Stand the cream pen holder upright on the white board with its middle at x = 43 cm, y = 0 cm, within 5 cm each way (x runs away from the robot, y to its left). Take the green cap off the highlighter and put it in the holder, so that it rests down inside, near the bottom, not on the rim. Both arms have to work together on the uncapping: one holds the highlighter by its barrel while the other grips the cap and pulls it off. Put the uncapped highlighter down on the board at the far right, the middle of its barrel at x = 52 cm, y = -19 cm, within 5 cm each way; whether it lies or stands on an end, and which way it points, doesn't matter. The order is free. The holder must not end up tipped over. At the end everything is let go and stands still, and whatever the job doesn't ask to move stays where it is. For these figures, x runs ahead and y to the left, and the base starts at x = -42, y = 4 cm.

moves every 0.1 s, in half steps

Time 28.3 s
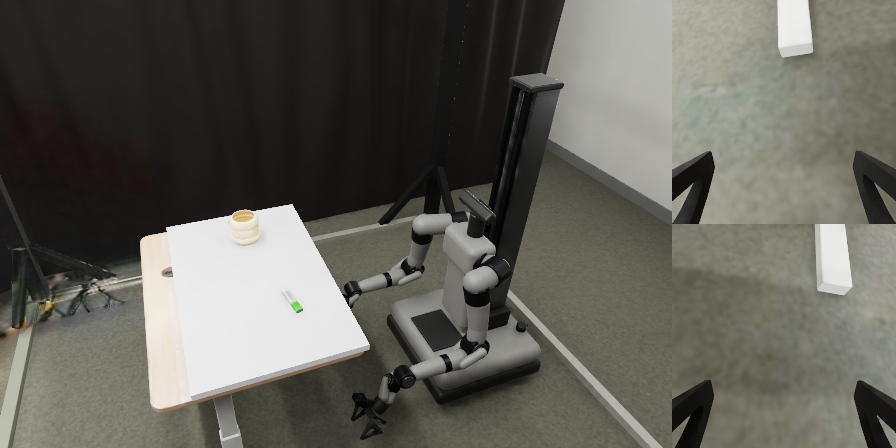C534 R472897637425565486464478591089e586845671 L520897510434565463468521593089e628845559

R519486505498500493466 L507488503502502501467 B500500498
R541472511496502488466 L515474506502504501467
R555458514495502485479 L519464512504508501479
R562464521494502481500 L526468510504508500500
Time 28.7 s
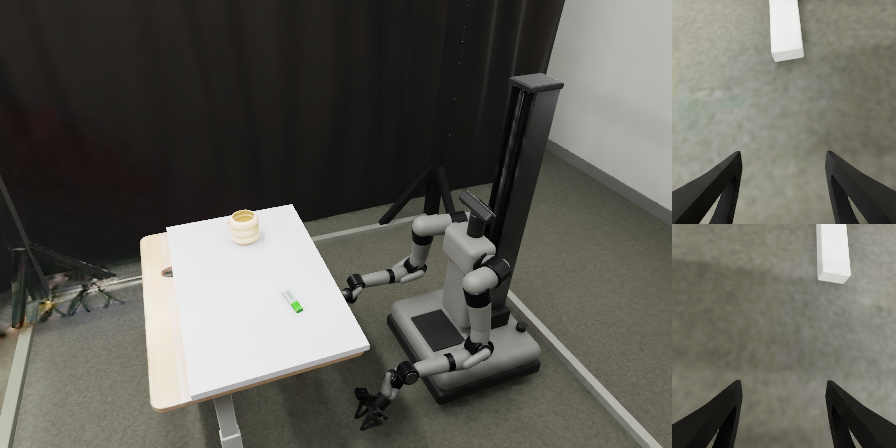C534 R479890639430570486464482591053e589846674 L522892512432565467472519594054e632845558

R561470521494502481500 L525470507504508500500
R558466517494502483500e531512508 L525468507504508500500
R560464516492502482500e531512503 L524466509504508500500
R558464517493504485500 L523468507504506501500
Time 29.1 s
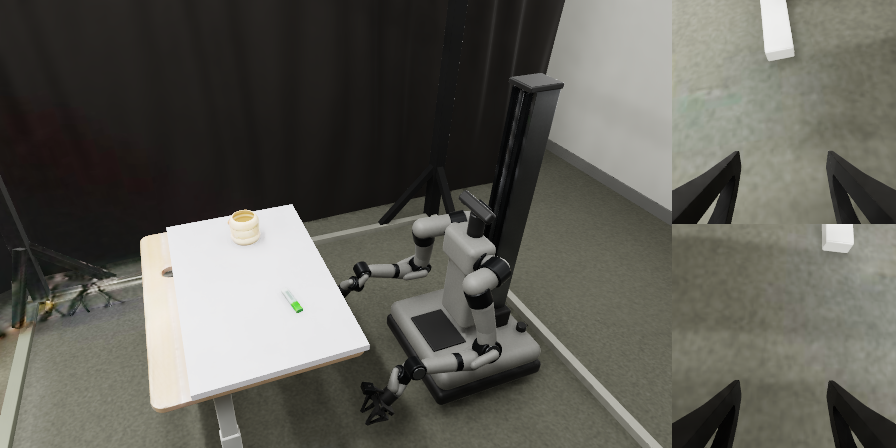C534 R489883643438577485463489592054e594848677 L526887514430566472477516596055e638845556

R558464516491504484500 L524468509504506501500
R562464511487504482500 L526468510504508500500
R557462513489504483500 L524468511504508500500
R535446505493502491500 L528462511504508500500
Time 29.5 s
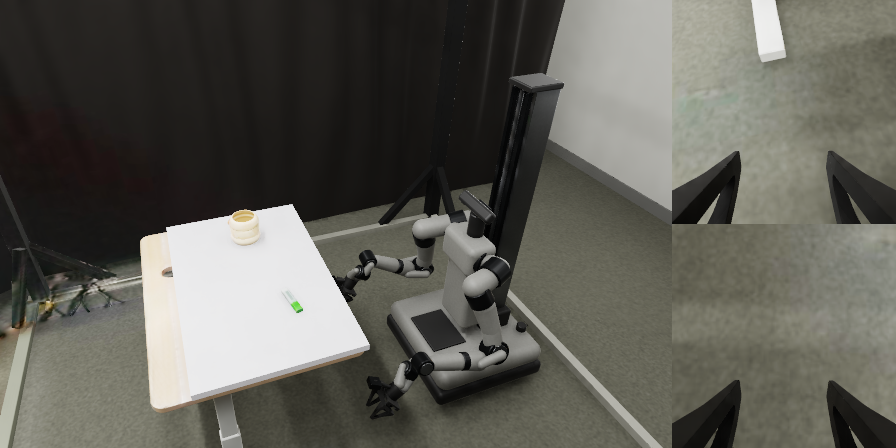C534 R501874647447583483466497594054e597848678 L532879516429567478482512598055e644844554

R514428497 L532456516506510500500
R500414494 L533450515504512500500
R497404507e473442531 L532452516504512500500
R495406513500498506500 L534446517507512498500
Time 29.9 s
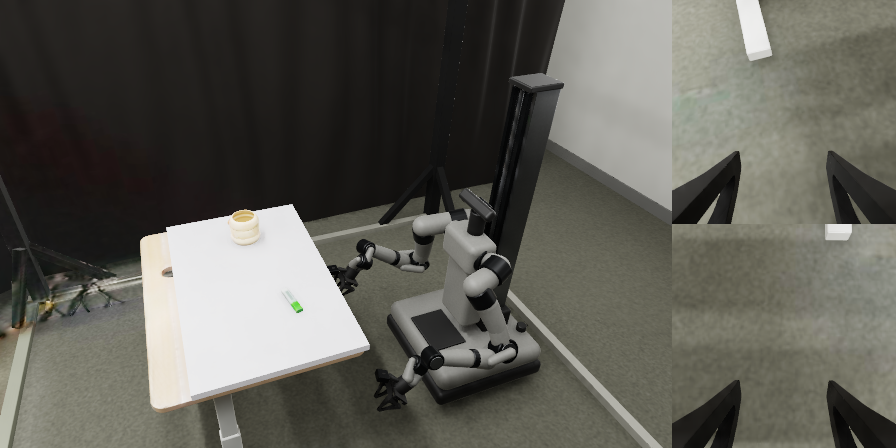C534 R501861646446582480465500594054e593844680 L537873519428568485488509599055e650841553

R503440503501500496500 L520456510504508501500
R505438498498498499500 L515452510502508501500
R506454496500502494500 L512468507
R503442499499500497500 L518460509503508499500
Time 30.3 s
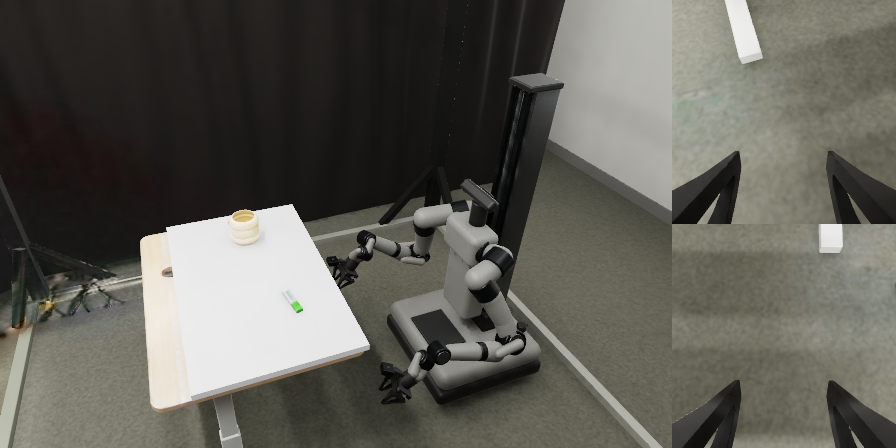C534 R501849646445581480465499594054e592833681 L541865521427568492494506600055e656829553

R505456498502500494500 L512466502
R504440500 L519458507503508499500
R504426501497498501500 L521444508503510499500
R504440501501502498500 L515456506502508501500
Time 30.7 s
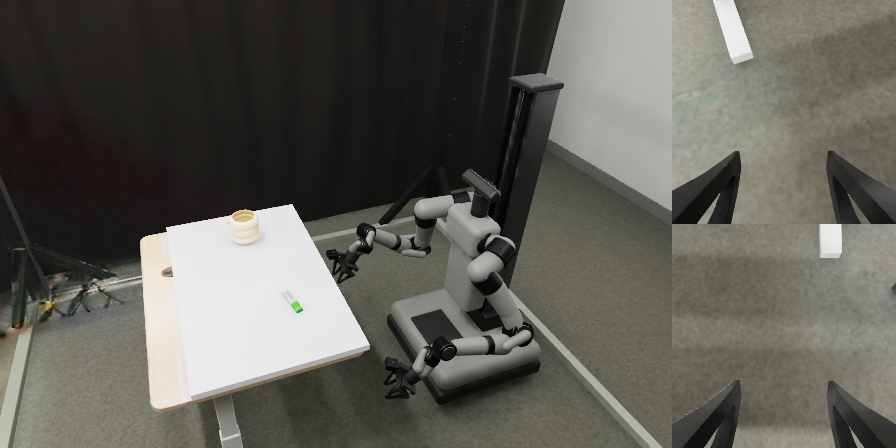C534 R501839646446582480465500594054e592823681 L545859523427568497500504600055e659819552

R501434503500500500500 L510446508501508503500
R504454500501502496500 L511466504
R504438500 L514460508503508499500
R504424501499498502500 L517444506502512501500e520422482
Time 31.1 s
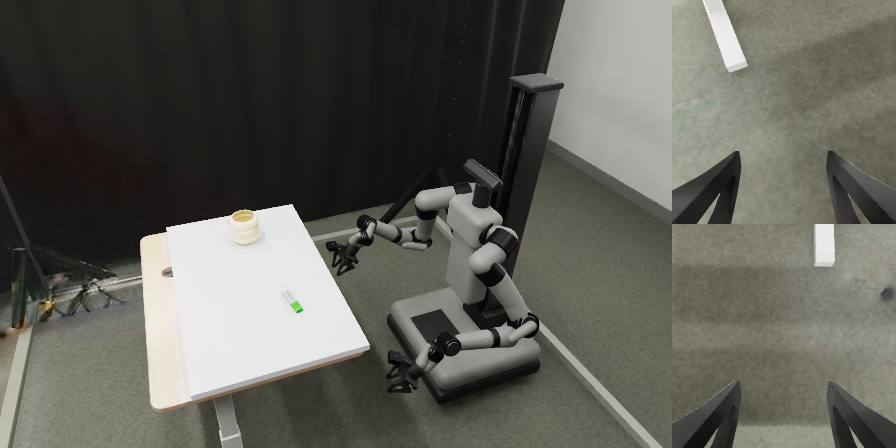C534 R501831646446582481465499594054e592814681 L546854524426568501504503600055e661809552

R504442500501500496500 L512456507502510501500e516424487
R504436501500498500500 L509450504500510500500
R504452501502502494500 L506464502
R504440500500502494500 L509452505500508500500
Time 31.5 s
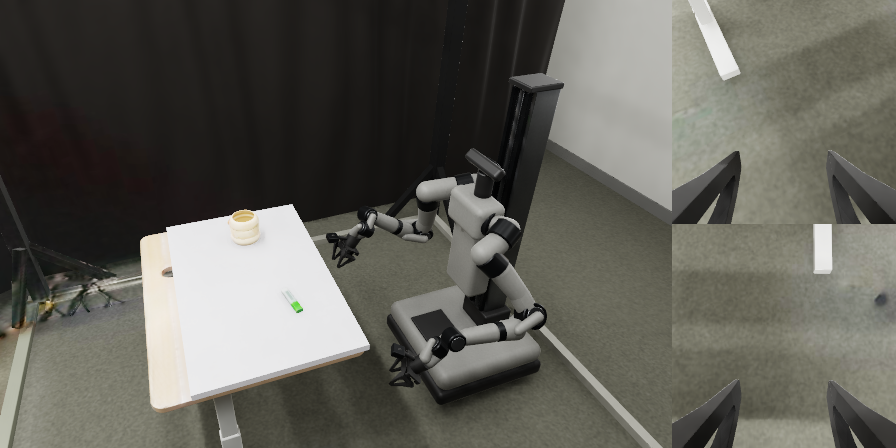C534 R501820646446581480465499594054e592804681 L548846525426567507510502599055e664797550

R503426503497498501500 L512444507503512499500
R504440501501502496500 L507454505500510500500
R501436503500500500500 L504446500499508502500
R504452500502502494500 L506466500
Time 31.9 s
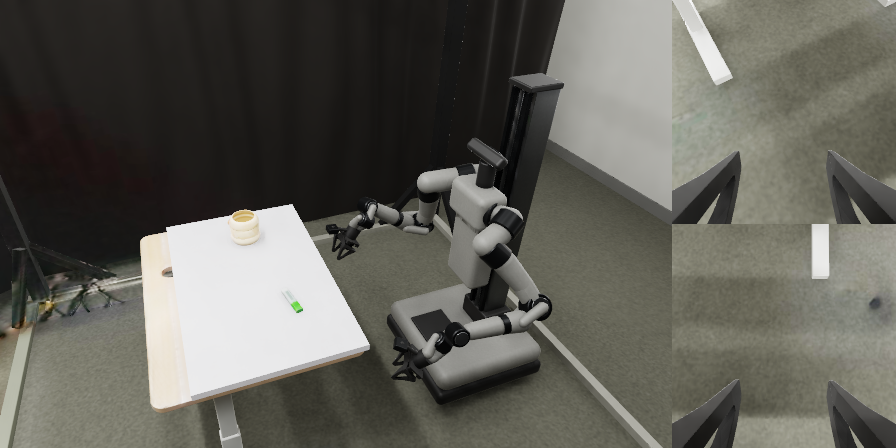C534 R501809646446581480465500594054e592793682 L550838526427567512517500599055e665785549

R504440500500500500500 L505452504500510500500
R504456500501502496500 L506466500500506500500
R504442501 L504450501499510502500
R503424499499498502500 L506442502500512500500
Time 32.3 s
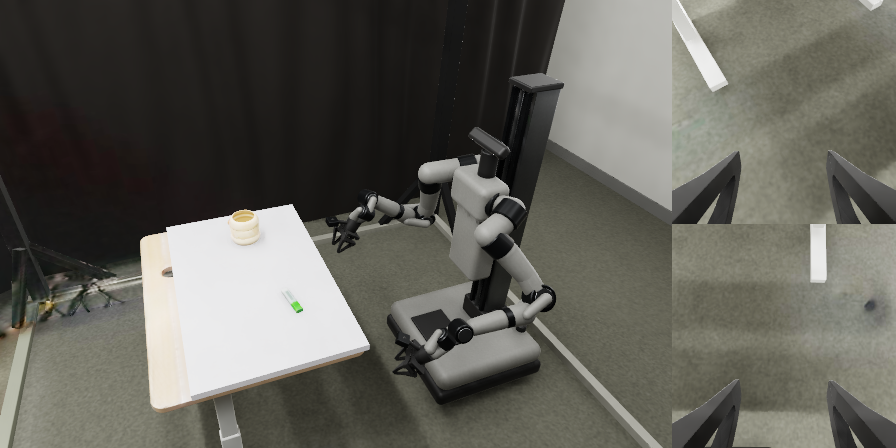C534 R501801646446582480465500594054e592784681 L551833527427567516521499598055e665776548

R504440501501502496500 L501450503497510501500
R503434503500500500500 L502450501497510501500
R506452502502502494500 L503468499501506498500
R504440500502502494500 L500450500500510500500
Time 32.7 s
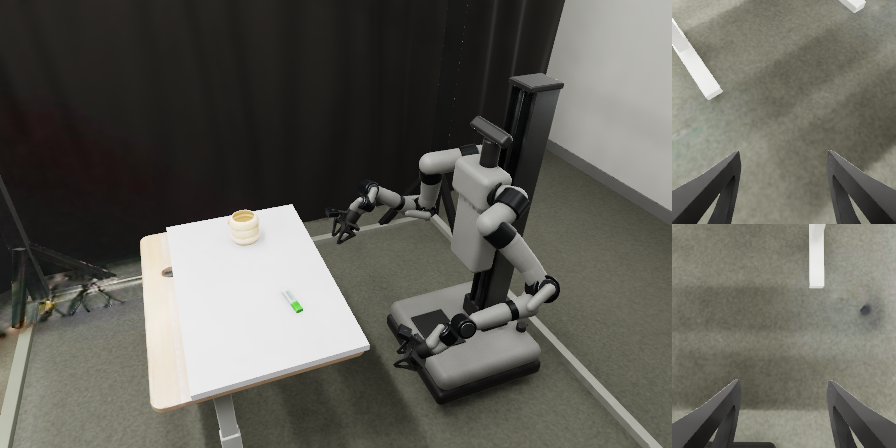C534 R501789646446581480465500594054e592773681 L552825528429567522529499596055e665763547

R504424501499498502500 L499438502499514502500
R504442501501502496500 L496446500497510503500
R503436503500500500500 L500448496497510501500
R504452501502502494500 L501466498498506499500
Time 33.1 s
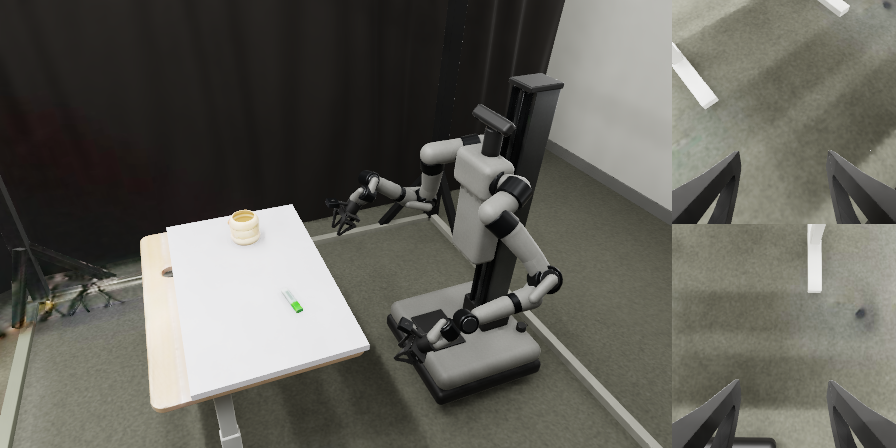C534 R501779646445581480465500594054e592763682 L552818529430566527536499593055e664753545

R504440500502502494500 L497450501499510502500
R504426501497498501500 L499438502500512500500
R504440501501502496500 L496446500499510502500
R503436503500500500500 L495444496497510501500
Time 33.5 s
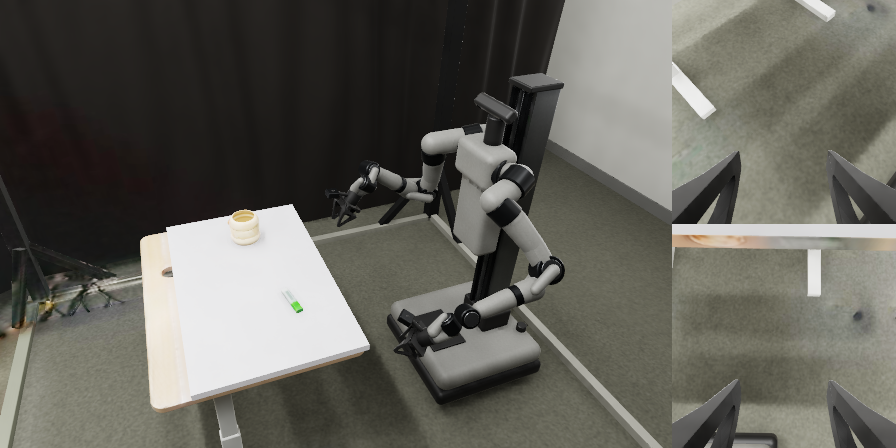C534 R501769646445581479464500593054e592753682 L552810529432566532542499591055e662742544

R504454500504502495500 L501464498498506499500
R504442501501500498500 L497450503499510502500
R504456500502502494500 L498462499499506502500
R504440501 L496446500499510502500
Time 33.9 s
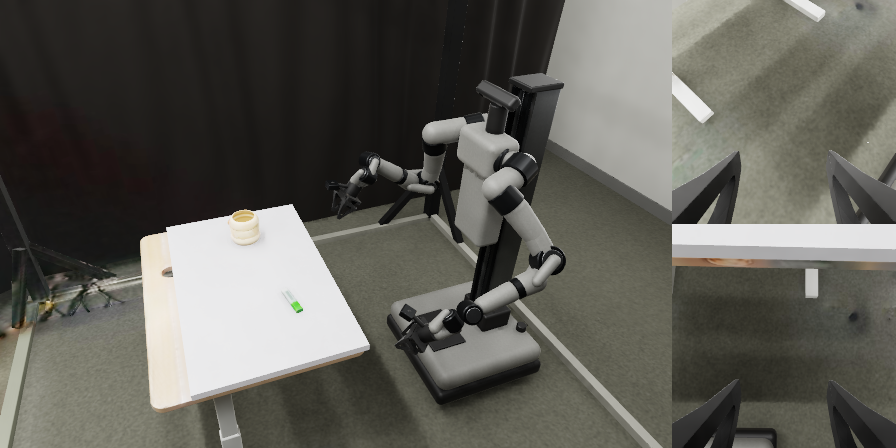C534 R501761646446582480465500594054e592744681 L553805529434566535546500589055e661733544

R504426501497498501500 L497436503499514502500
R504438501501502496500 L495448502499510502500
R503434503500500500500 L494446498497510501500
R504454500502502494500 L501464498498506499500
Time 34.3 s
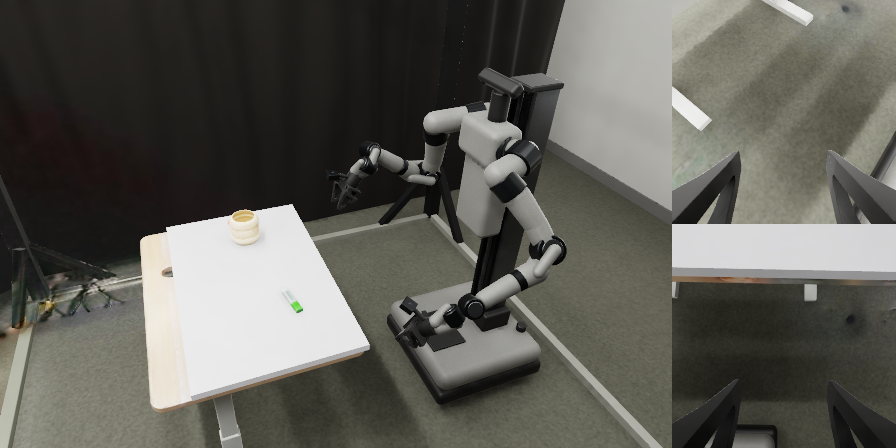C534 R501749646446582480465500594054e591732683 L554796530436566540553500585055e658722543

R496458492509488493500 L498450506499510502500
R489460485515474489500 L497436503501514503500
R482454487518466492500 L494422504501518503500
R478456490519464494500 L494424504499516504500
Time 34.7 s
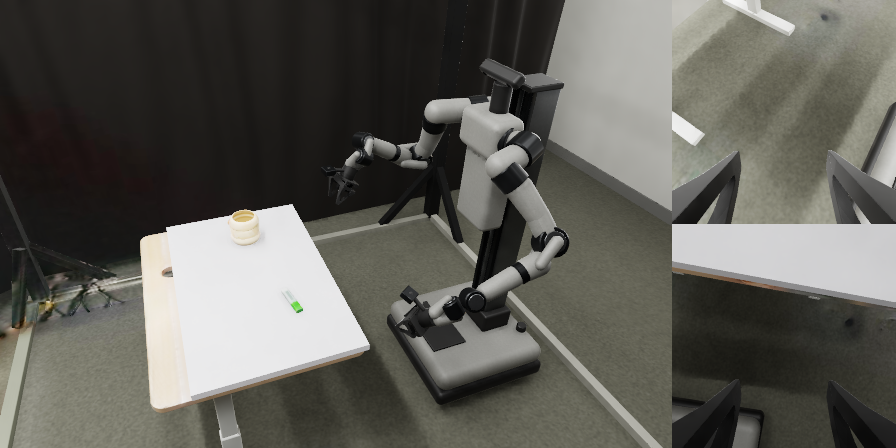C534 R499743643453585478451496587054e584720689 L553788532439565546560498580055e657715541

R483472489521464495500 L498430499497516501500
R481478489518466496500 L504438506500516500500
R477480487517466500500 L504440506500516500500
R473482492518466503500 L502438505500518500500
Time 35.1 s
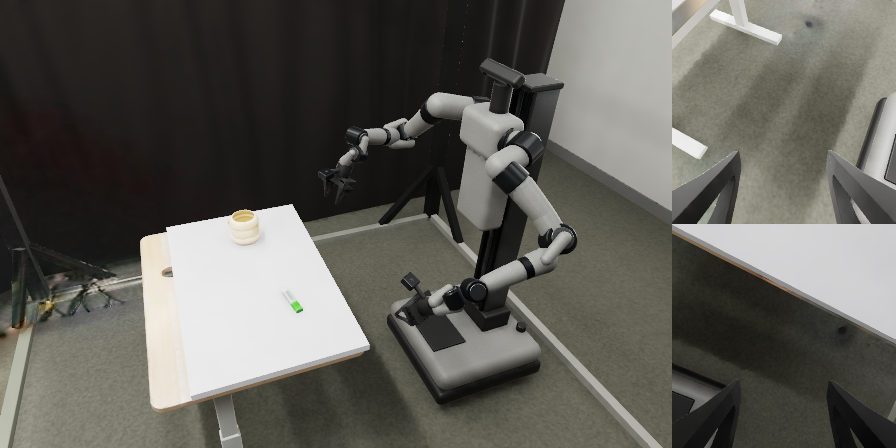C534 R497740638463590478428487568054e570698700 L553773532444564553569500572055e660709536

R472480496520466503500 L500438504500520500500
R472478494519466505500 L497436503500520500500
R469474491518466509500 L493438502499520502500
R472476489516468508500 L489438500499520504500
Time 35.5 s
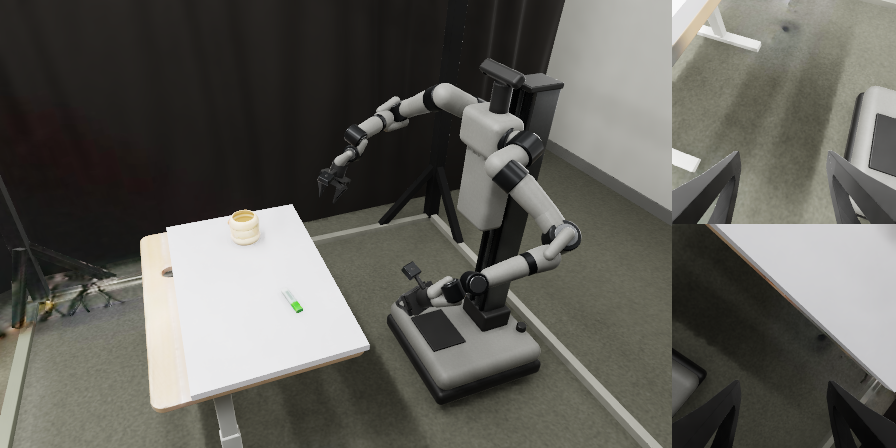C534 R493738636466592481414477545054e562679702 L554763533453564560578499563055e659704532

R481482495509480505500 L494460500499514502500
R481482493509482505500 L493464502499512502500
R486490492511480504500 L492466504499514502500
R490492488509478504500 L490464503499514502500
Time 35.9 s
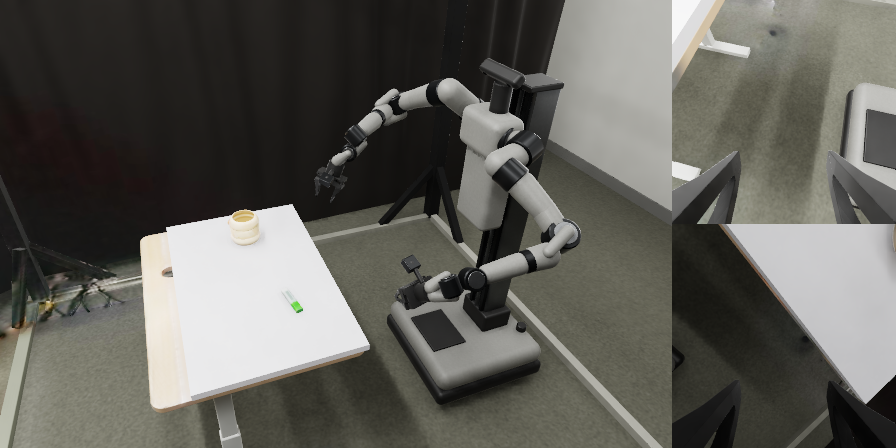C534 R490737635466592483410472533054e560671701 L553758533457564564583499556055e658702530

R488488491503486503500 L492474499499508504500
R492492493503490503500 L498484499499506502500
R493498495505490504500 L498484499500506500500
R495498492506486502500 L498482499500508500500
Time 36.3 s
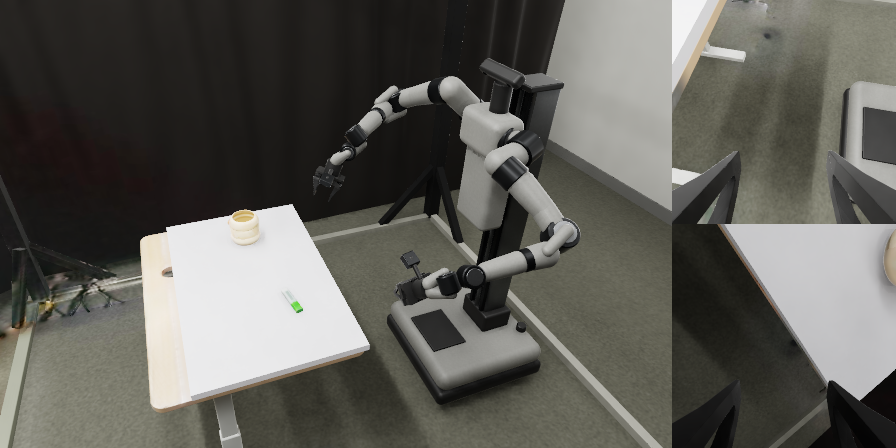C534 R488735634464592483408468522054e560668700 L552754534461564566586500551055e656700529

R492496493506486502500 L496478499500508500500
R493494491503486503500 L496480499500508500500
R495496490503490503500 L496482499500506500500
R500498496 L496488499
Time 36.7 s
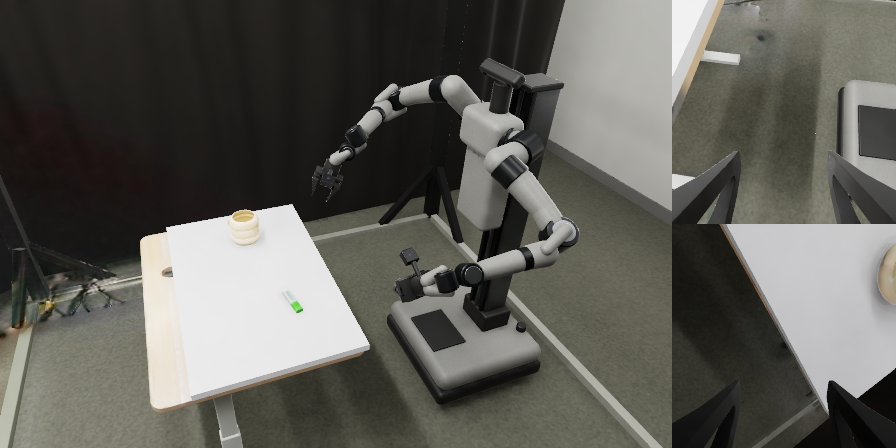C534 R487734632463591483407465514054e559666700 L552751533464564568588500548055e655699528

L498494499
hold
hold
hold
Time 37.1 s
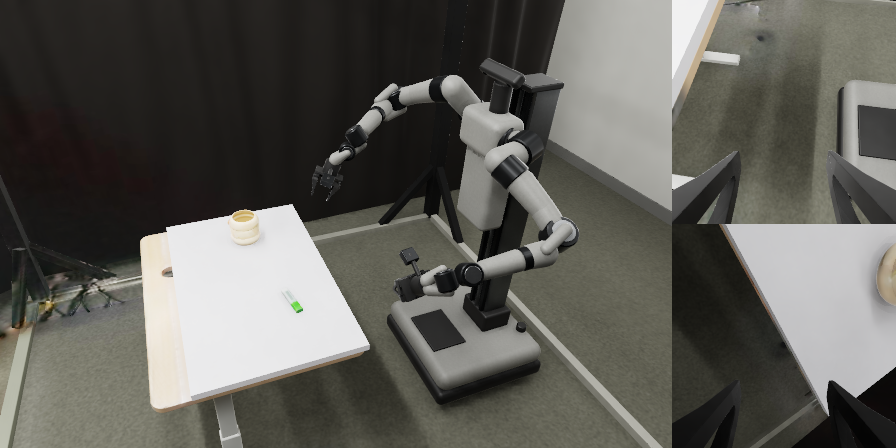C534 R487734632463591483407465514054e559666700 L552751533464564568588500547055e654699527

hold
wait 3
B505499500
B510497499
B514496499
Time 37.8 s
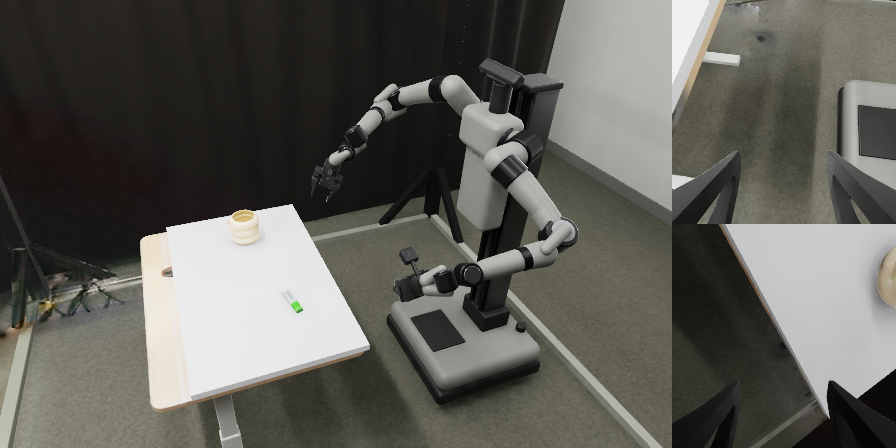C534 R486734632463591483407465514054e558666699 L551751533464564568588500547055e653699527

B518495500
B519494500
B519494500
B519494500
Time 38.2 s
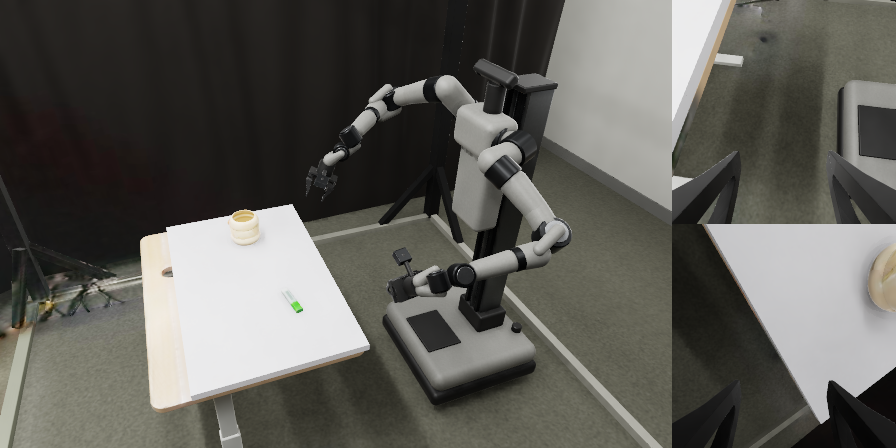C534 R481734631463591483407465514054e553666699 L546751532464564568588500547055e649699527

B519494499
B519494499
B519494500
B519494500
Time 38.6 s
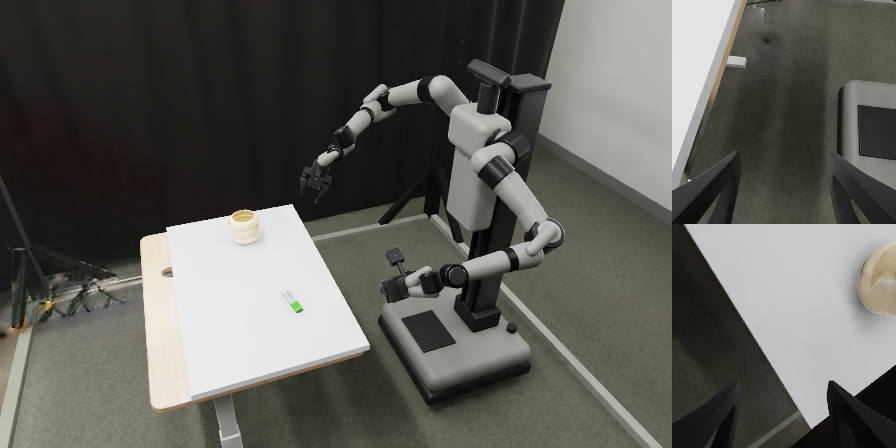C534 R476734631463591483407465514054e548666698 L541751532464564568588500547055e643699526

B519494500
B518494500
B518494499
B518494499
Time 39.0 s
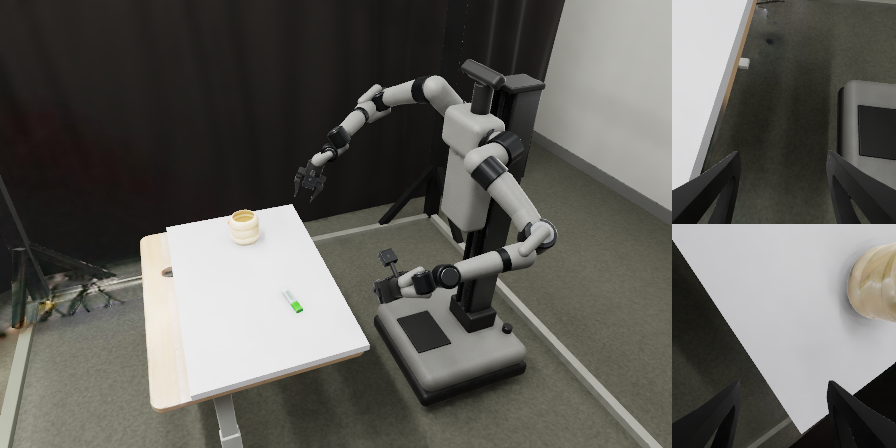C534 R471734630463591483407465514054e543666698 L536751531464564568588500547055e638699525

B519494500
B519494500
B519494500
B519494499
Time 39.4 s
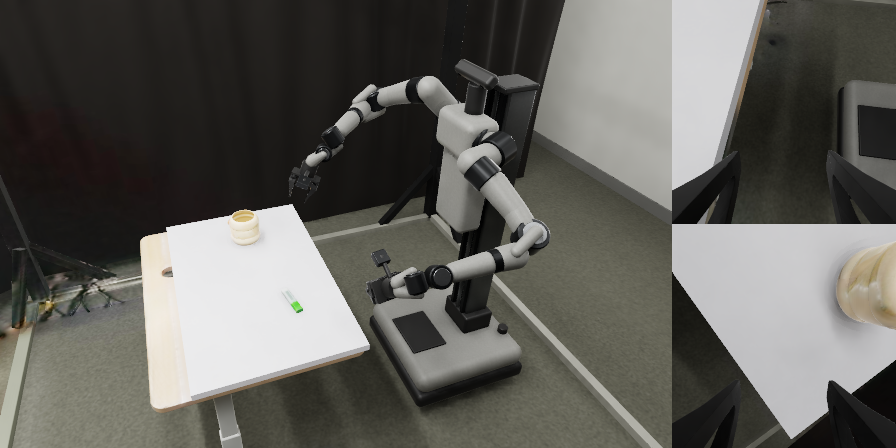C534 R466734630463591483407465514054e538666697 L531751531464564568588500547055e633699525

B519494499
B519494500
B519494500
B519494500
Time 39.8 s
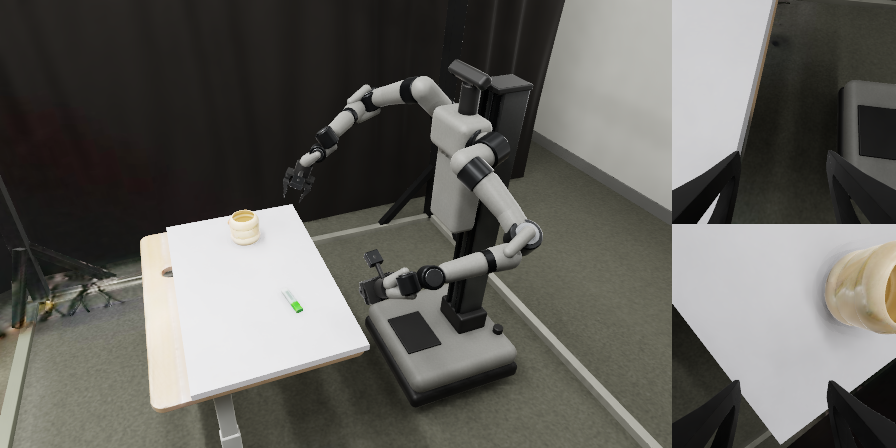C534 R461734629463591483407465514054e533666697 L526751530464564568588500547055e628699524

B519494500
B519494499
B519494499
B518494500
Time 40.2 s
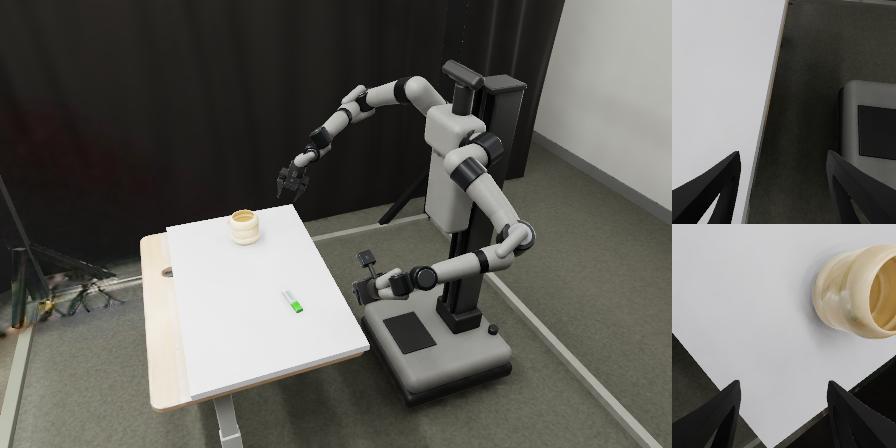C534 R456734629463591483407465514054e529666696 L521751530464564568588500547055e623699524

B518494500
B518494499
B519494499
B519494500
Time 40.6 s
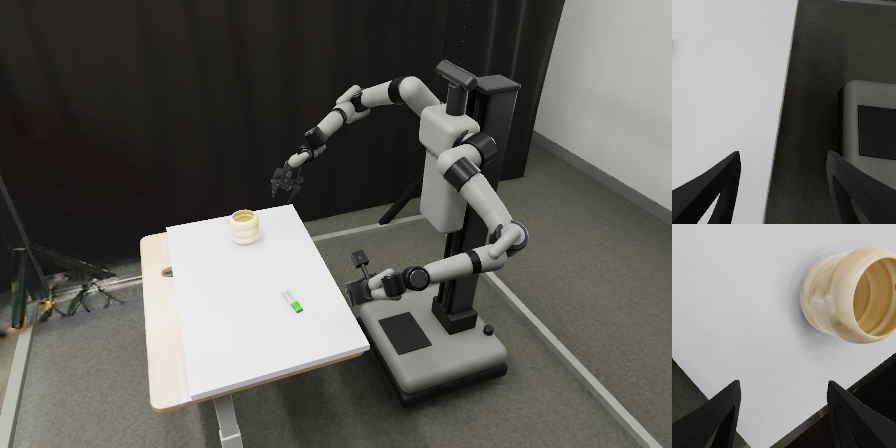C534 R451734628463591483407465514054e524666696 L516751529464564568588500547055e618699523

B519494500
B519494500
B519495499
B519495499
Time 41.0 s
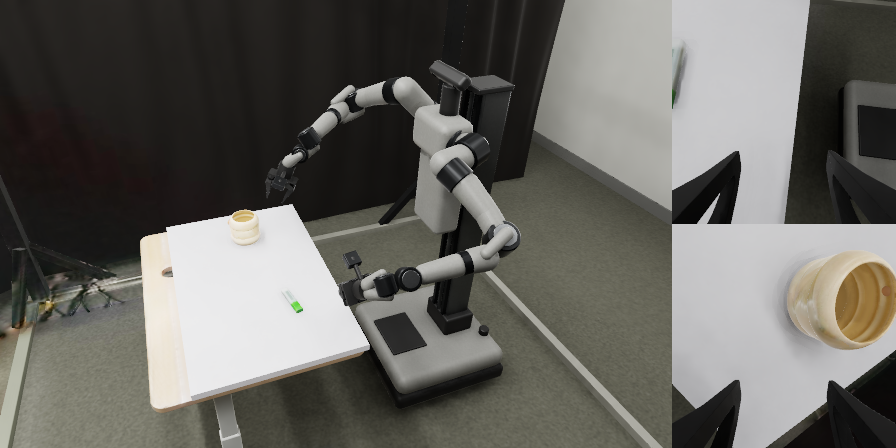C534 R446734628463591483407465514054e519666695 L511751529464564568588500547055e613699522

B519494500
B519494500
B519494499
B519494500
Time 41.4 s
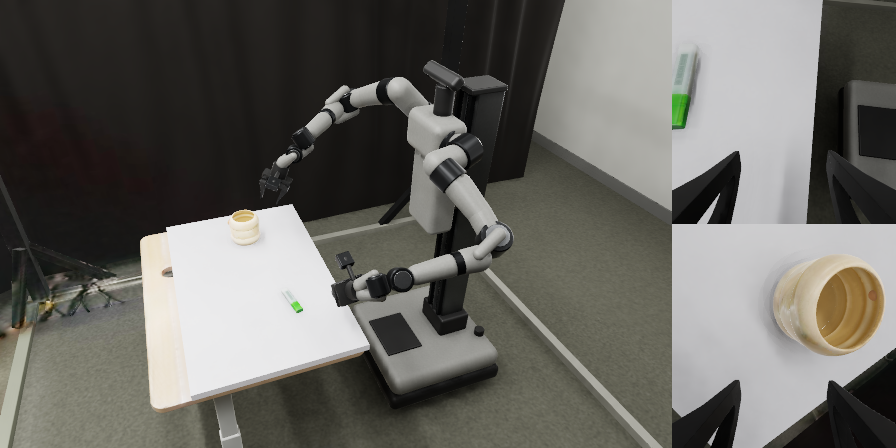C534 R441734627463591483407465514054e514666694 L505751528464564568588500547055e608699522

B519494500
B519494500
B519494499
B519494499
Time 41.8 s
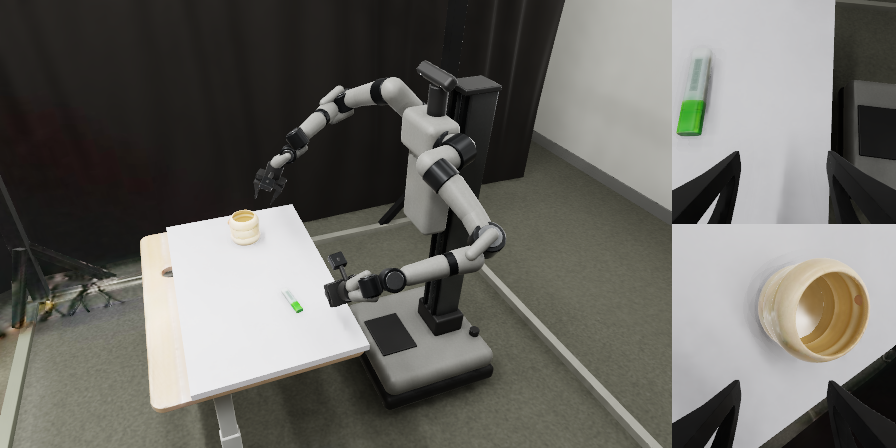C534 R436734627463591483407465514054e509666694 L500751528464564568588500547055e603699521

B518494500
B518494500
B518494500
B519494499
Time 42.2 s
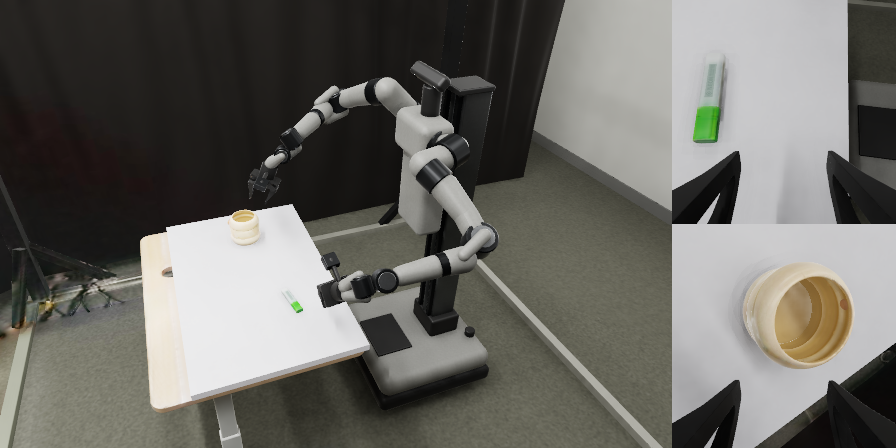C534 R431734626463591483407465514054e504666693 L495751527464564568588500547055e598699521

B519494499
B519494499
B519494500
B519494500
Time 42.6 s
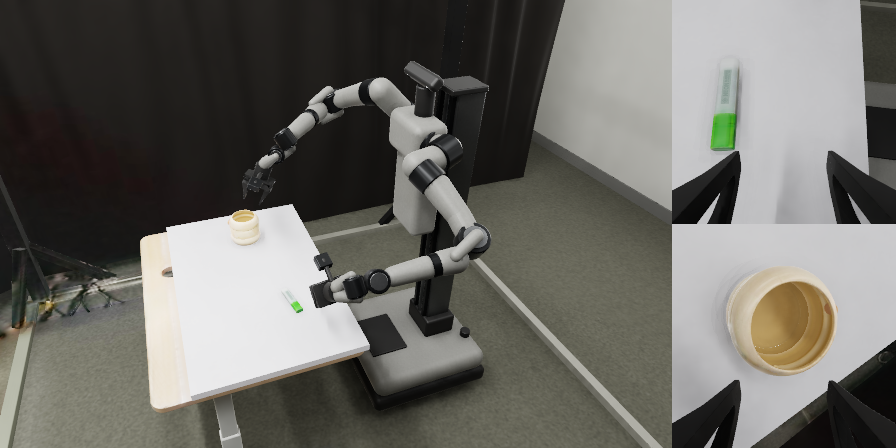C534 R426734626463591483407465514054e499666693 L490751527464564568589500547055e593699520

B519494500
B519494499
B519494499
B519494500
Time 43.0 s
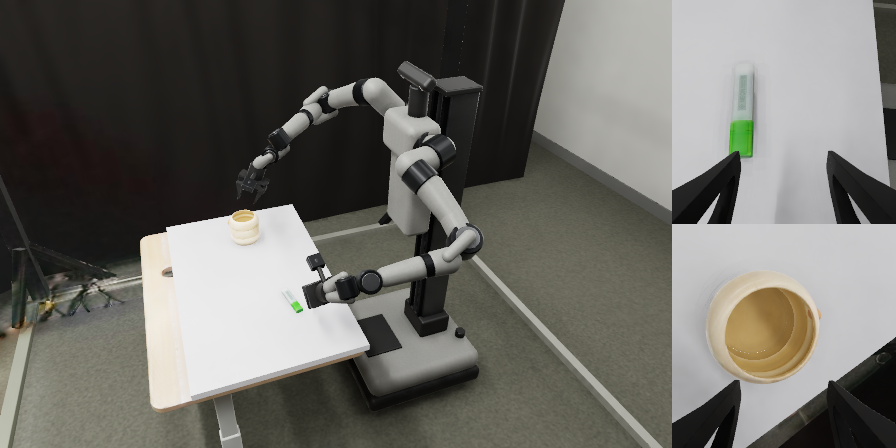C534 R422734626463591483407465514054e495666693 L486751526464564568589500546055e588699520

B519494500
B519494500
B519494499
B519494499
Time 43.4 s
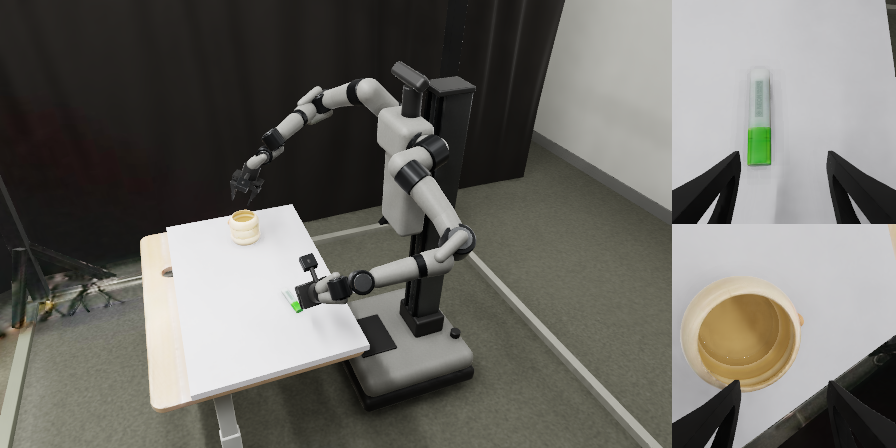C534 R417734625463591483407465514054e489666692 L481751526464564568589500546055e583699519

B518494500
B518494500
B518494500
B514496500
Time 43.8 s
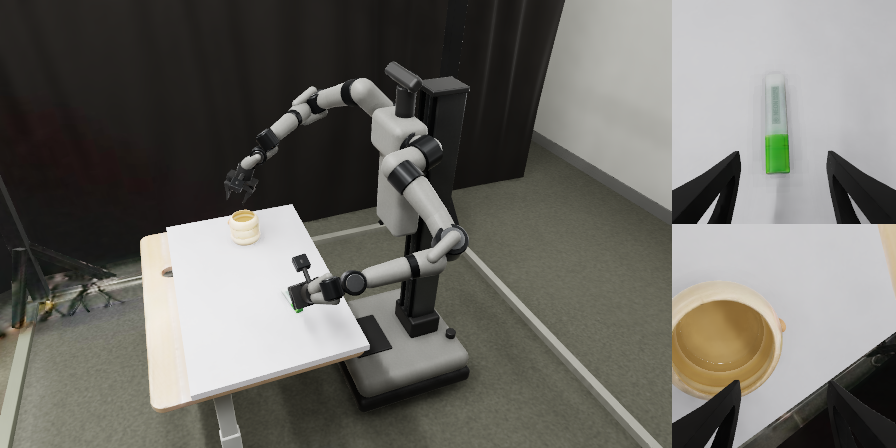C534 R411734625463591483407465515054e484666691 L475751525464564568589500546055e578699518

B509497500
B505498500
hold
hold
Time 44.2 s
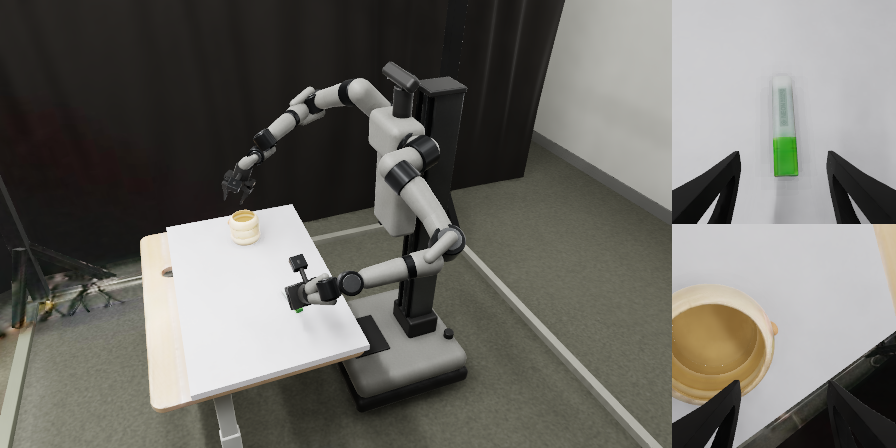C534 R410734624463591483407465515054e482666691 L474751525464564568589500546055e576699518

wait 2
R501518496499500497500 L499516502499498502500
R505538493 L501536504499496502500
R499552491 L501552504498494499500
R496548488 L500552506500494500500
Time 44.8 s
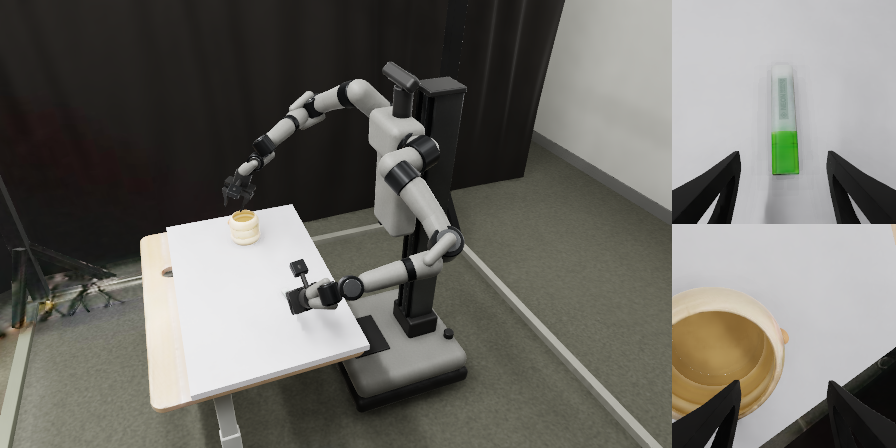C534 R410740624465592483407467515054e482669690 L474756525464564567588500547055e576701519

R491540490 L498544506
R495526490 L497528501498496499500
R494522493 L497522503
R494518493 L496518501
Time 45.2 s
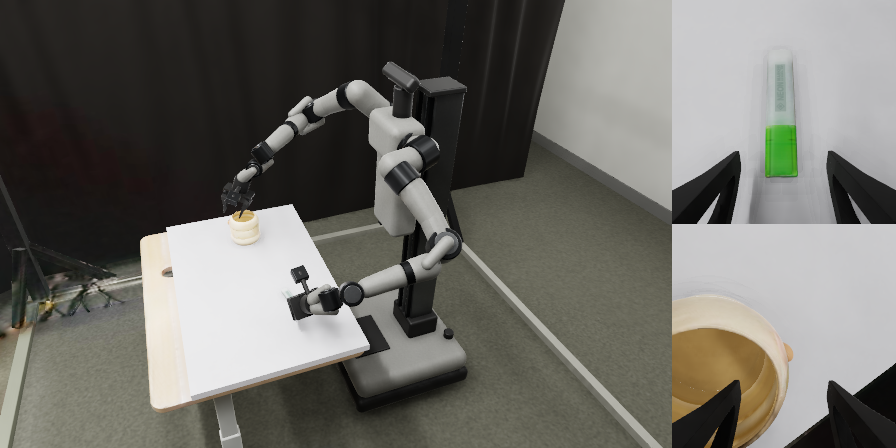C534 R408746622465592483407467515054e481673687 L474763526463565567587500549055e575704521

R493518495 L497520501
R494516493 L496516501
R493514495 L496512501
R496514494 L496512501
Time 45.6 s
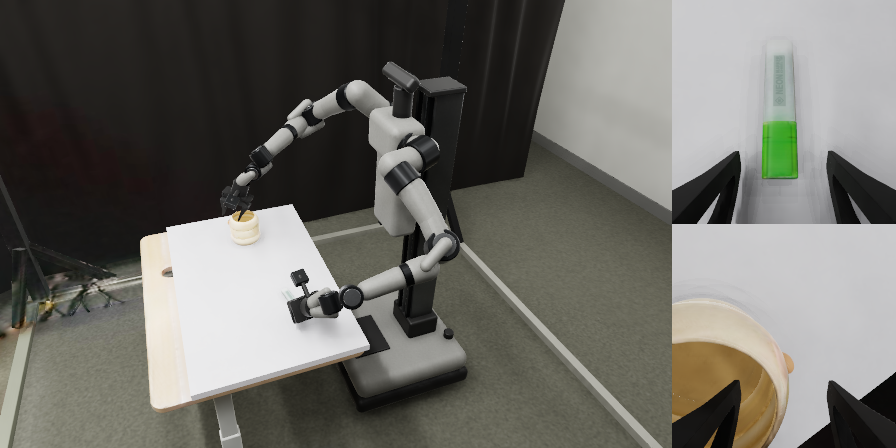C534 R407749622465592483407467515054e481675686 L474766527463565567587499549055e574705522

R495514496 L496514501
R495510496 L496512501
R497504497 L496504499
L496500499
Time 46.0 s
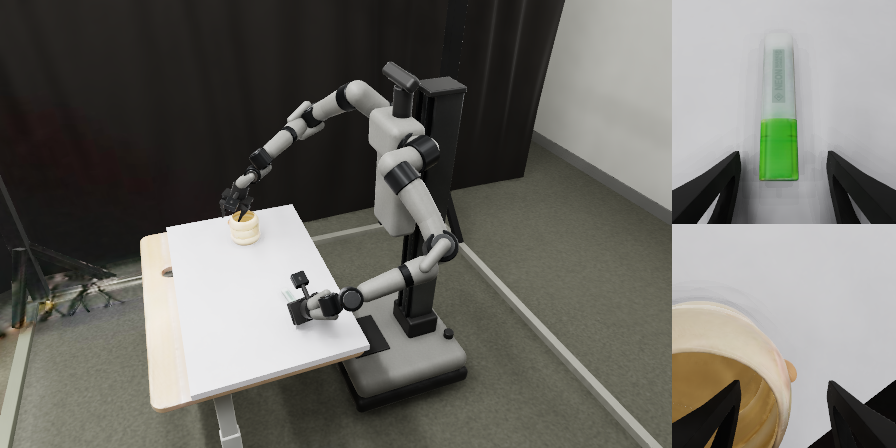C534 R407751622465592483407467515054e481677685 L474768527463564567587499549055e574706523

L496500499
L496500499
hold
hold
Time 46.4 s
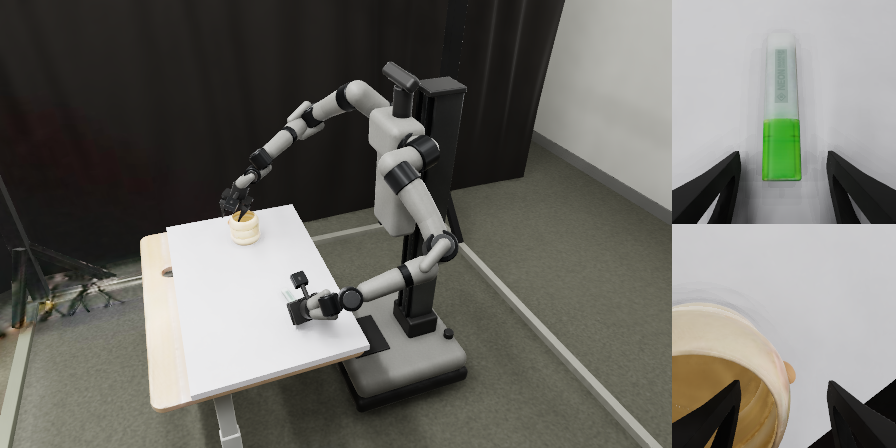C534 R407751621464592483407467515054e481677685 L474768527462565566587500550055e573706523

hold
hold
R500498500500498500460 L497498501502498501460
R500498500500498500460 L494498504502498501460
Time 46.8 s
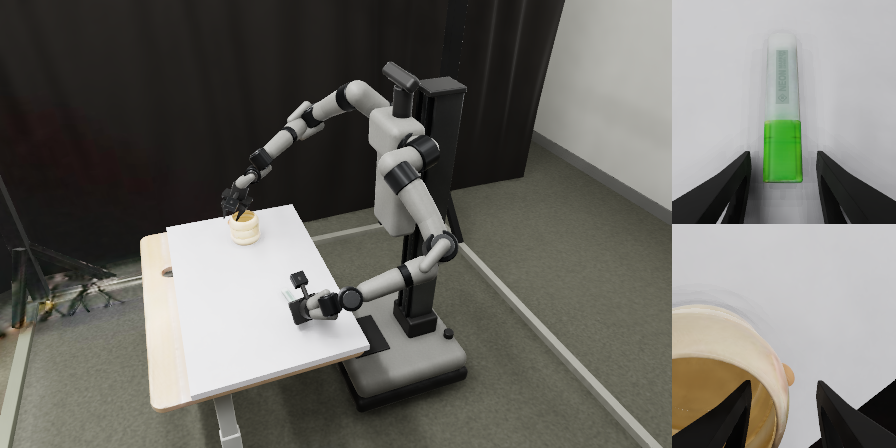C534 R406751621464592482407466514030e481677685 L473768527462565566587500550032e573706523

R501500503500500500460 L494500504502498501460
R501500503501500498480 L497500503500498500478
R501498503501500498490 L498498499500498500478
R501498503500500500490 L501500498500500500478
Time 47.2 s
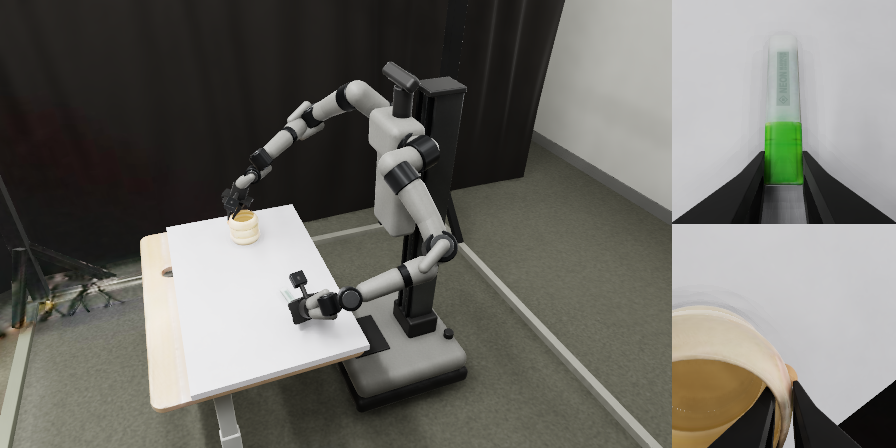C534 R406751621464592482407466514010e480676685 L472768528461564566586501551023e573706523

R501500503500500500490
hold
R501484498 L503492499
R500468500 L502484501
R506456479 L501472503
R512446449 L499462502
R519462420 L501464498
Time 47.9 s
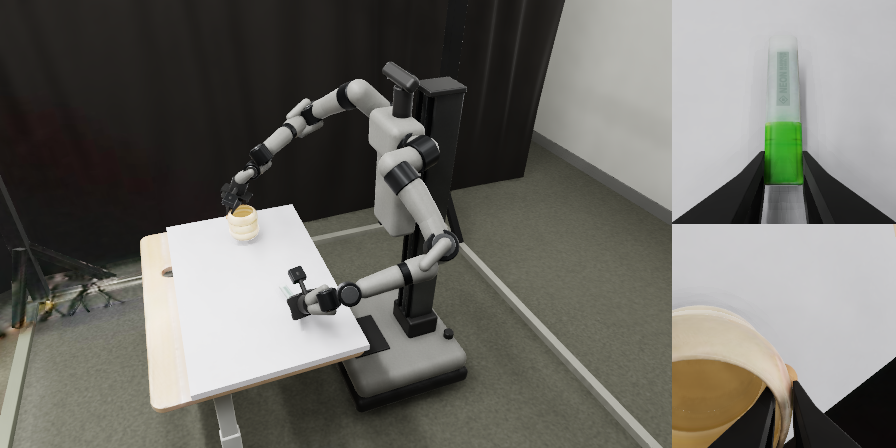C534 R406745621463592485408465515010e480674685 L472764528461564566586501550023e574705522

R525484407 L501470503
R525496413 L503476503
R520494420 L501474503
R509488427 L499470502
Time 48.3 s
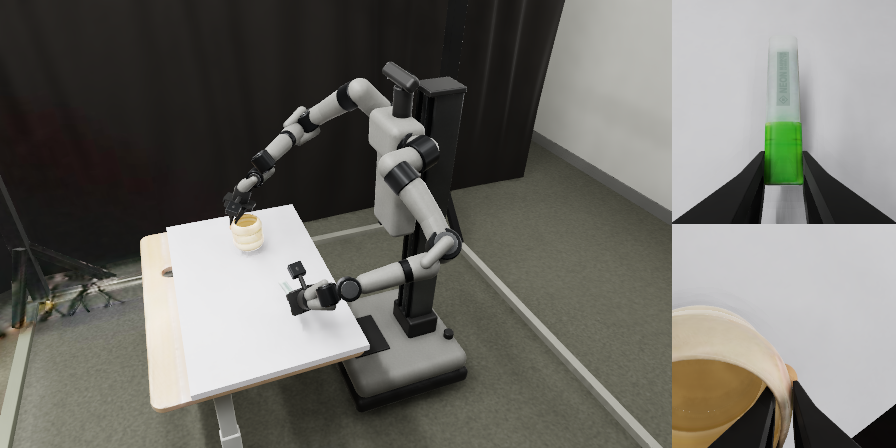C534 R412745604466592483406468514010e477678676 L471760528461564566586501551023e575704521

R510486425 L499470502
R512488421 L499470502501504498490
R513490422 L500472500501506498490
R512490426 L498468499502506501490
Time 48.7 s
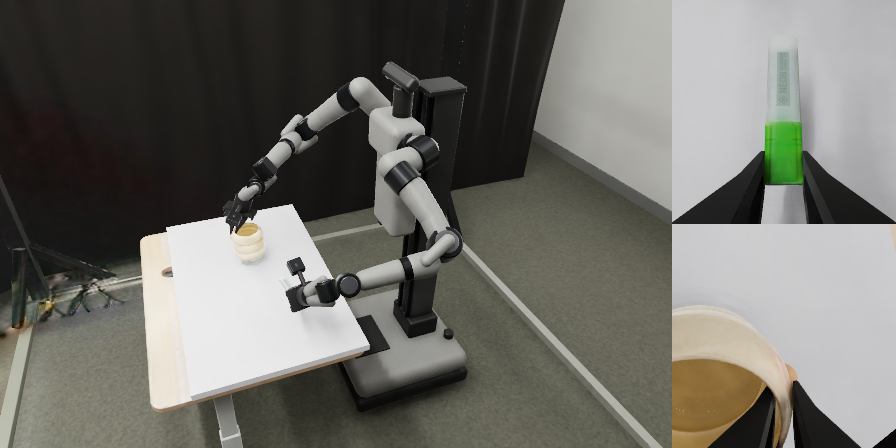C534 R415745591466592483406468514010e475681665 L472756528462564567587500550023e575702520

R515488423 L492462497501508503490
R513488422 L491462497500510500490
R513488422 L489464494500510500490
R513494428 L489466490502510501490
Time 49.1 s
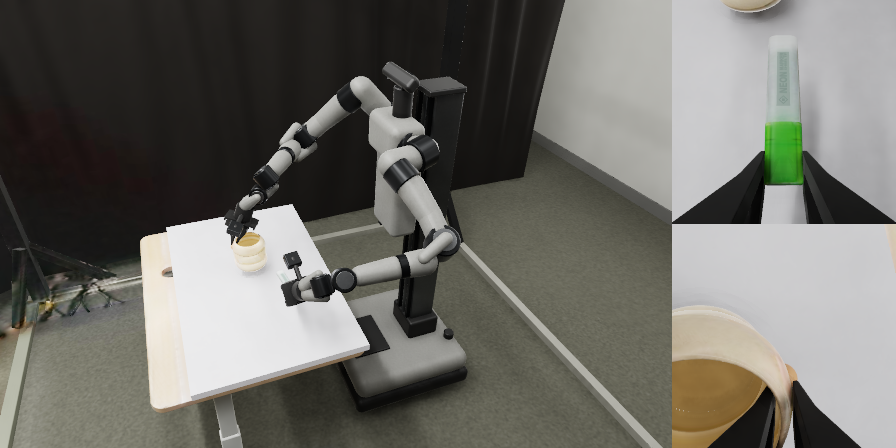C534 R418745576466592483406468514010e474683653 L470749526465565568589501545023e573699518

R511500440 L492474493502510501490
R508502454 L491474495502508501490
R507502464 L492476497501508503490
R504500476 L496486499
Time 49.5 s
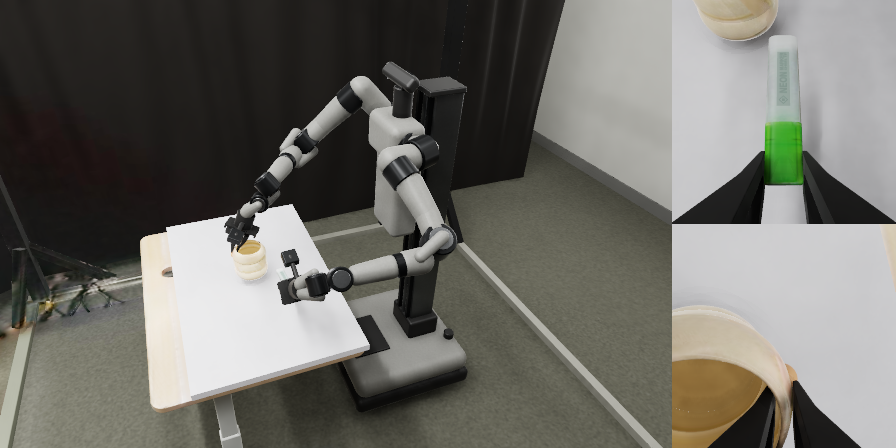C534 R420745566465592482407467514010e475684644 L469746524469565570591500540023e570697517

R502508488e501492485 L496488499502506501490e489482490
R499514497e501494492 L496486501502506501490e487478489
R501514496 L493480495500506500490
R498506493 L495478492
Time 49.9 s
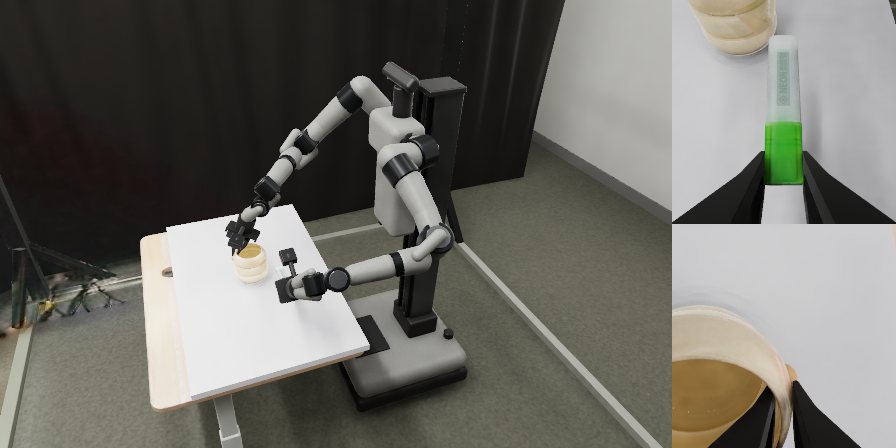C534 R420749566464592483407466514010e475684642 L467744524471564571593500538023e567695516

R499508491 L494480494499506502490
R500510494 L498486499502506501490
R500510494 L497486497502506501490e489478490
R498502493 L498488499e493478491
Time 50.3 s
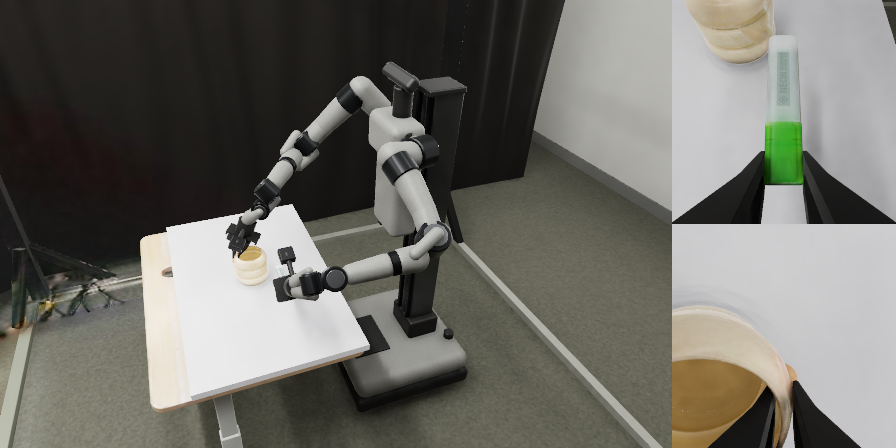C534 R420751566464592483407467514010e475685642 L467743524474564573594499534023e566694515

R499500496 L498490499
L498492495
L498492495
L499492496
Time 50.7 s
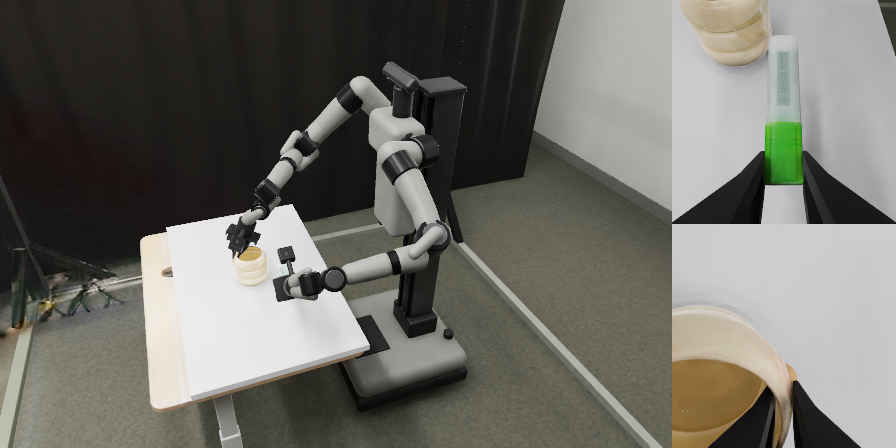C534 R420751565464592483407466514010e475685641 L467742524475564573594499534023e565693515

L499492497
L499494497
L498494499
L498496499
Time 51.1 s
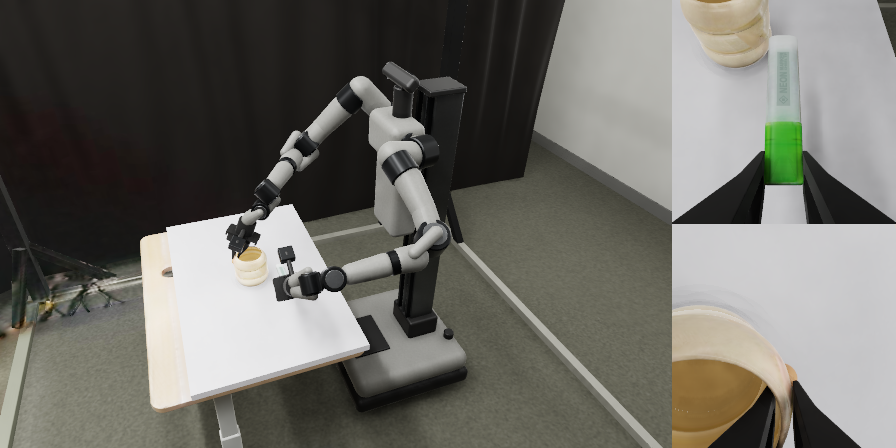C534 R420751565464592483407466514010e475685641 L467742524474563573594500533023e565692514

hold
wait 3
R501500498501500498540
R501500498501500498540
R500500500500500500538
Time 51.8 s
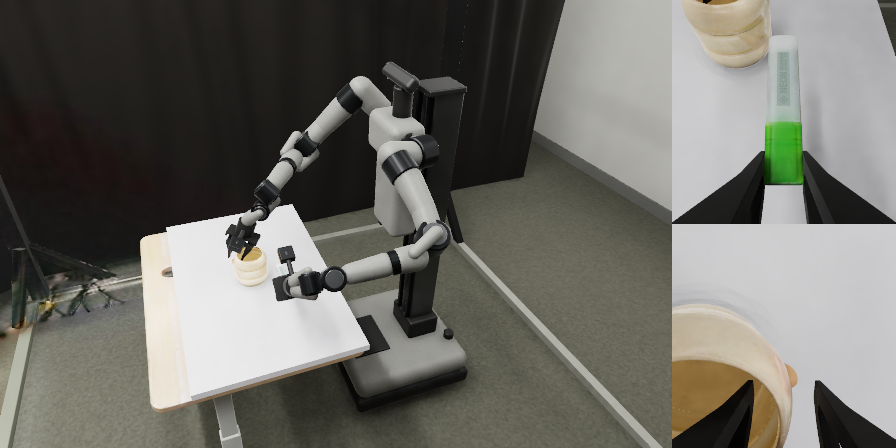C534 R420752566464592483407466514044e476685641 L467742524474563573594500534023e565692514

R501494498500500500518
R501496498500500500505
R498494499
R499494497
R499496497
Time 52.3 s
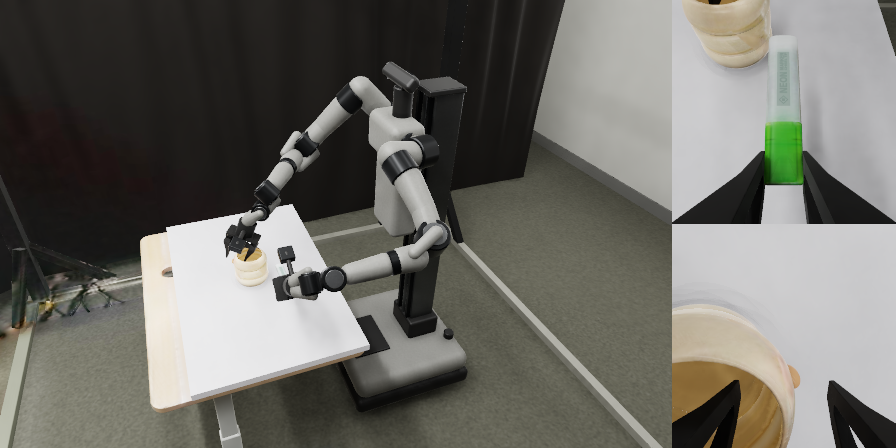C534 R420752566464592483407467514055e476685641 L467742524474563573594500534023e565692514

R508478503 L499496504
R514458507 L497496508
R523438508498498499500 L496494516
R528434512497498497500 L495492519
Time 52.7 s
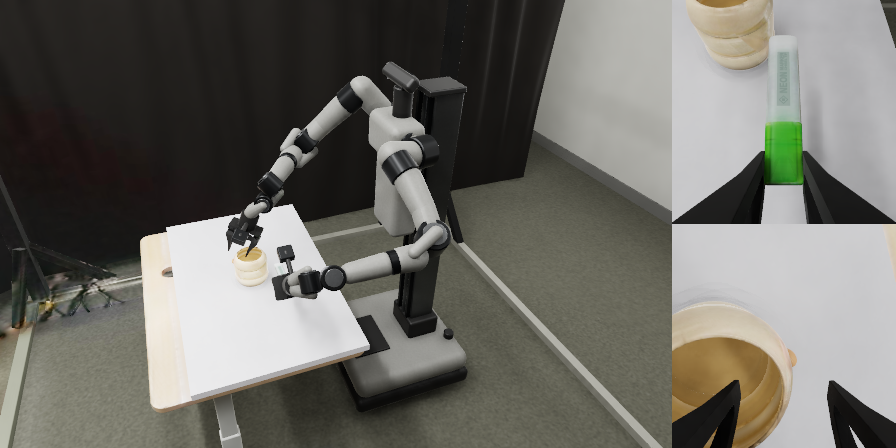C534 R424743566464591482407466514055e475683645 L466741524473563573594501534023e565692514

R524450515497498497500 L498494518e500482494
R530468506486488491500 L498494518e498480493
R540480502478480484500 L497492520
R542482500475476482500 L496490522
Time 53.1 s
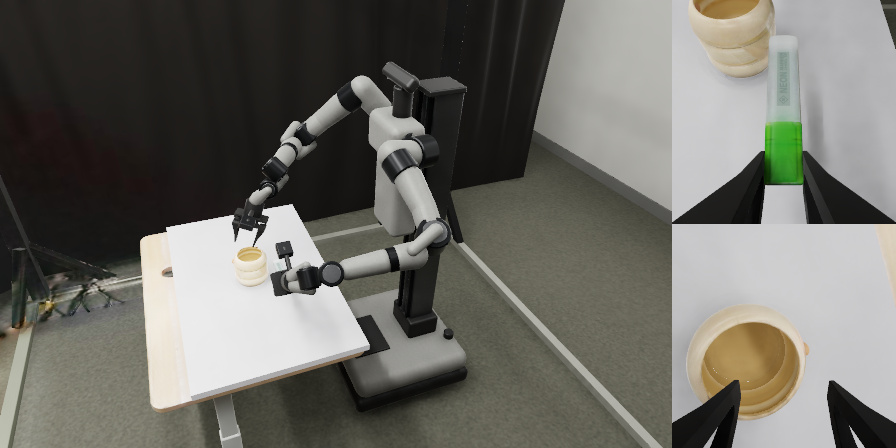C534 R430735565472590468404473507055e474681654 L465740527473564572594501534023e565690513

R546486502475476480500e501484568 L495492526
R547486500476474478500e503482563 L497496526
R542482500477474481500 L495494526
R544480497477474481500 L495494526
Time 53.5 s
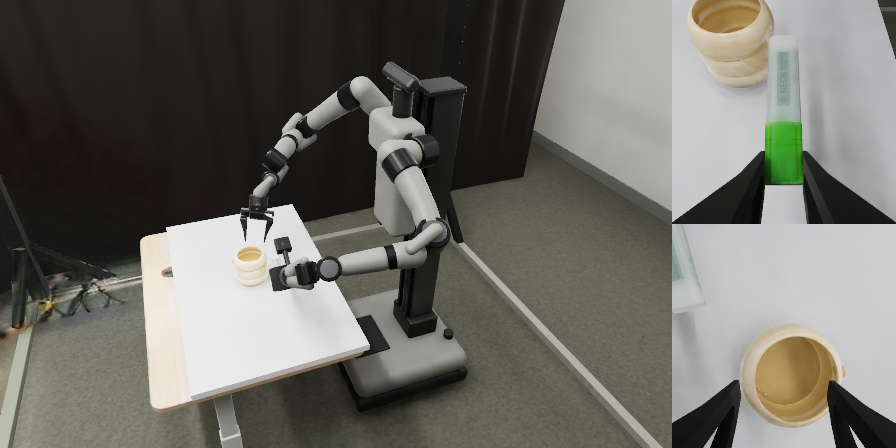C534 R439732564491586449401485492055e474679665 L463739530473564572594501534023e565690513

R546480496476474478500 L495492526
R547486500478472477500 L497494526
R545484499478472479500 L497494526
R546498485482474481500 L496494524
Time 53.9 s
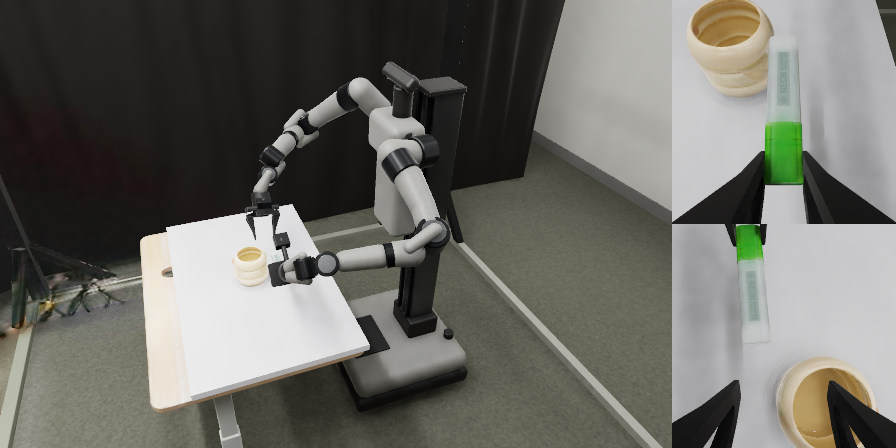C534 R448728562513576437403495474055e476680672 L462737534473564572594501534023e564690513

R543514475485478482500 L496494524
R532518477490486488500 L498496518
R519522483496496494500 L500498517
R510524484 L502498513
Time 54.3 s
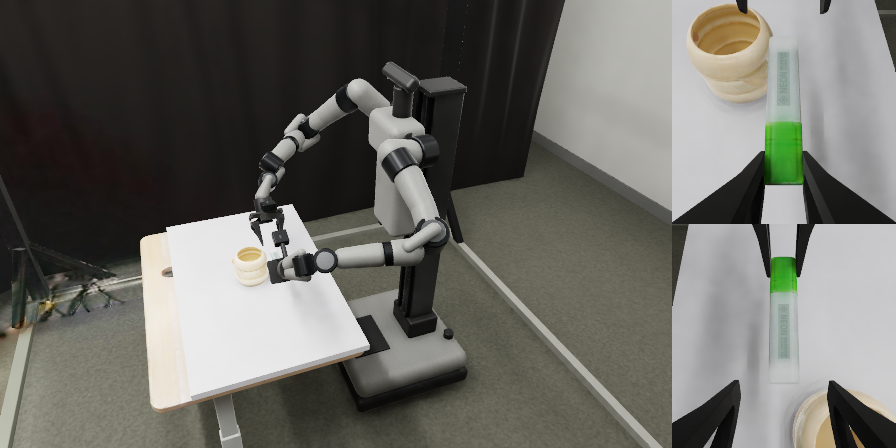C534 R453730558523571434406499467055e476683671 L462737535473564572594501535023e564689513

R510526484 L501498515
R507522488 L500500513499502497490
R503518491 L500500511
R502516490 L500498511
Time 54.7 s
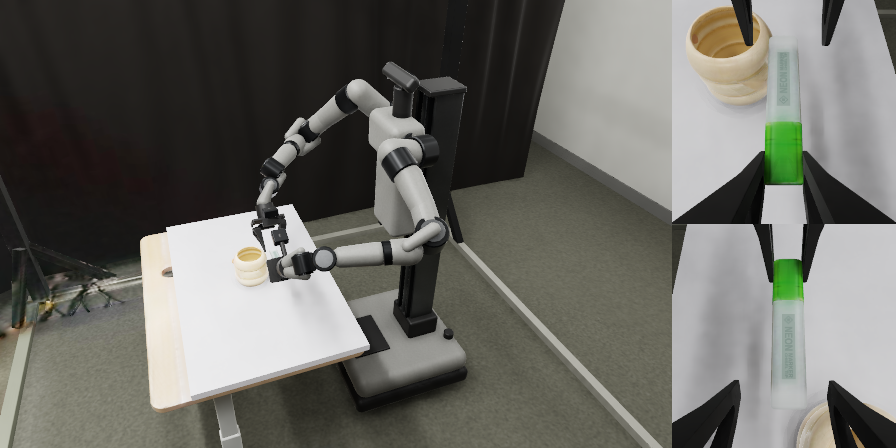C534 R455734556524571434406500466055e477685668 L461736536473564572594500534023e564689513

R502516490 L502498511
R503516491 L502500513
R503514491 L502500513
R502510494 L502502511
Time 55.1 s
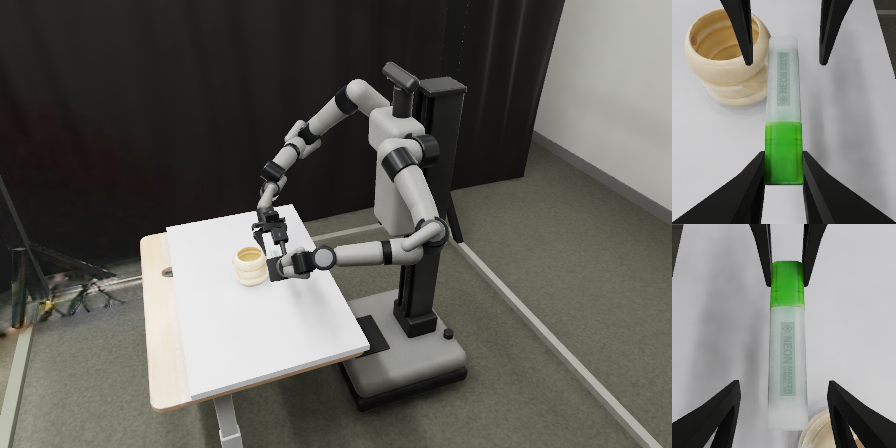C534 R455736554524571434406500466055e477687667 L461736537474564572594500534023e564689513

R500506500 L501500509
R499504502 L501502509
R499504502 L502502507
L504502508
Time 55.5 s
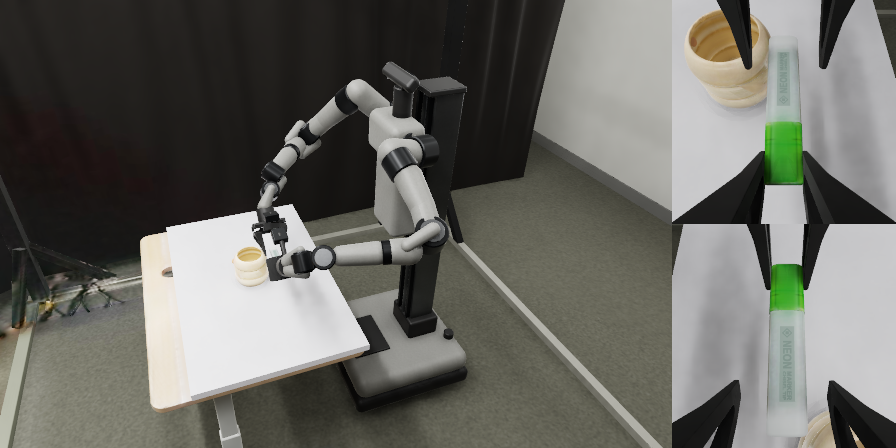C534 R455736554524571434406500466055e477687666 L461736537474564572594500534023e564689513

L502500507
L502500505
hold
hold
hold
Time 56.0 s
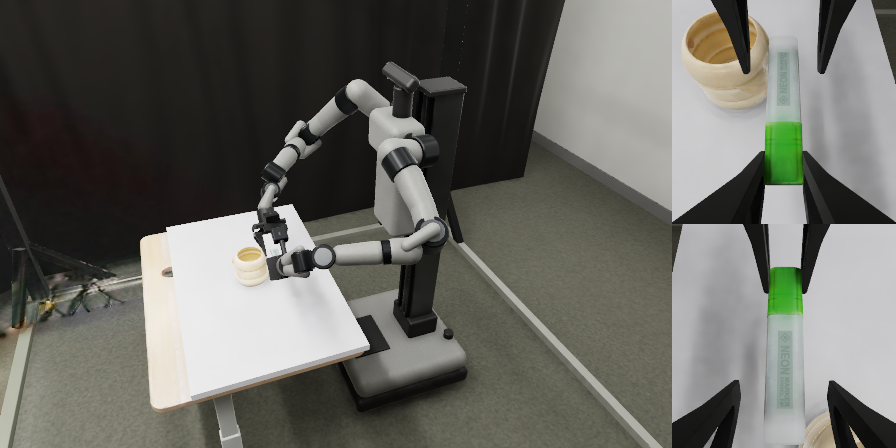C534 R455737553524571434406500466055e477687666 L461736538474564572594500534023e563689513

R500500500500500500460
R500500500500500500460
R500500500500500500460
R500498500500500500478
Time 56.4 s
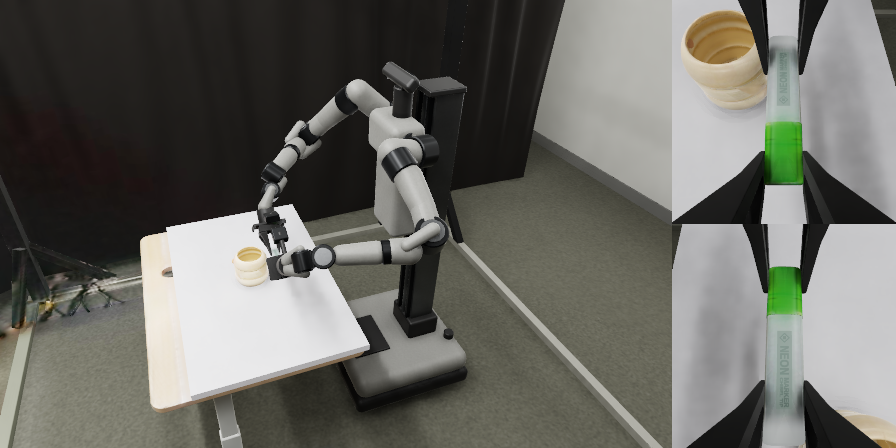C534 R455737553524571434406500466022e477687666 L461736538474564572594500534023e563689513

R500498500500500500478
R500498500501500498478
L504498489
L508498477
L513500464
L517500453
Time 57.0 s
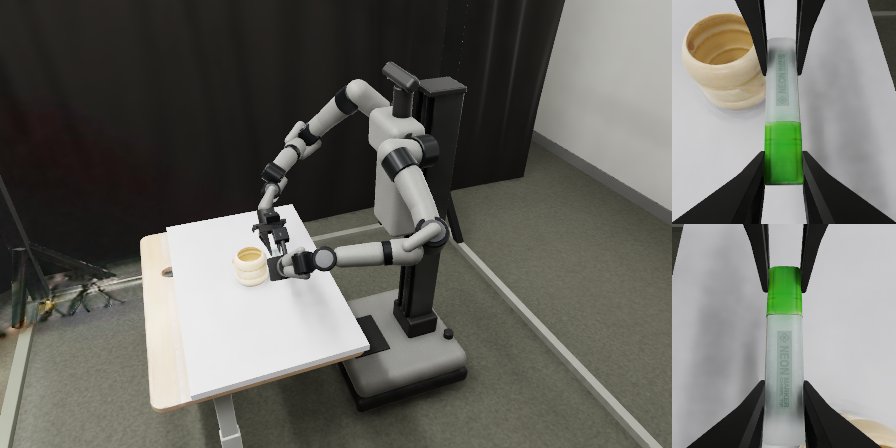C534 R456736553524570433406500466022e477687666 L462736537474563573595501533023e564689513

R492500516 L519502441
R484504532 L521506431495496496490
R478508554 L520508433495494496490
R484496551 L514500467
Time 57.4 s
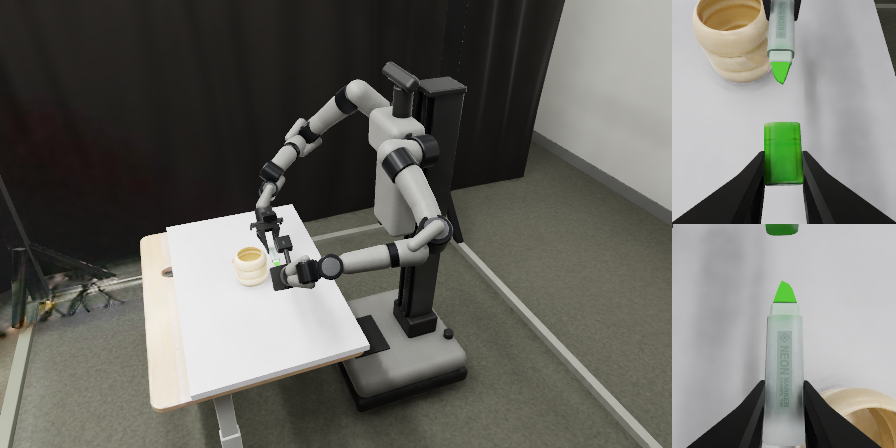C534 R452739559523572435405500468022e477686670 L465736527474564572594501534023e565687512

R474488548498506499490 L498502499493496495490
R462488546498512499490 L481502517484492492490
R453492549498518499490 L468496535477492492490
R451492548497520501490 L463488538477494494490
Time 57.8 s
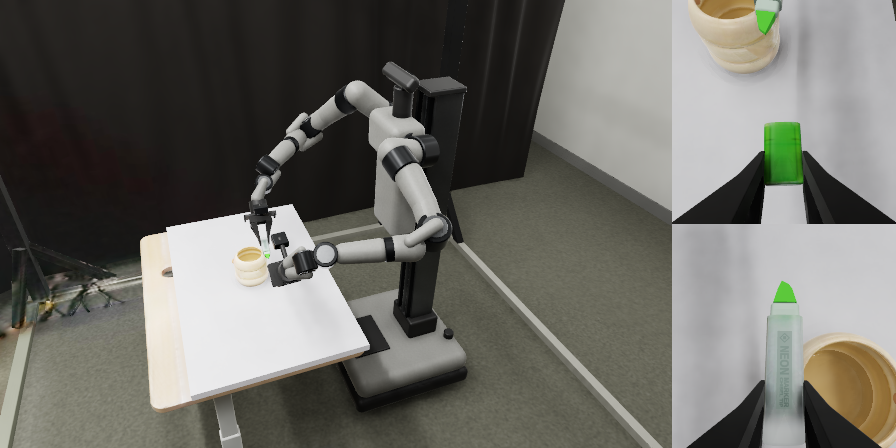C534 R444739569517572433403501477022e479684677 L463737530475574563592498538023e564685512

R450492550497520501490 L462488533477492494490
R470492530498512499490 L474490525488494498490
R470490530496512499490 L474490525488494498490
R459490536496516499490 L471496528481492493490
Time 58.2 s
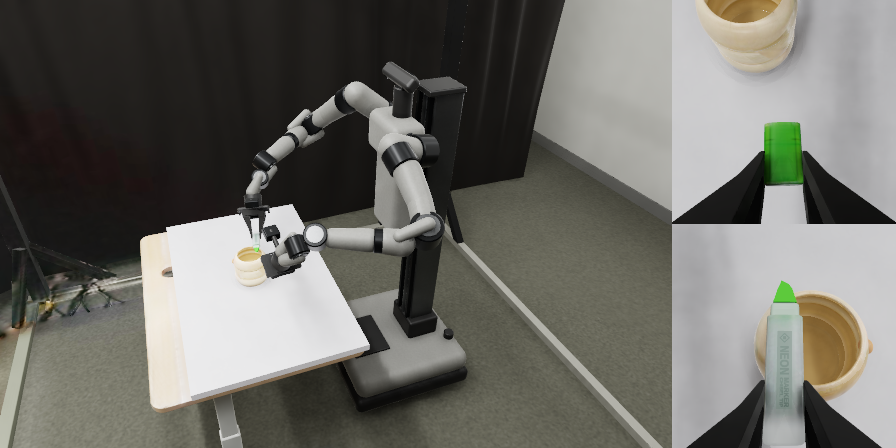C534 R437739576511572431401501486022e480683681 L458737534476581554590499543023e560684512

R446492550497522501490 L463488544479494493490
R465494532497514501490 L468482529486496497490
R469496531498514499490 L468484524486496497490
R458496538498516499490 L468494529482492491490
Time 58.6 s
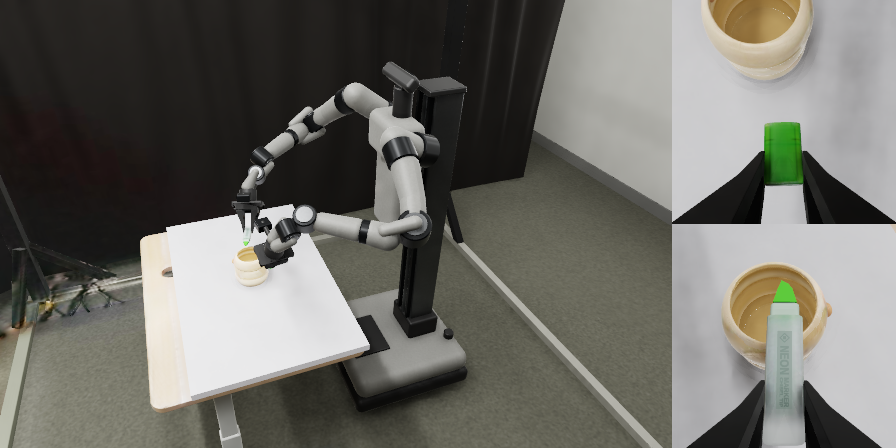C534 R428738585502571430400500498022e482682686 L453736541479589540588499547023e551684514

R443494552500522500490 L463492544480492491490
R460498539500516500490 L472488524487496495490
R466508530498514499490 L471486521487496495490
R456518533498518499490 L470496525483492489490
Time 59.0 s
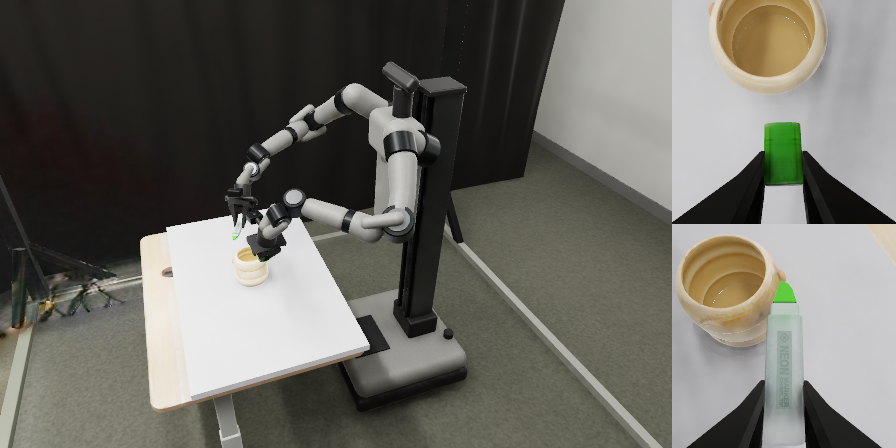C534 R419740594493572431400500510022e483682688 L447736547483594529586500551023e541682517

R443522541498524499490 L466494536481490487490
R465510519496514499490e505518498 L473486533489496494490
R469518510496512501490e503526491 L471486526488494493490
R462534512498514499490 L473496526483492488490
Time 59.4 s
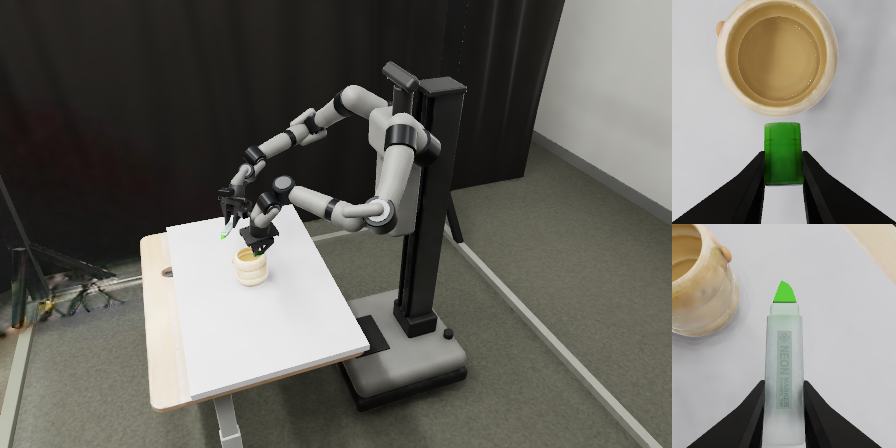C534 R410744600485571431402500522022e483685687 L443736553489598518583500555023e529679523

R457548519500516500490 L468496535481492487490
R468528512499512502490 L471486534489498494490
R473516503497510501490 L475488523491496495490
R471516502497510501490 L483496517490494492490
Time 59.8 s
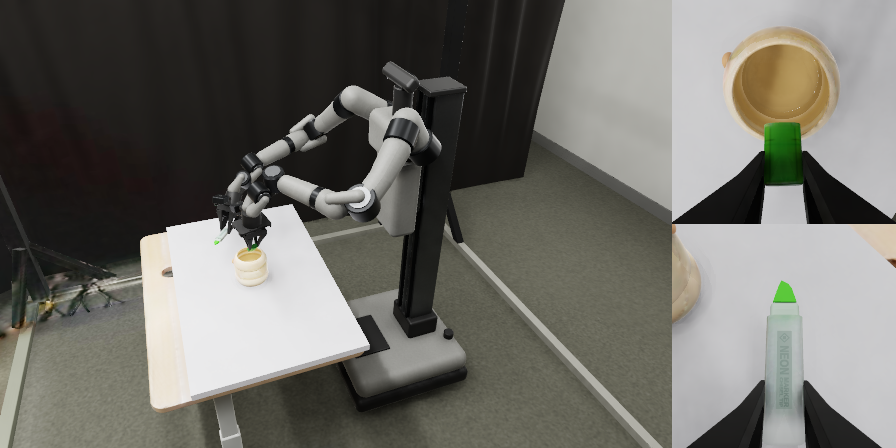C534 R404752603479572433405501530022e483690684 L438735559494599509582500558023e519674531

R470516506499508504490 L486500514490494492490
R480514501497506501490 L484492520493498495490
R483510500497506501490 L486492514493498495490e473470527
R485504501 L492498505493496495490e479472522
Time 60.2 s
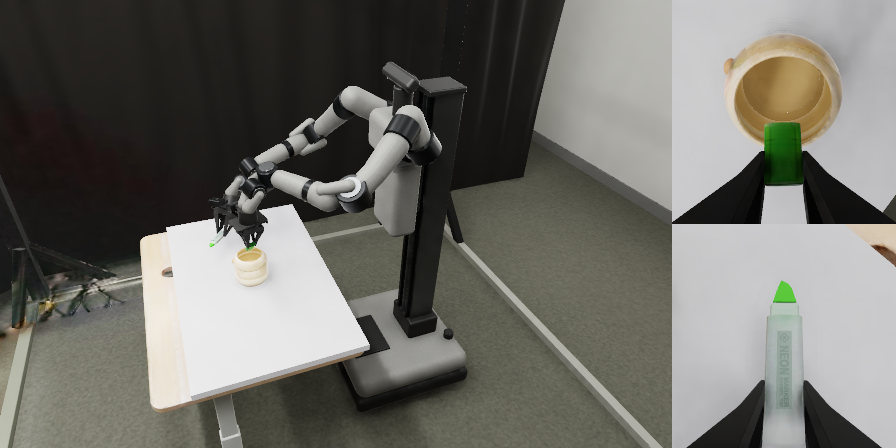C534 R401756605477571434406501534022e483692681 L436734562498600504581499559023e514671535

R487504500499504502490 L492496505495496496490
R487504500 L492496505
R485504499499504502490 L494498506497498497490
R485502499 L495500507495498496490
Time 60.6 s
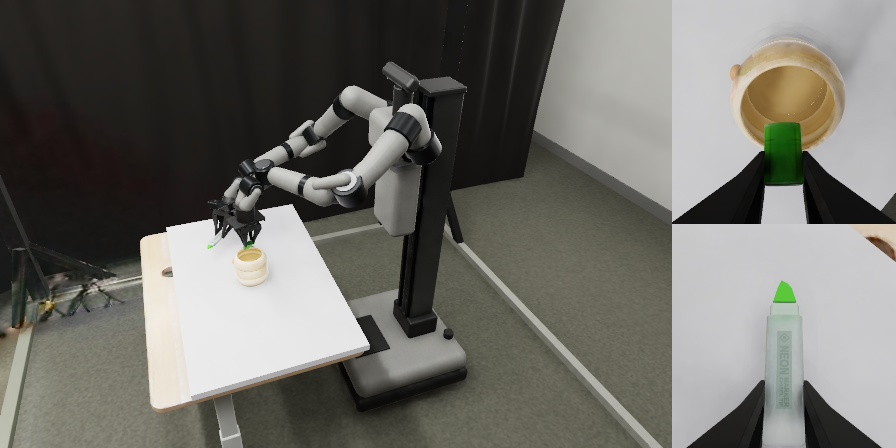C534 R399759605475572435407501537022e483693679 L434734563499600501580500561023e511668539

R490498498499502504490 L498500506
R494494498
R495490496 L499498496
R495490496 L500500494
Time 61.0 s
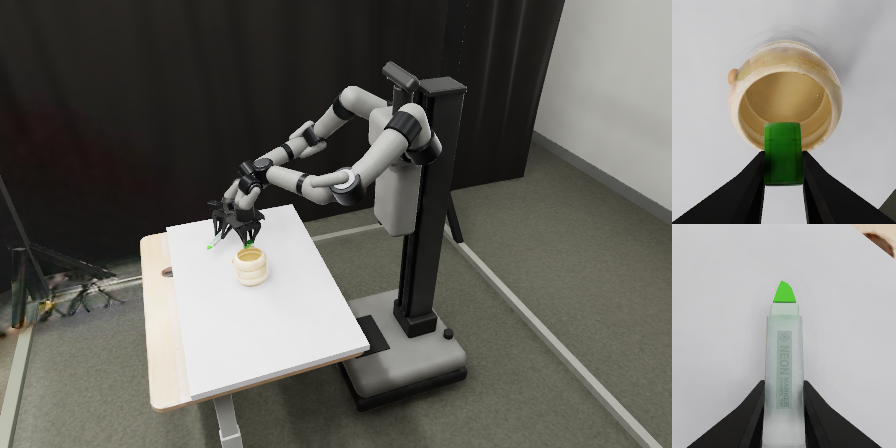C534 R398759606474572435407501538022e483693679 L434734564500600500579500561023e510668540

R495490496
R497492497
R499494497
R499496497
R499496497
R499496497
R501496498
hold
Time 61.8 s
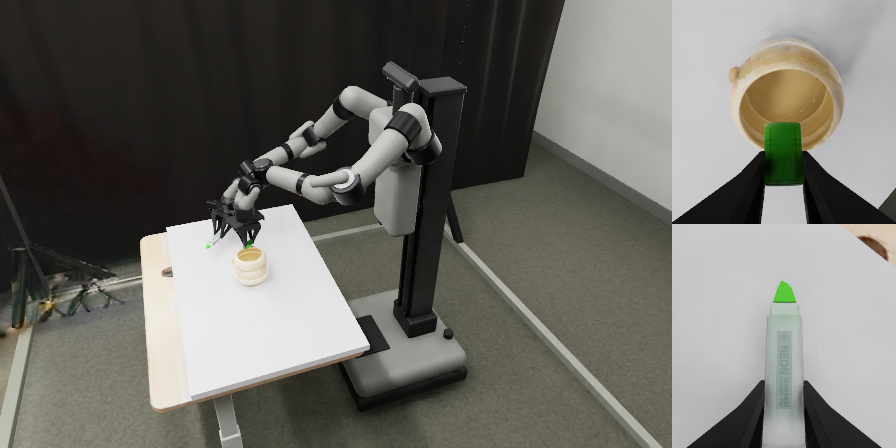C534 R397759606473571435407500538022e483693679 L434734564500600500579500561023e510668541

R501506498 L498520506
R500518500 L497542509
R502526501499502497490 L500564513
R504534506 L502566507
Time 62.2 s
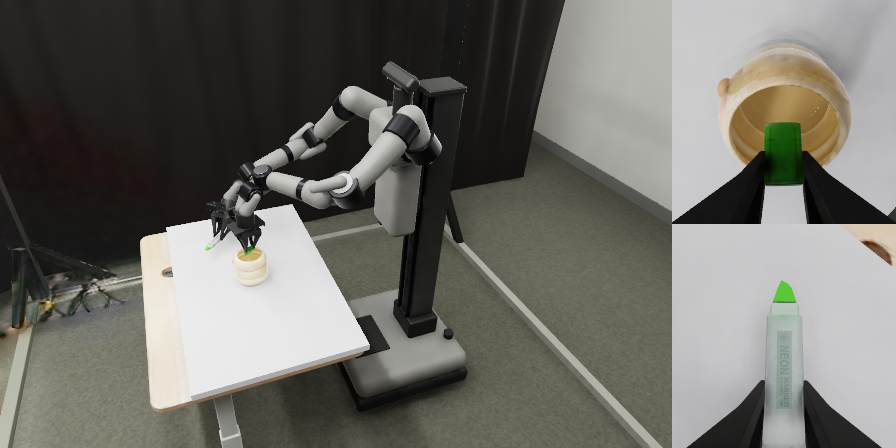C534 R397761605473570434407500538022e483695678 L434742565501600499579500561023e509672542

R504532506 L501556503
R503520503 L497530503
R502512501 L495522502
R501514504 L493522502
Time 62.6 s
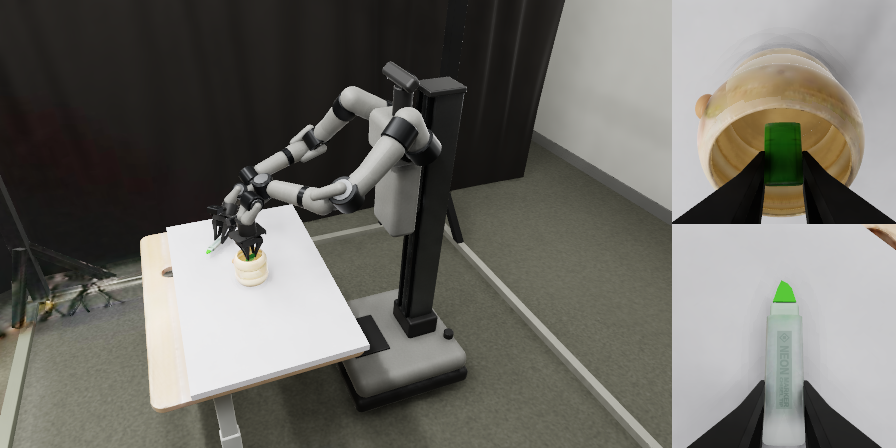C534 R397764605473570434408500538022e483696676 L434749565501600499579500561023e509677544

R501516504 L497526501
R503516503 L499524502
R504512501 L497518503
R504512501 L496514501
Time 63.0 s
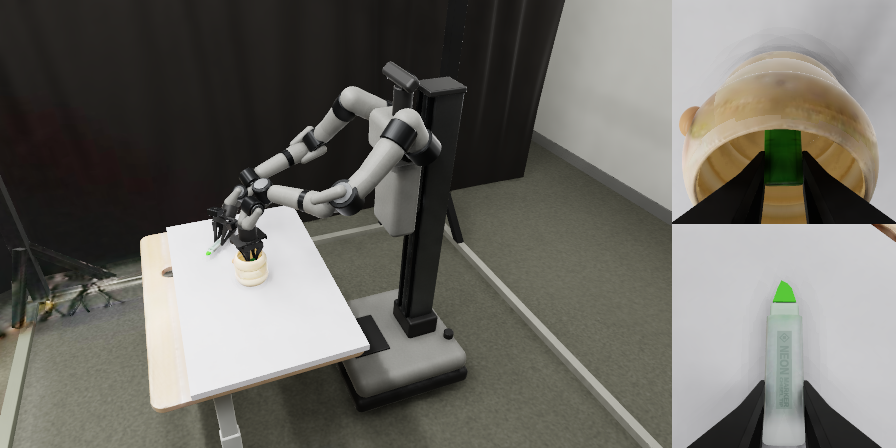C534 R397766605472570435408499538022e483697675 L434753565501600499579499561023e509680545

R503512503 L497516501
R504512506 L496516501
R505512504 L496514501
R505510504 L497506503
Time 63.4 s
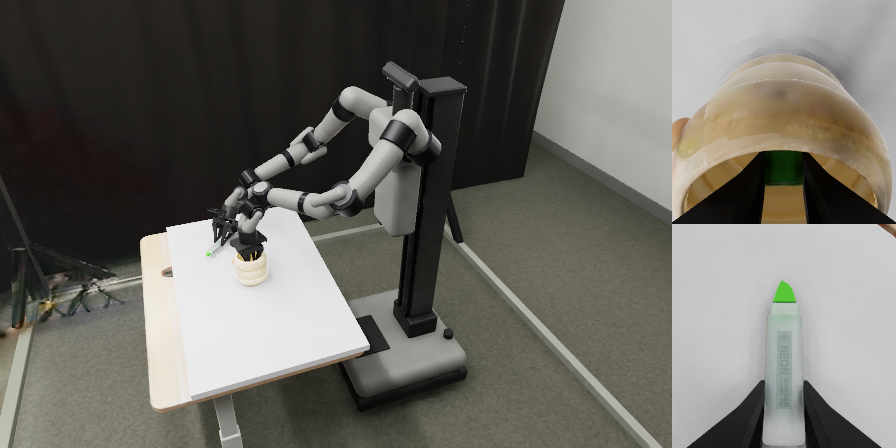C534 R397767605472570435408499539022e483697675 L434756565501600499579499561023e509681545

R505508504
R504506501
R503504503
R506504502
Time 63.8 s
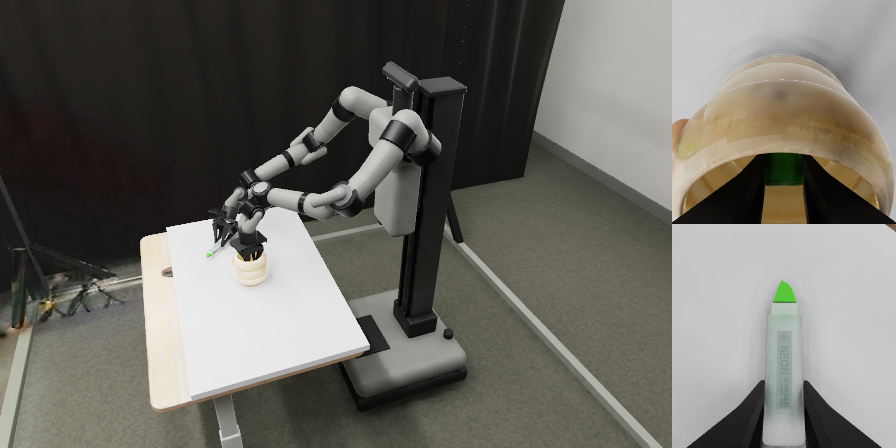C534 R397767605472570435408500539022e483697675 L434756565501600499579500561023e509681545

R503502503
hold
hold
hold
hold
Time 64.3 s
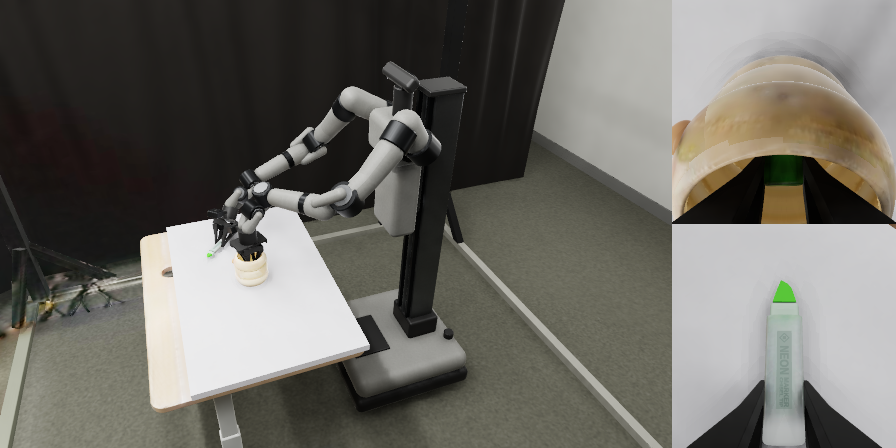C534 R397767605473571435408500538023e483697675 L434756565501600499579500561023e509681545

R502500501500500500534 L500498500503500499514
R500500500500500500534 L500498500501500498505
R501500498500500500529
R500498500500500500509
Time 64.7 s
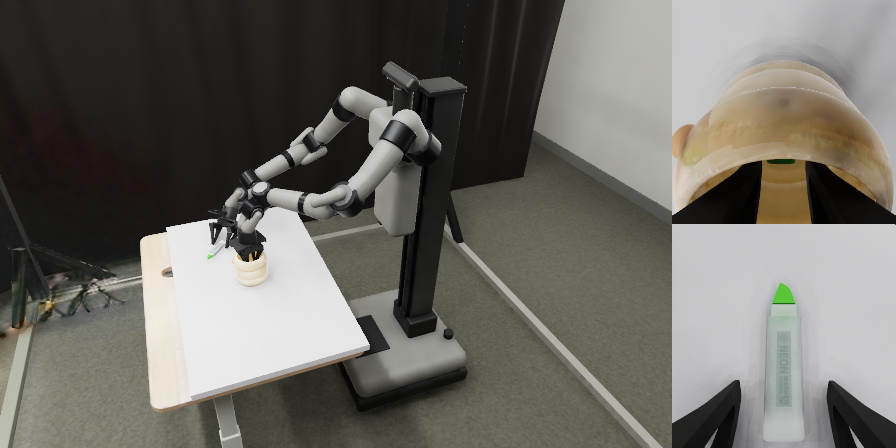C534 R398768605473571435408500538054e483697675 L433756565500600500579500561028e509681546

hold
hold
R501496498
R502482501 L500476500
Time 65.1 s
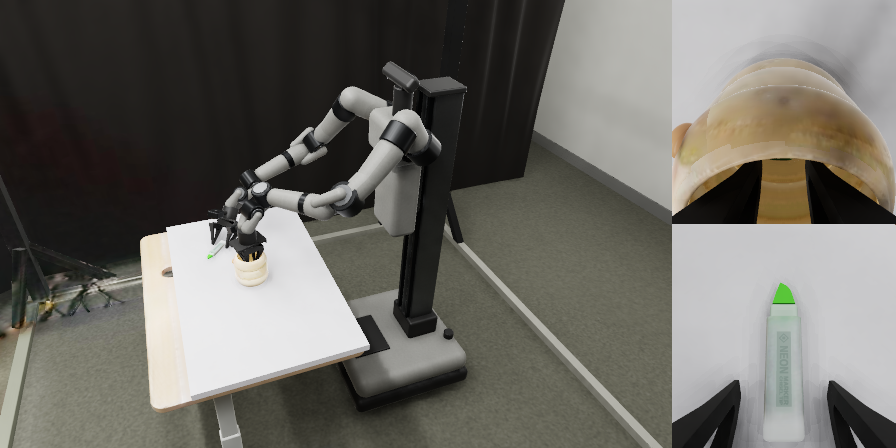C534 R398768605473571435408500538055e483697675 L433756565501600500579499561027e509681545

R502468505 L500454500
R502450511 L497424501
R505440515 L497408501
R503422520 L502400488506500506500
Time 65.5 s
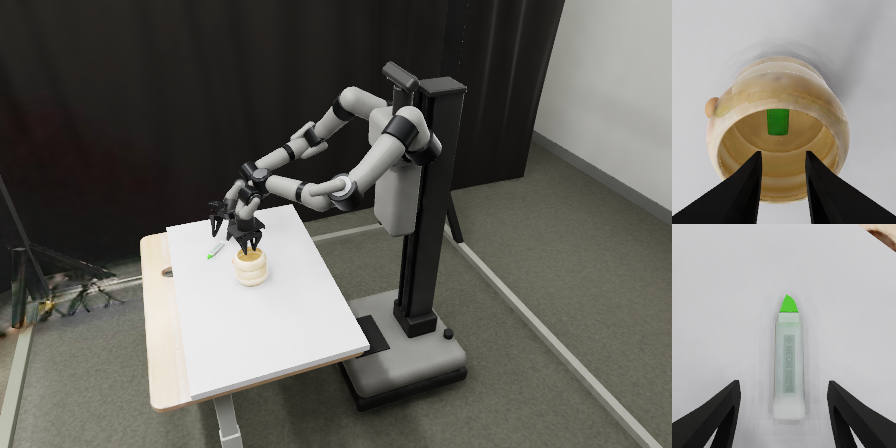C534 R399760606474571434407502538055e484694680 L433744567501600501580498561027e508674544

R501412526 L505396485512500513500
R502406529 L516406474521498518500
R504402529 L519414464527496520500
R496434522 L517458472517496512500
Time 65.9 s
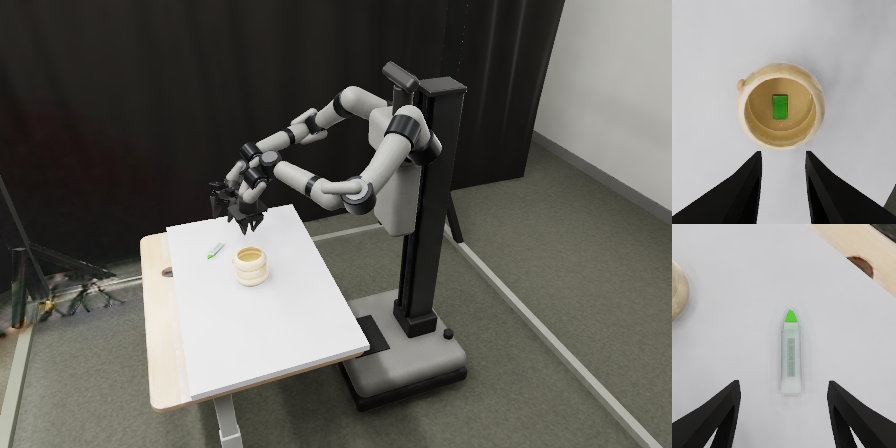C534 R401742611474571434407501537055e484685689 L434723563488598516579500561027e517670531

R491470512 L512500483
R499498502 L508512501e503496497
R504506501 L502502505
R504506501
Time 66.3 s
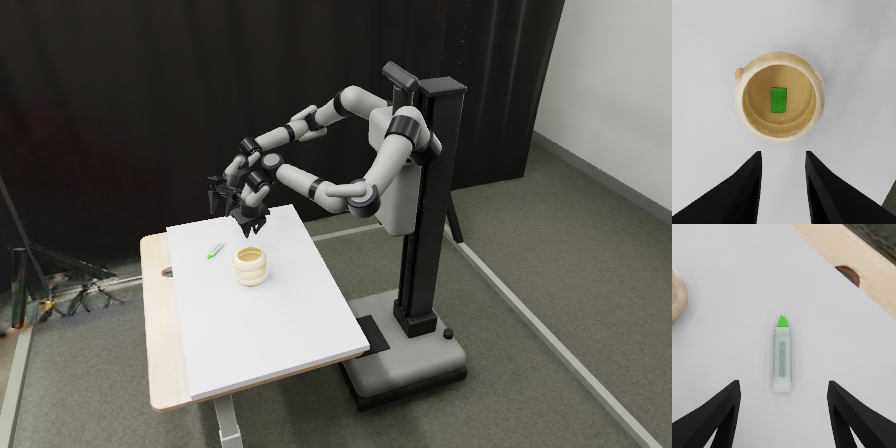C534 R400739612473570434407500538055e484683690 L436724562488598518579498562027e520670529

R501504503 L497496497
hold
hold
hold
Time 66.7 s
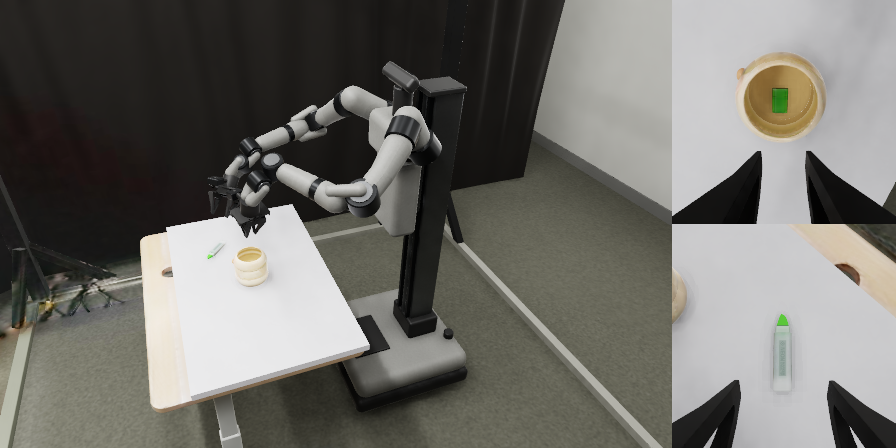C534 R400739612473571435408500538055e484683690 L436724562488598517579499561027e519670529

hold
hold
hold
hold
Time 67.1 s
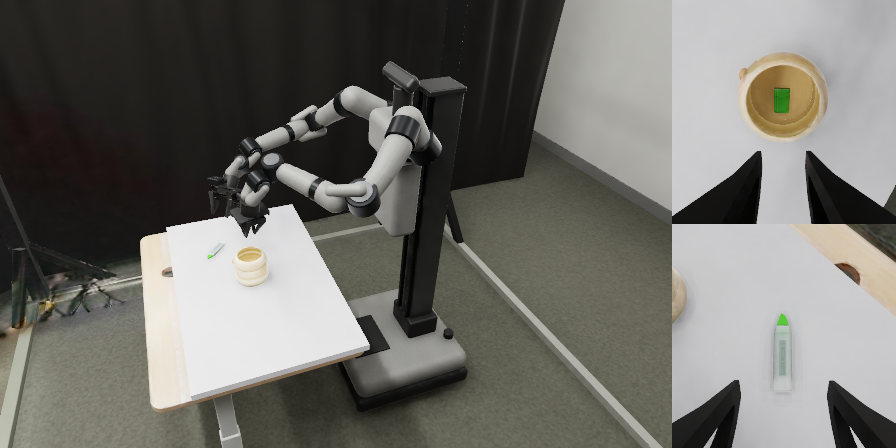C534 R400739612473571435408500538055e484683690 L436724562488598517579499562027e519670529

hold
hold
hold
hold
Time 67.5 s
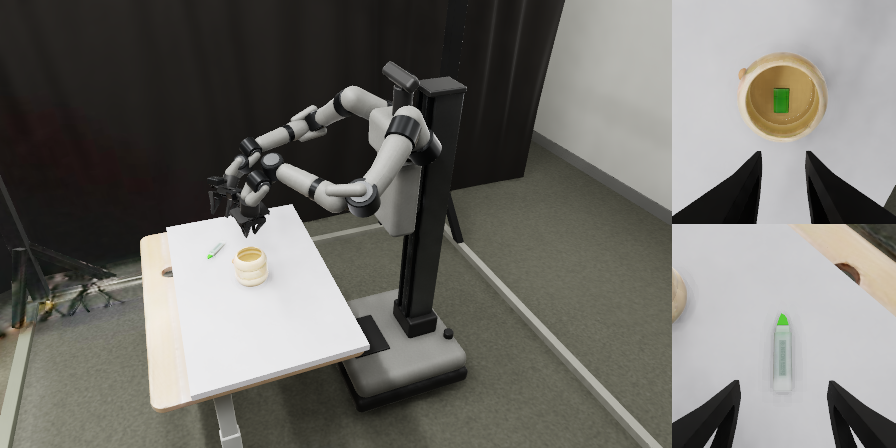C534 R400739612473571435408500538055e484683690 L436724562488598517579499562027e519670529

hold
hold
hold
hold
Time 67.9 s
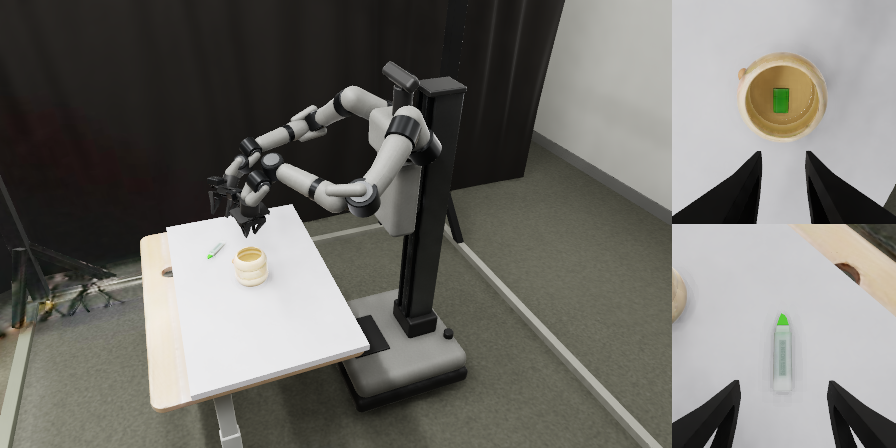C534 R400739612473571435408500538055e484683690 L436724562488598517579499562027e519670529

done
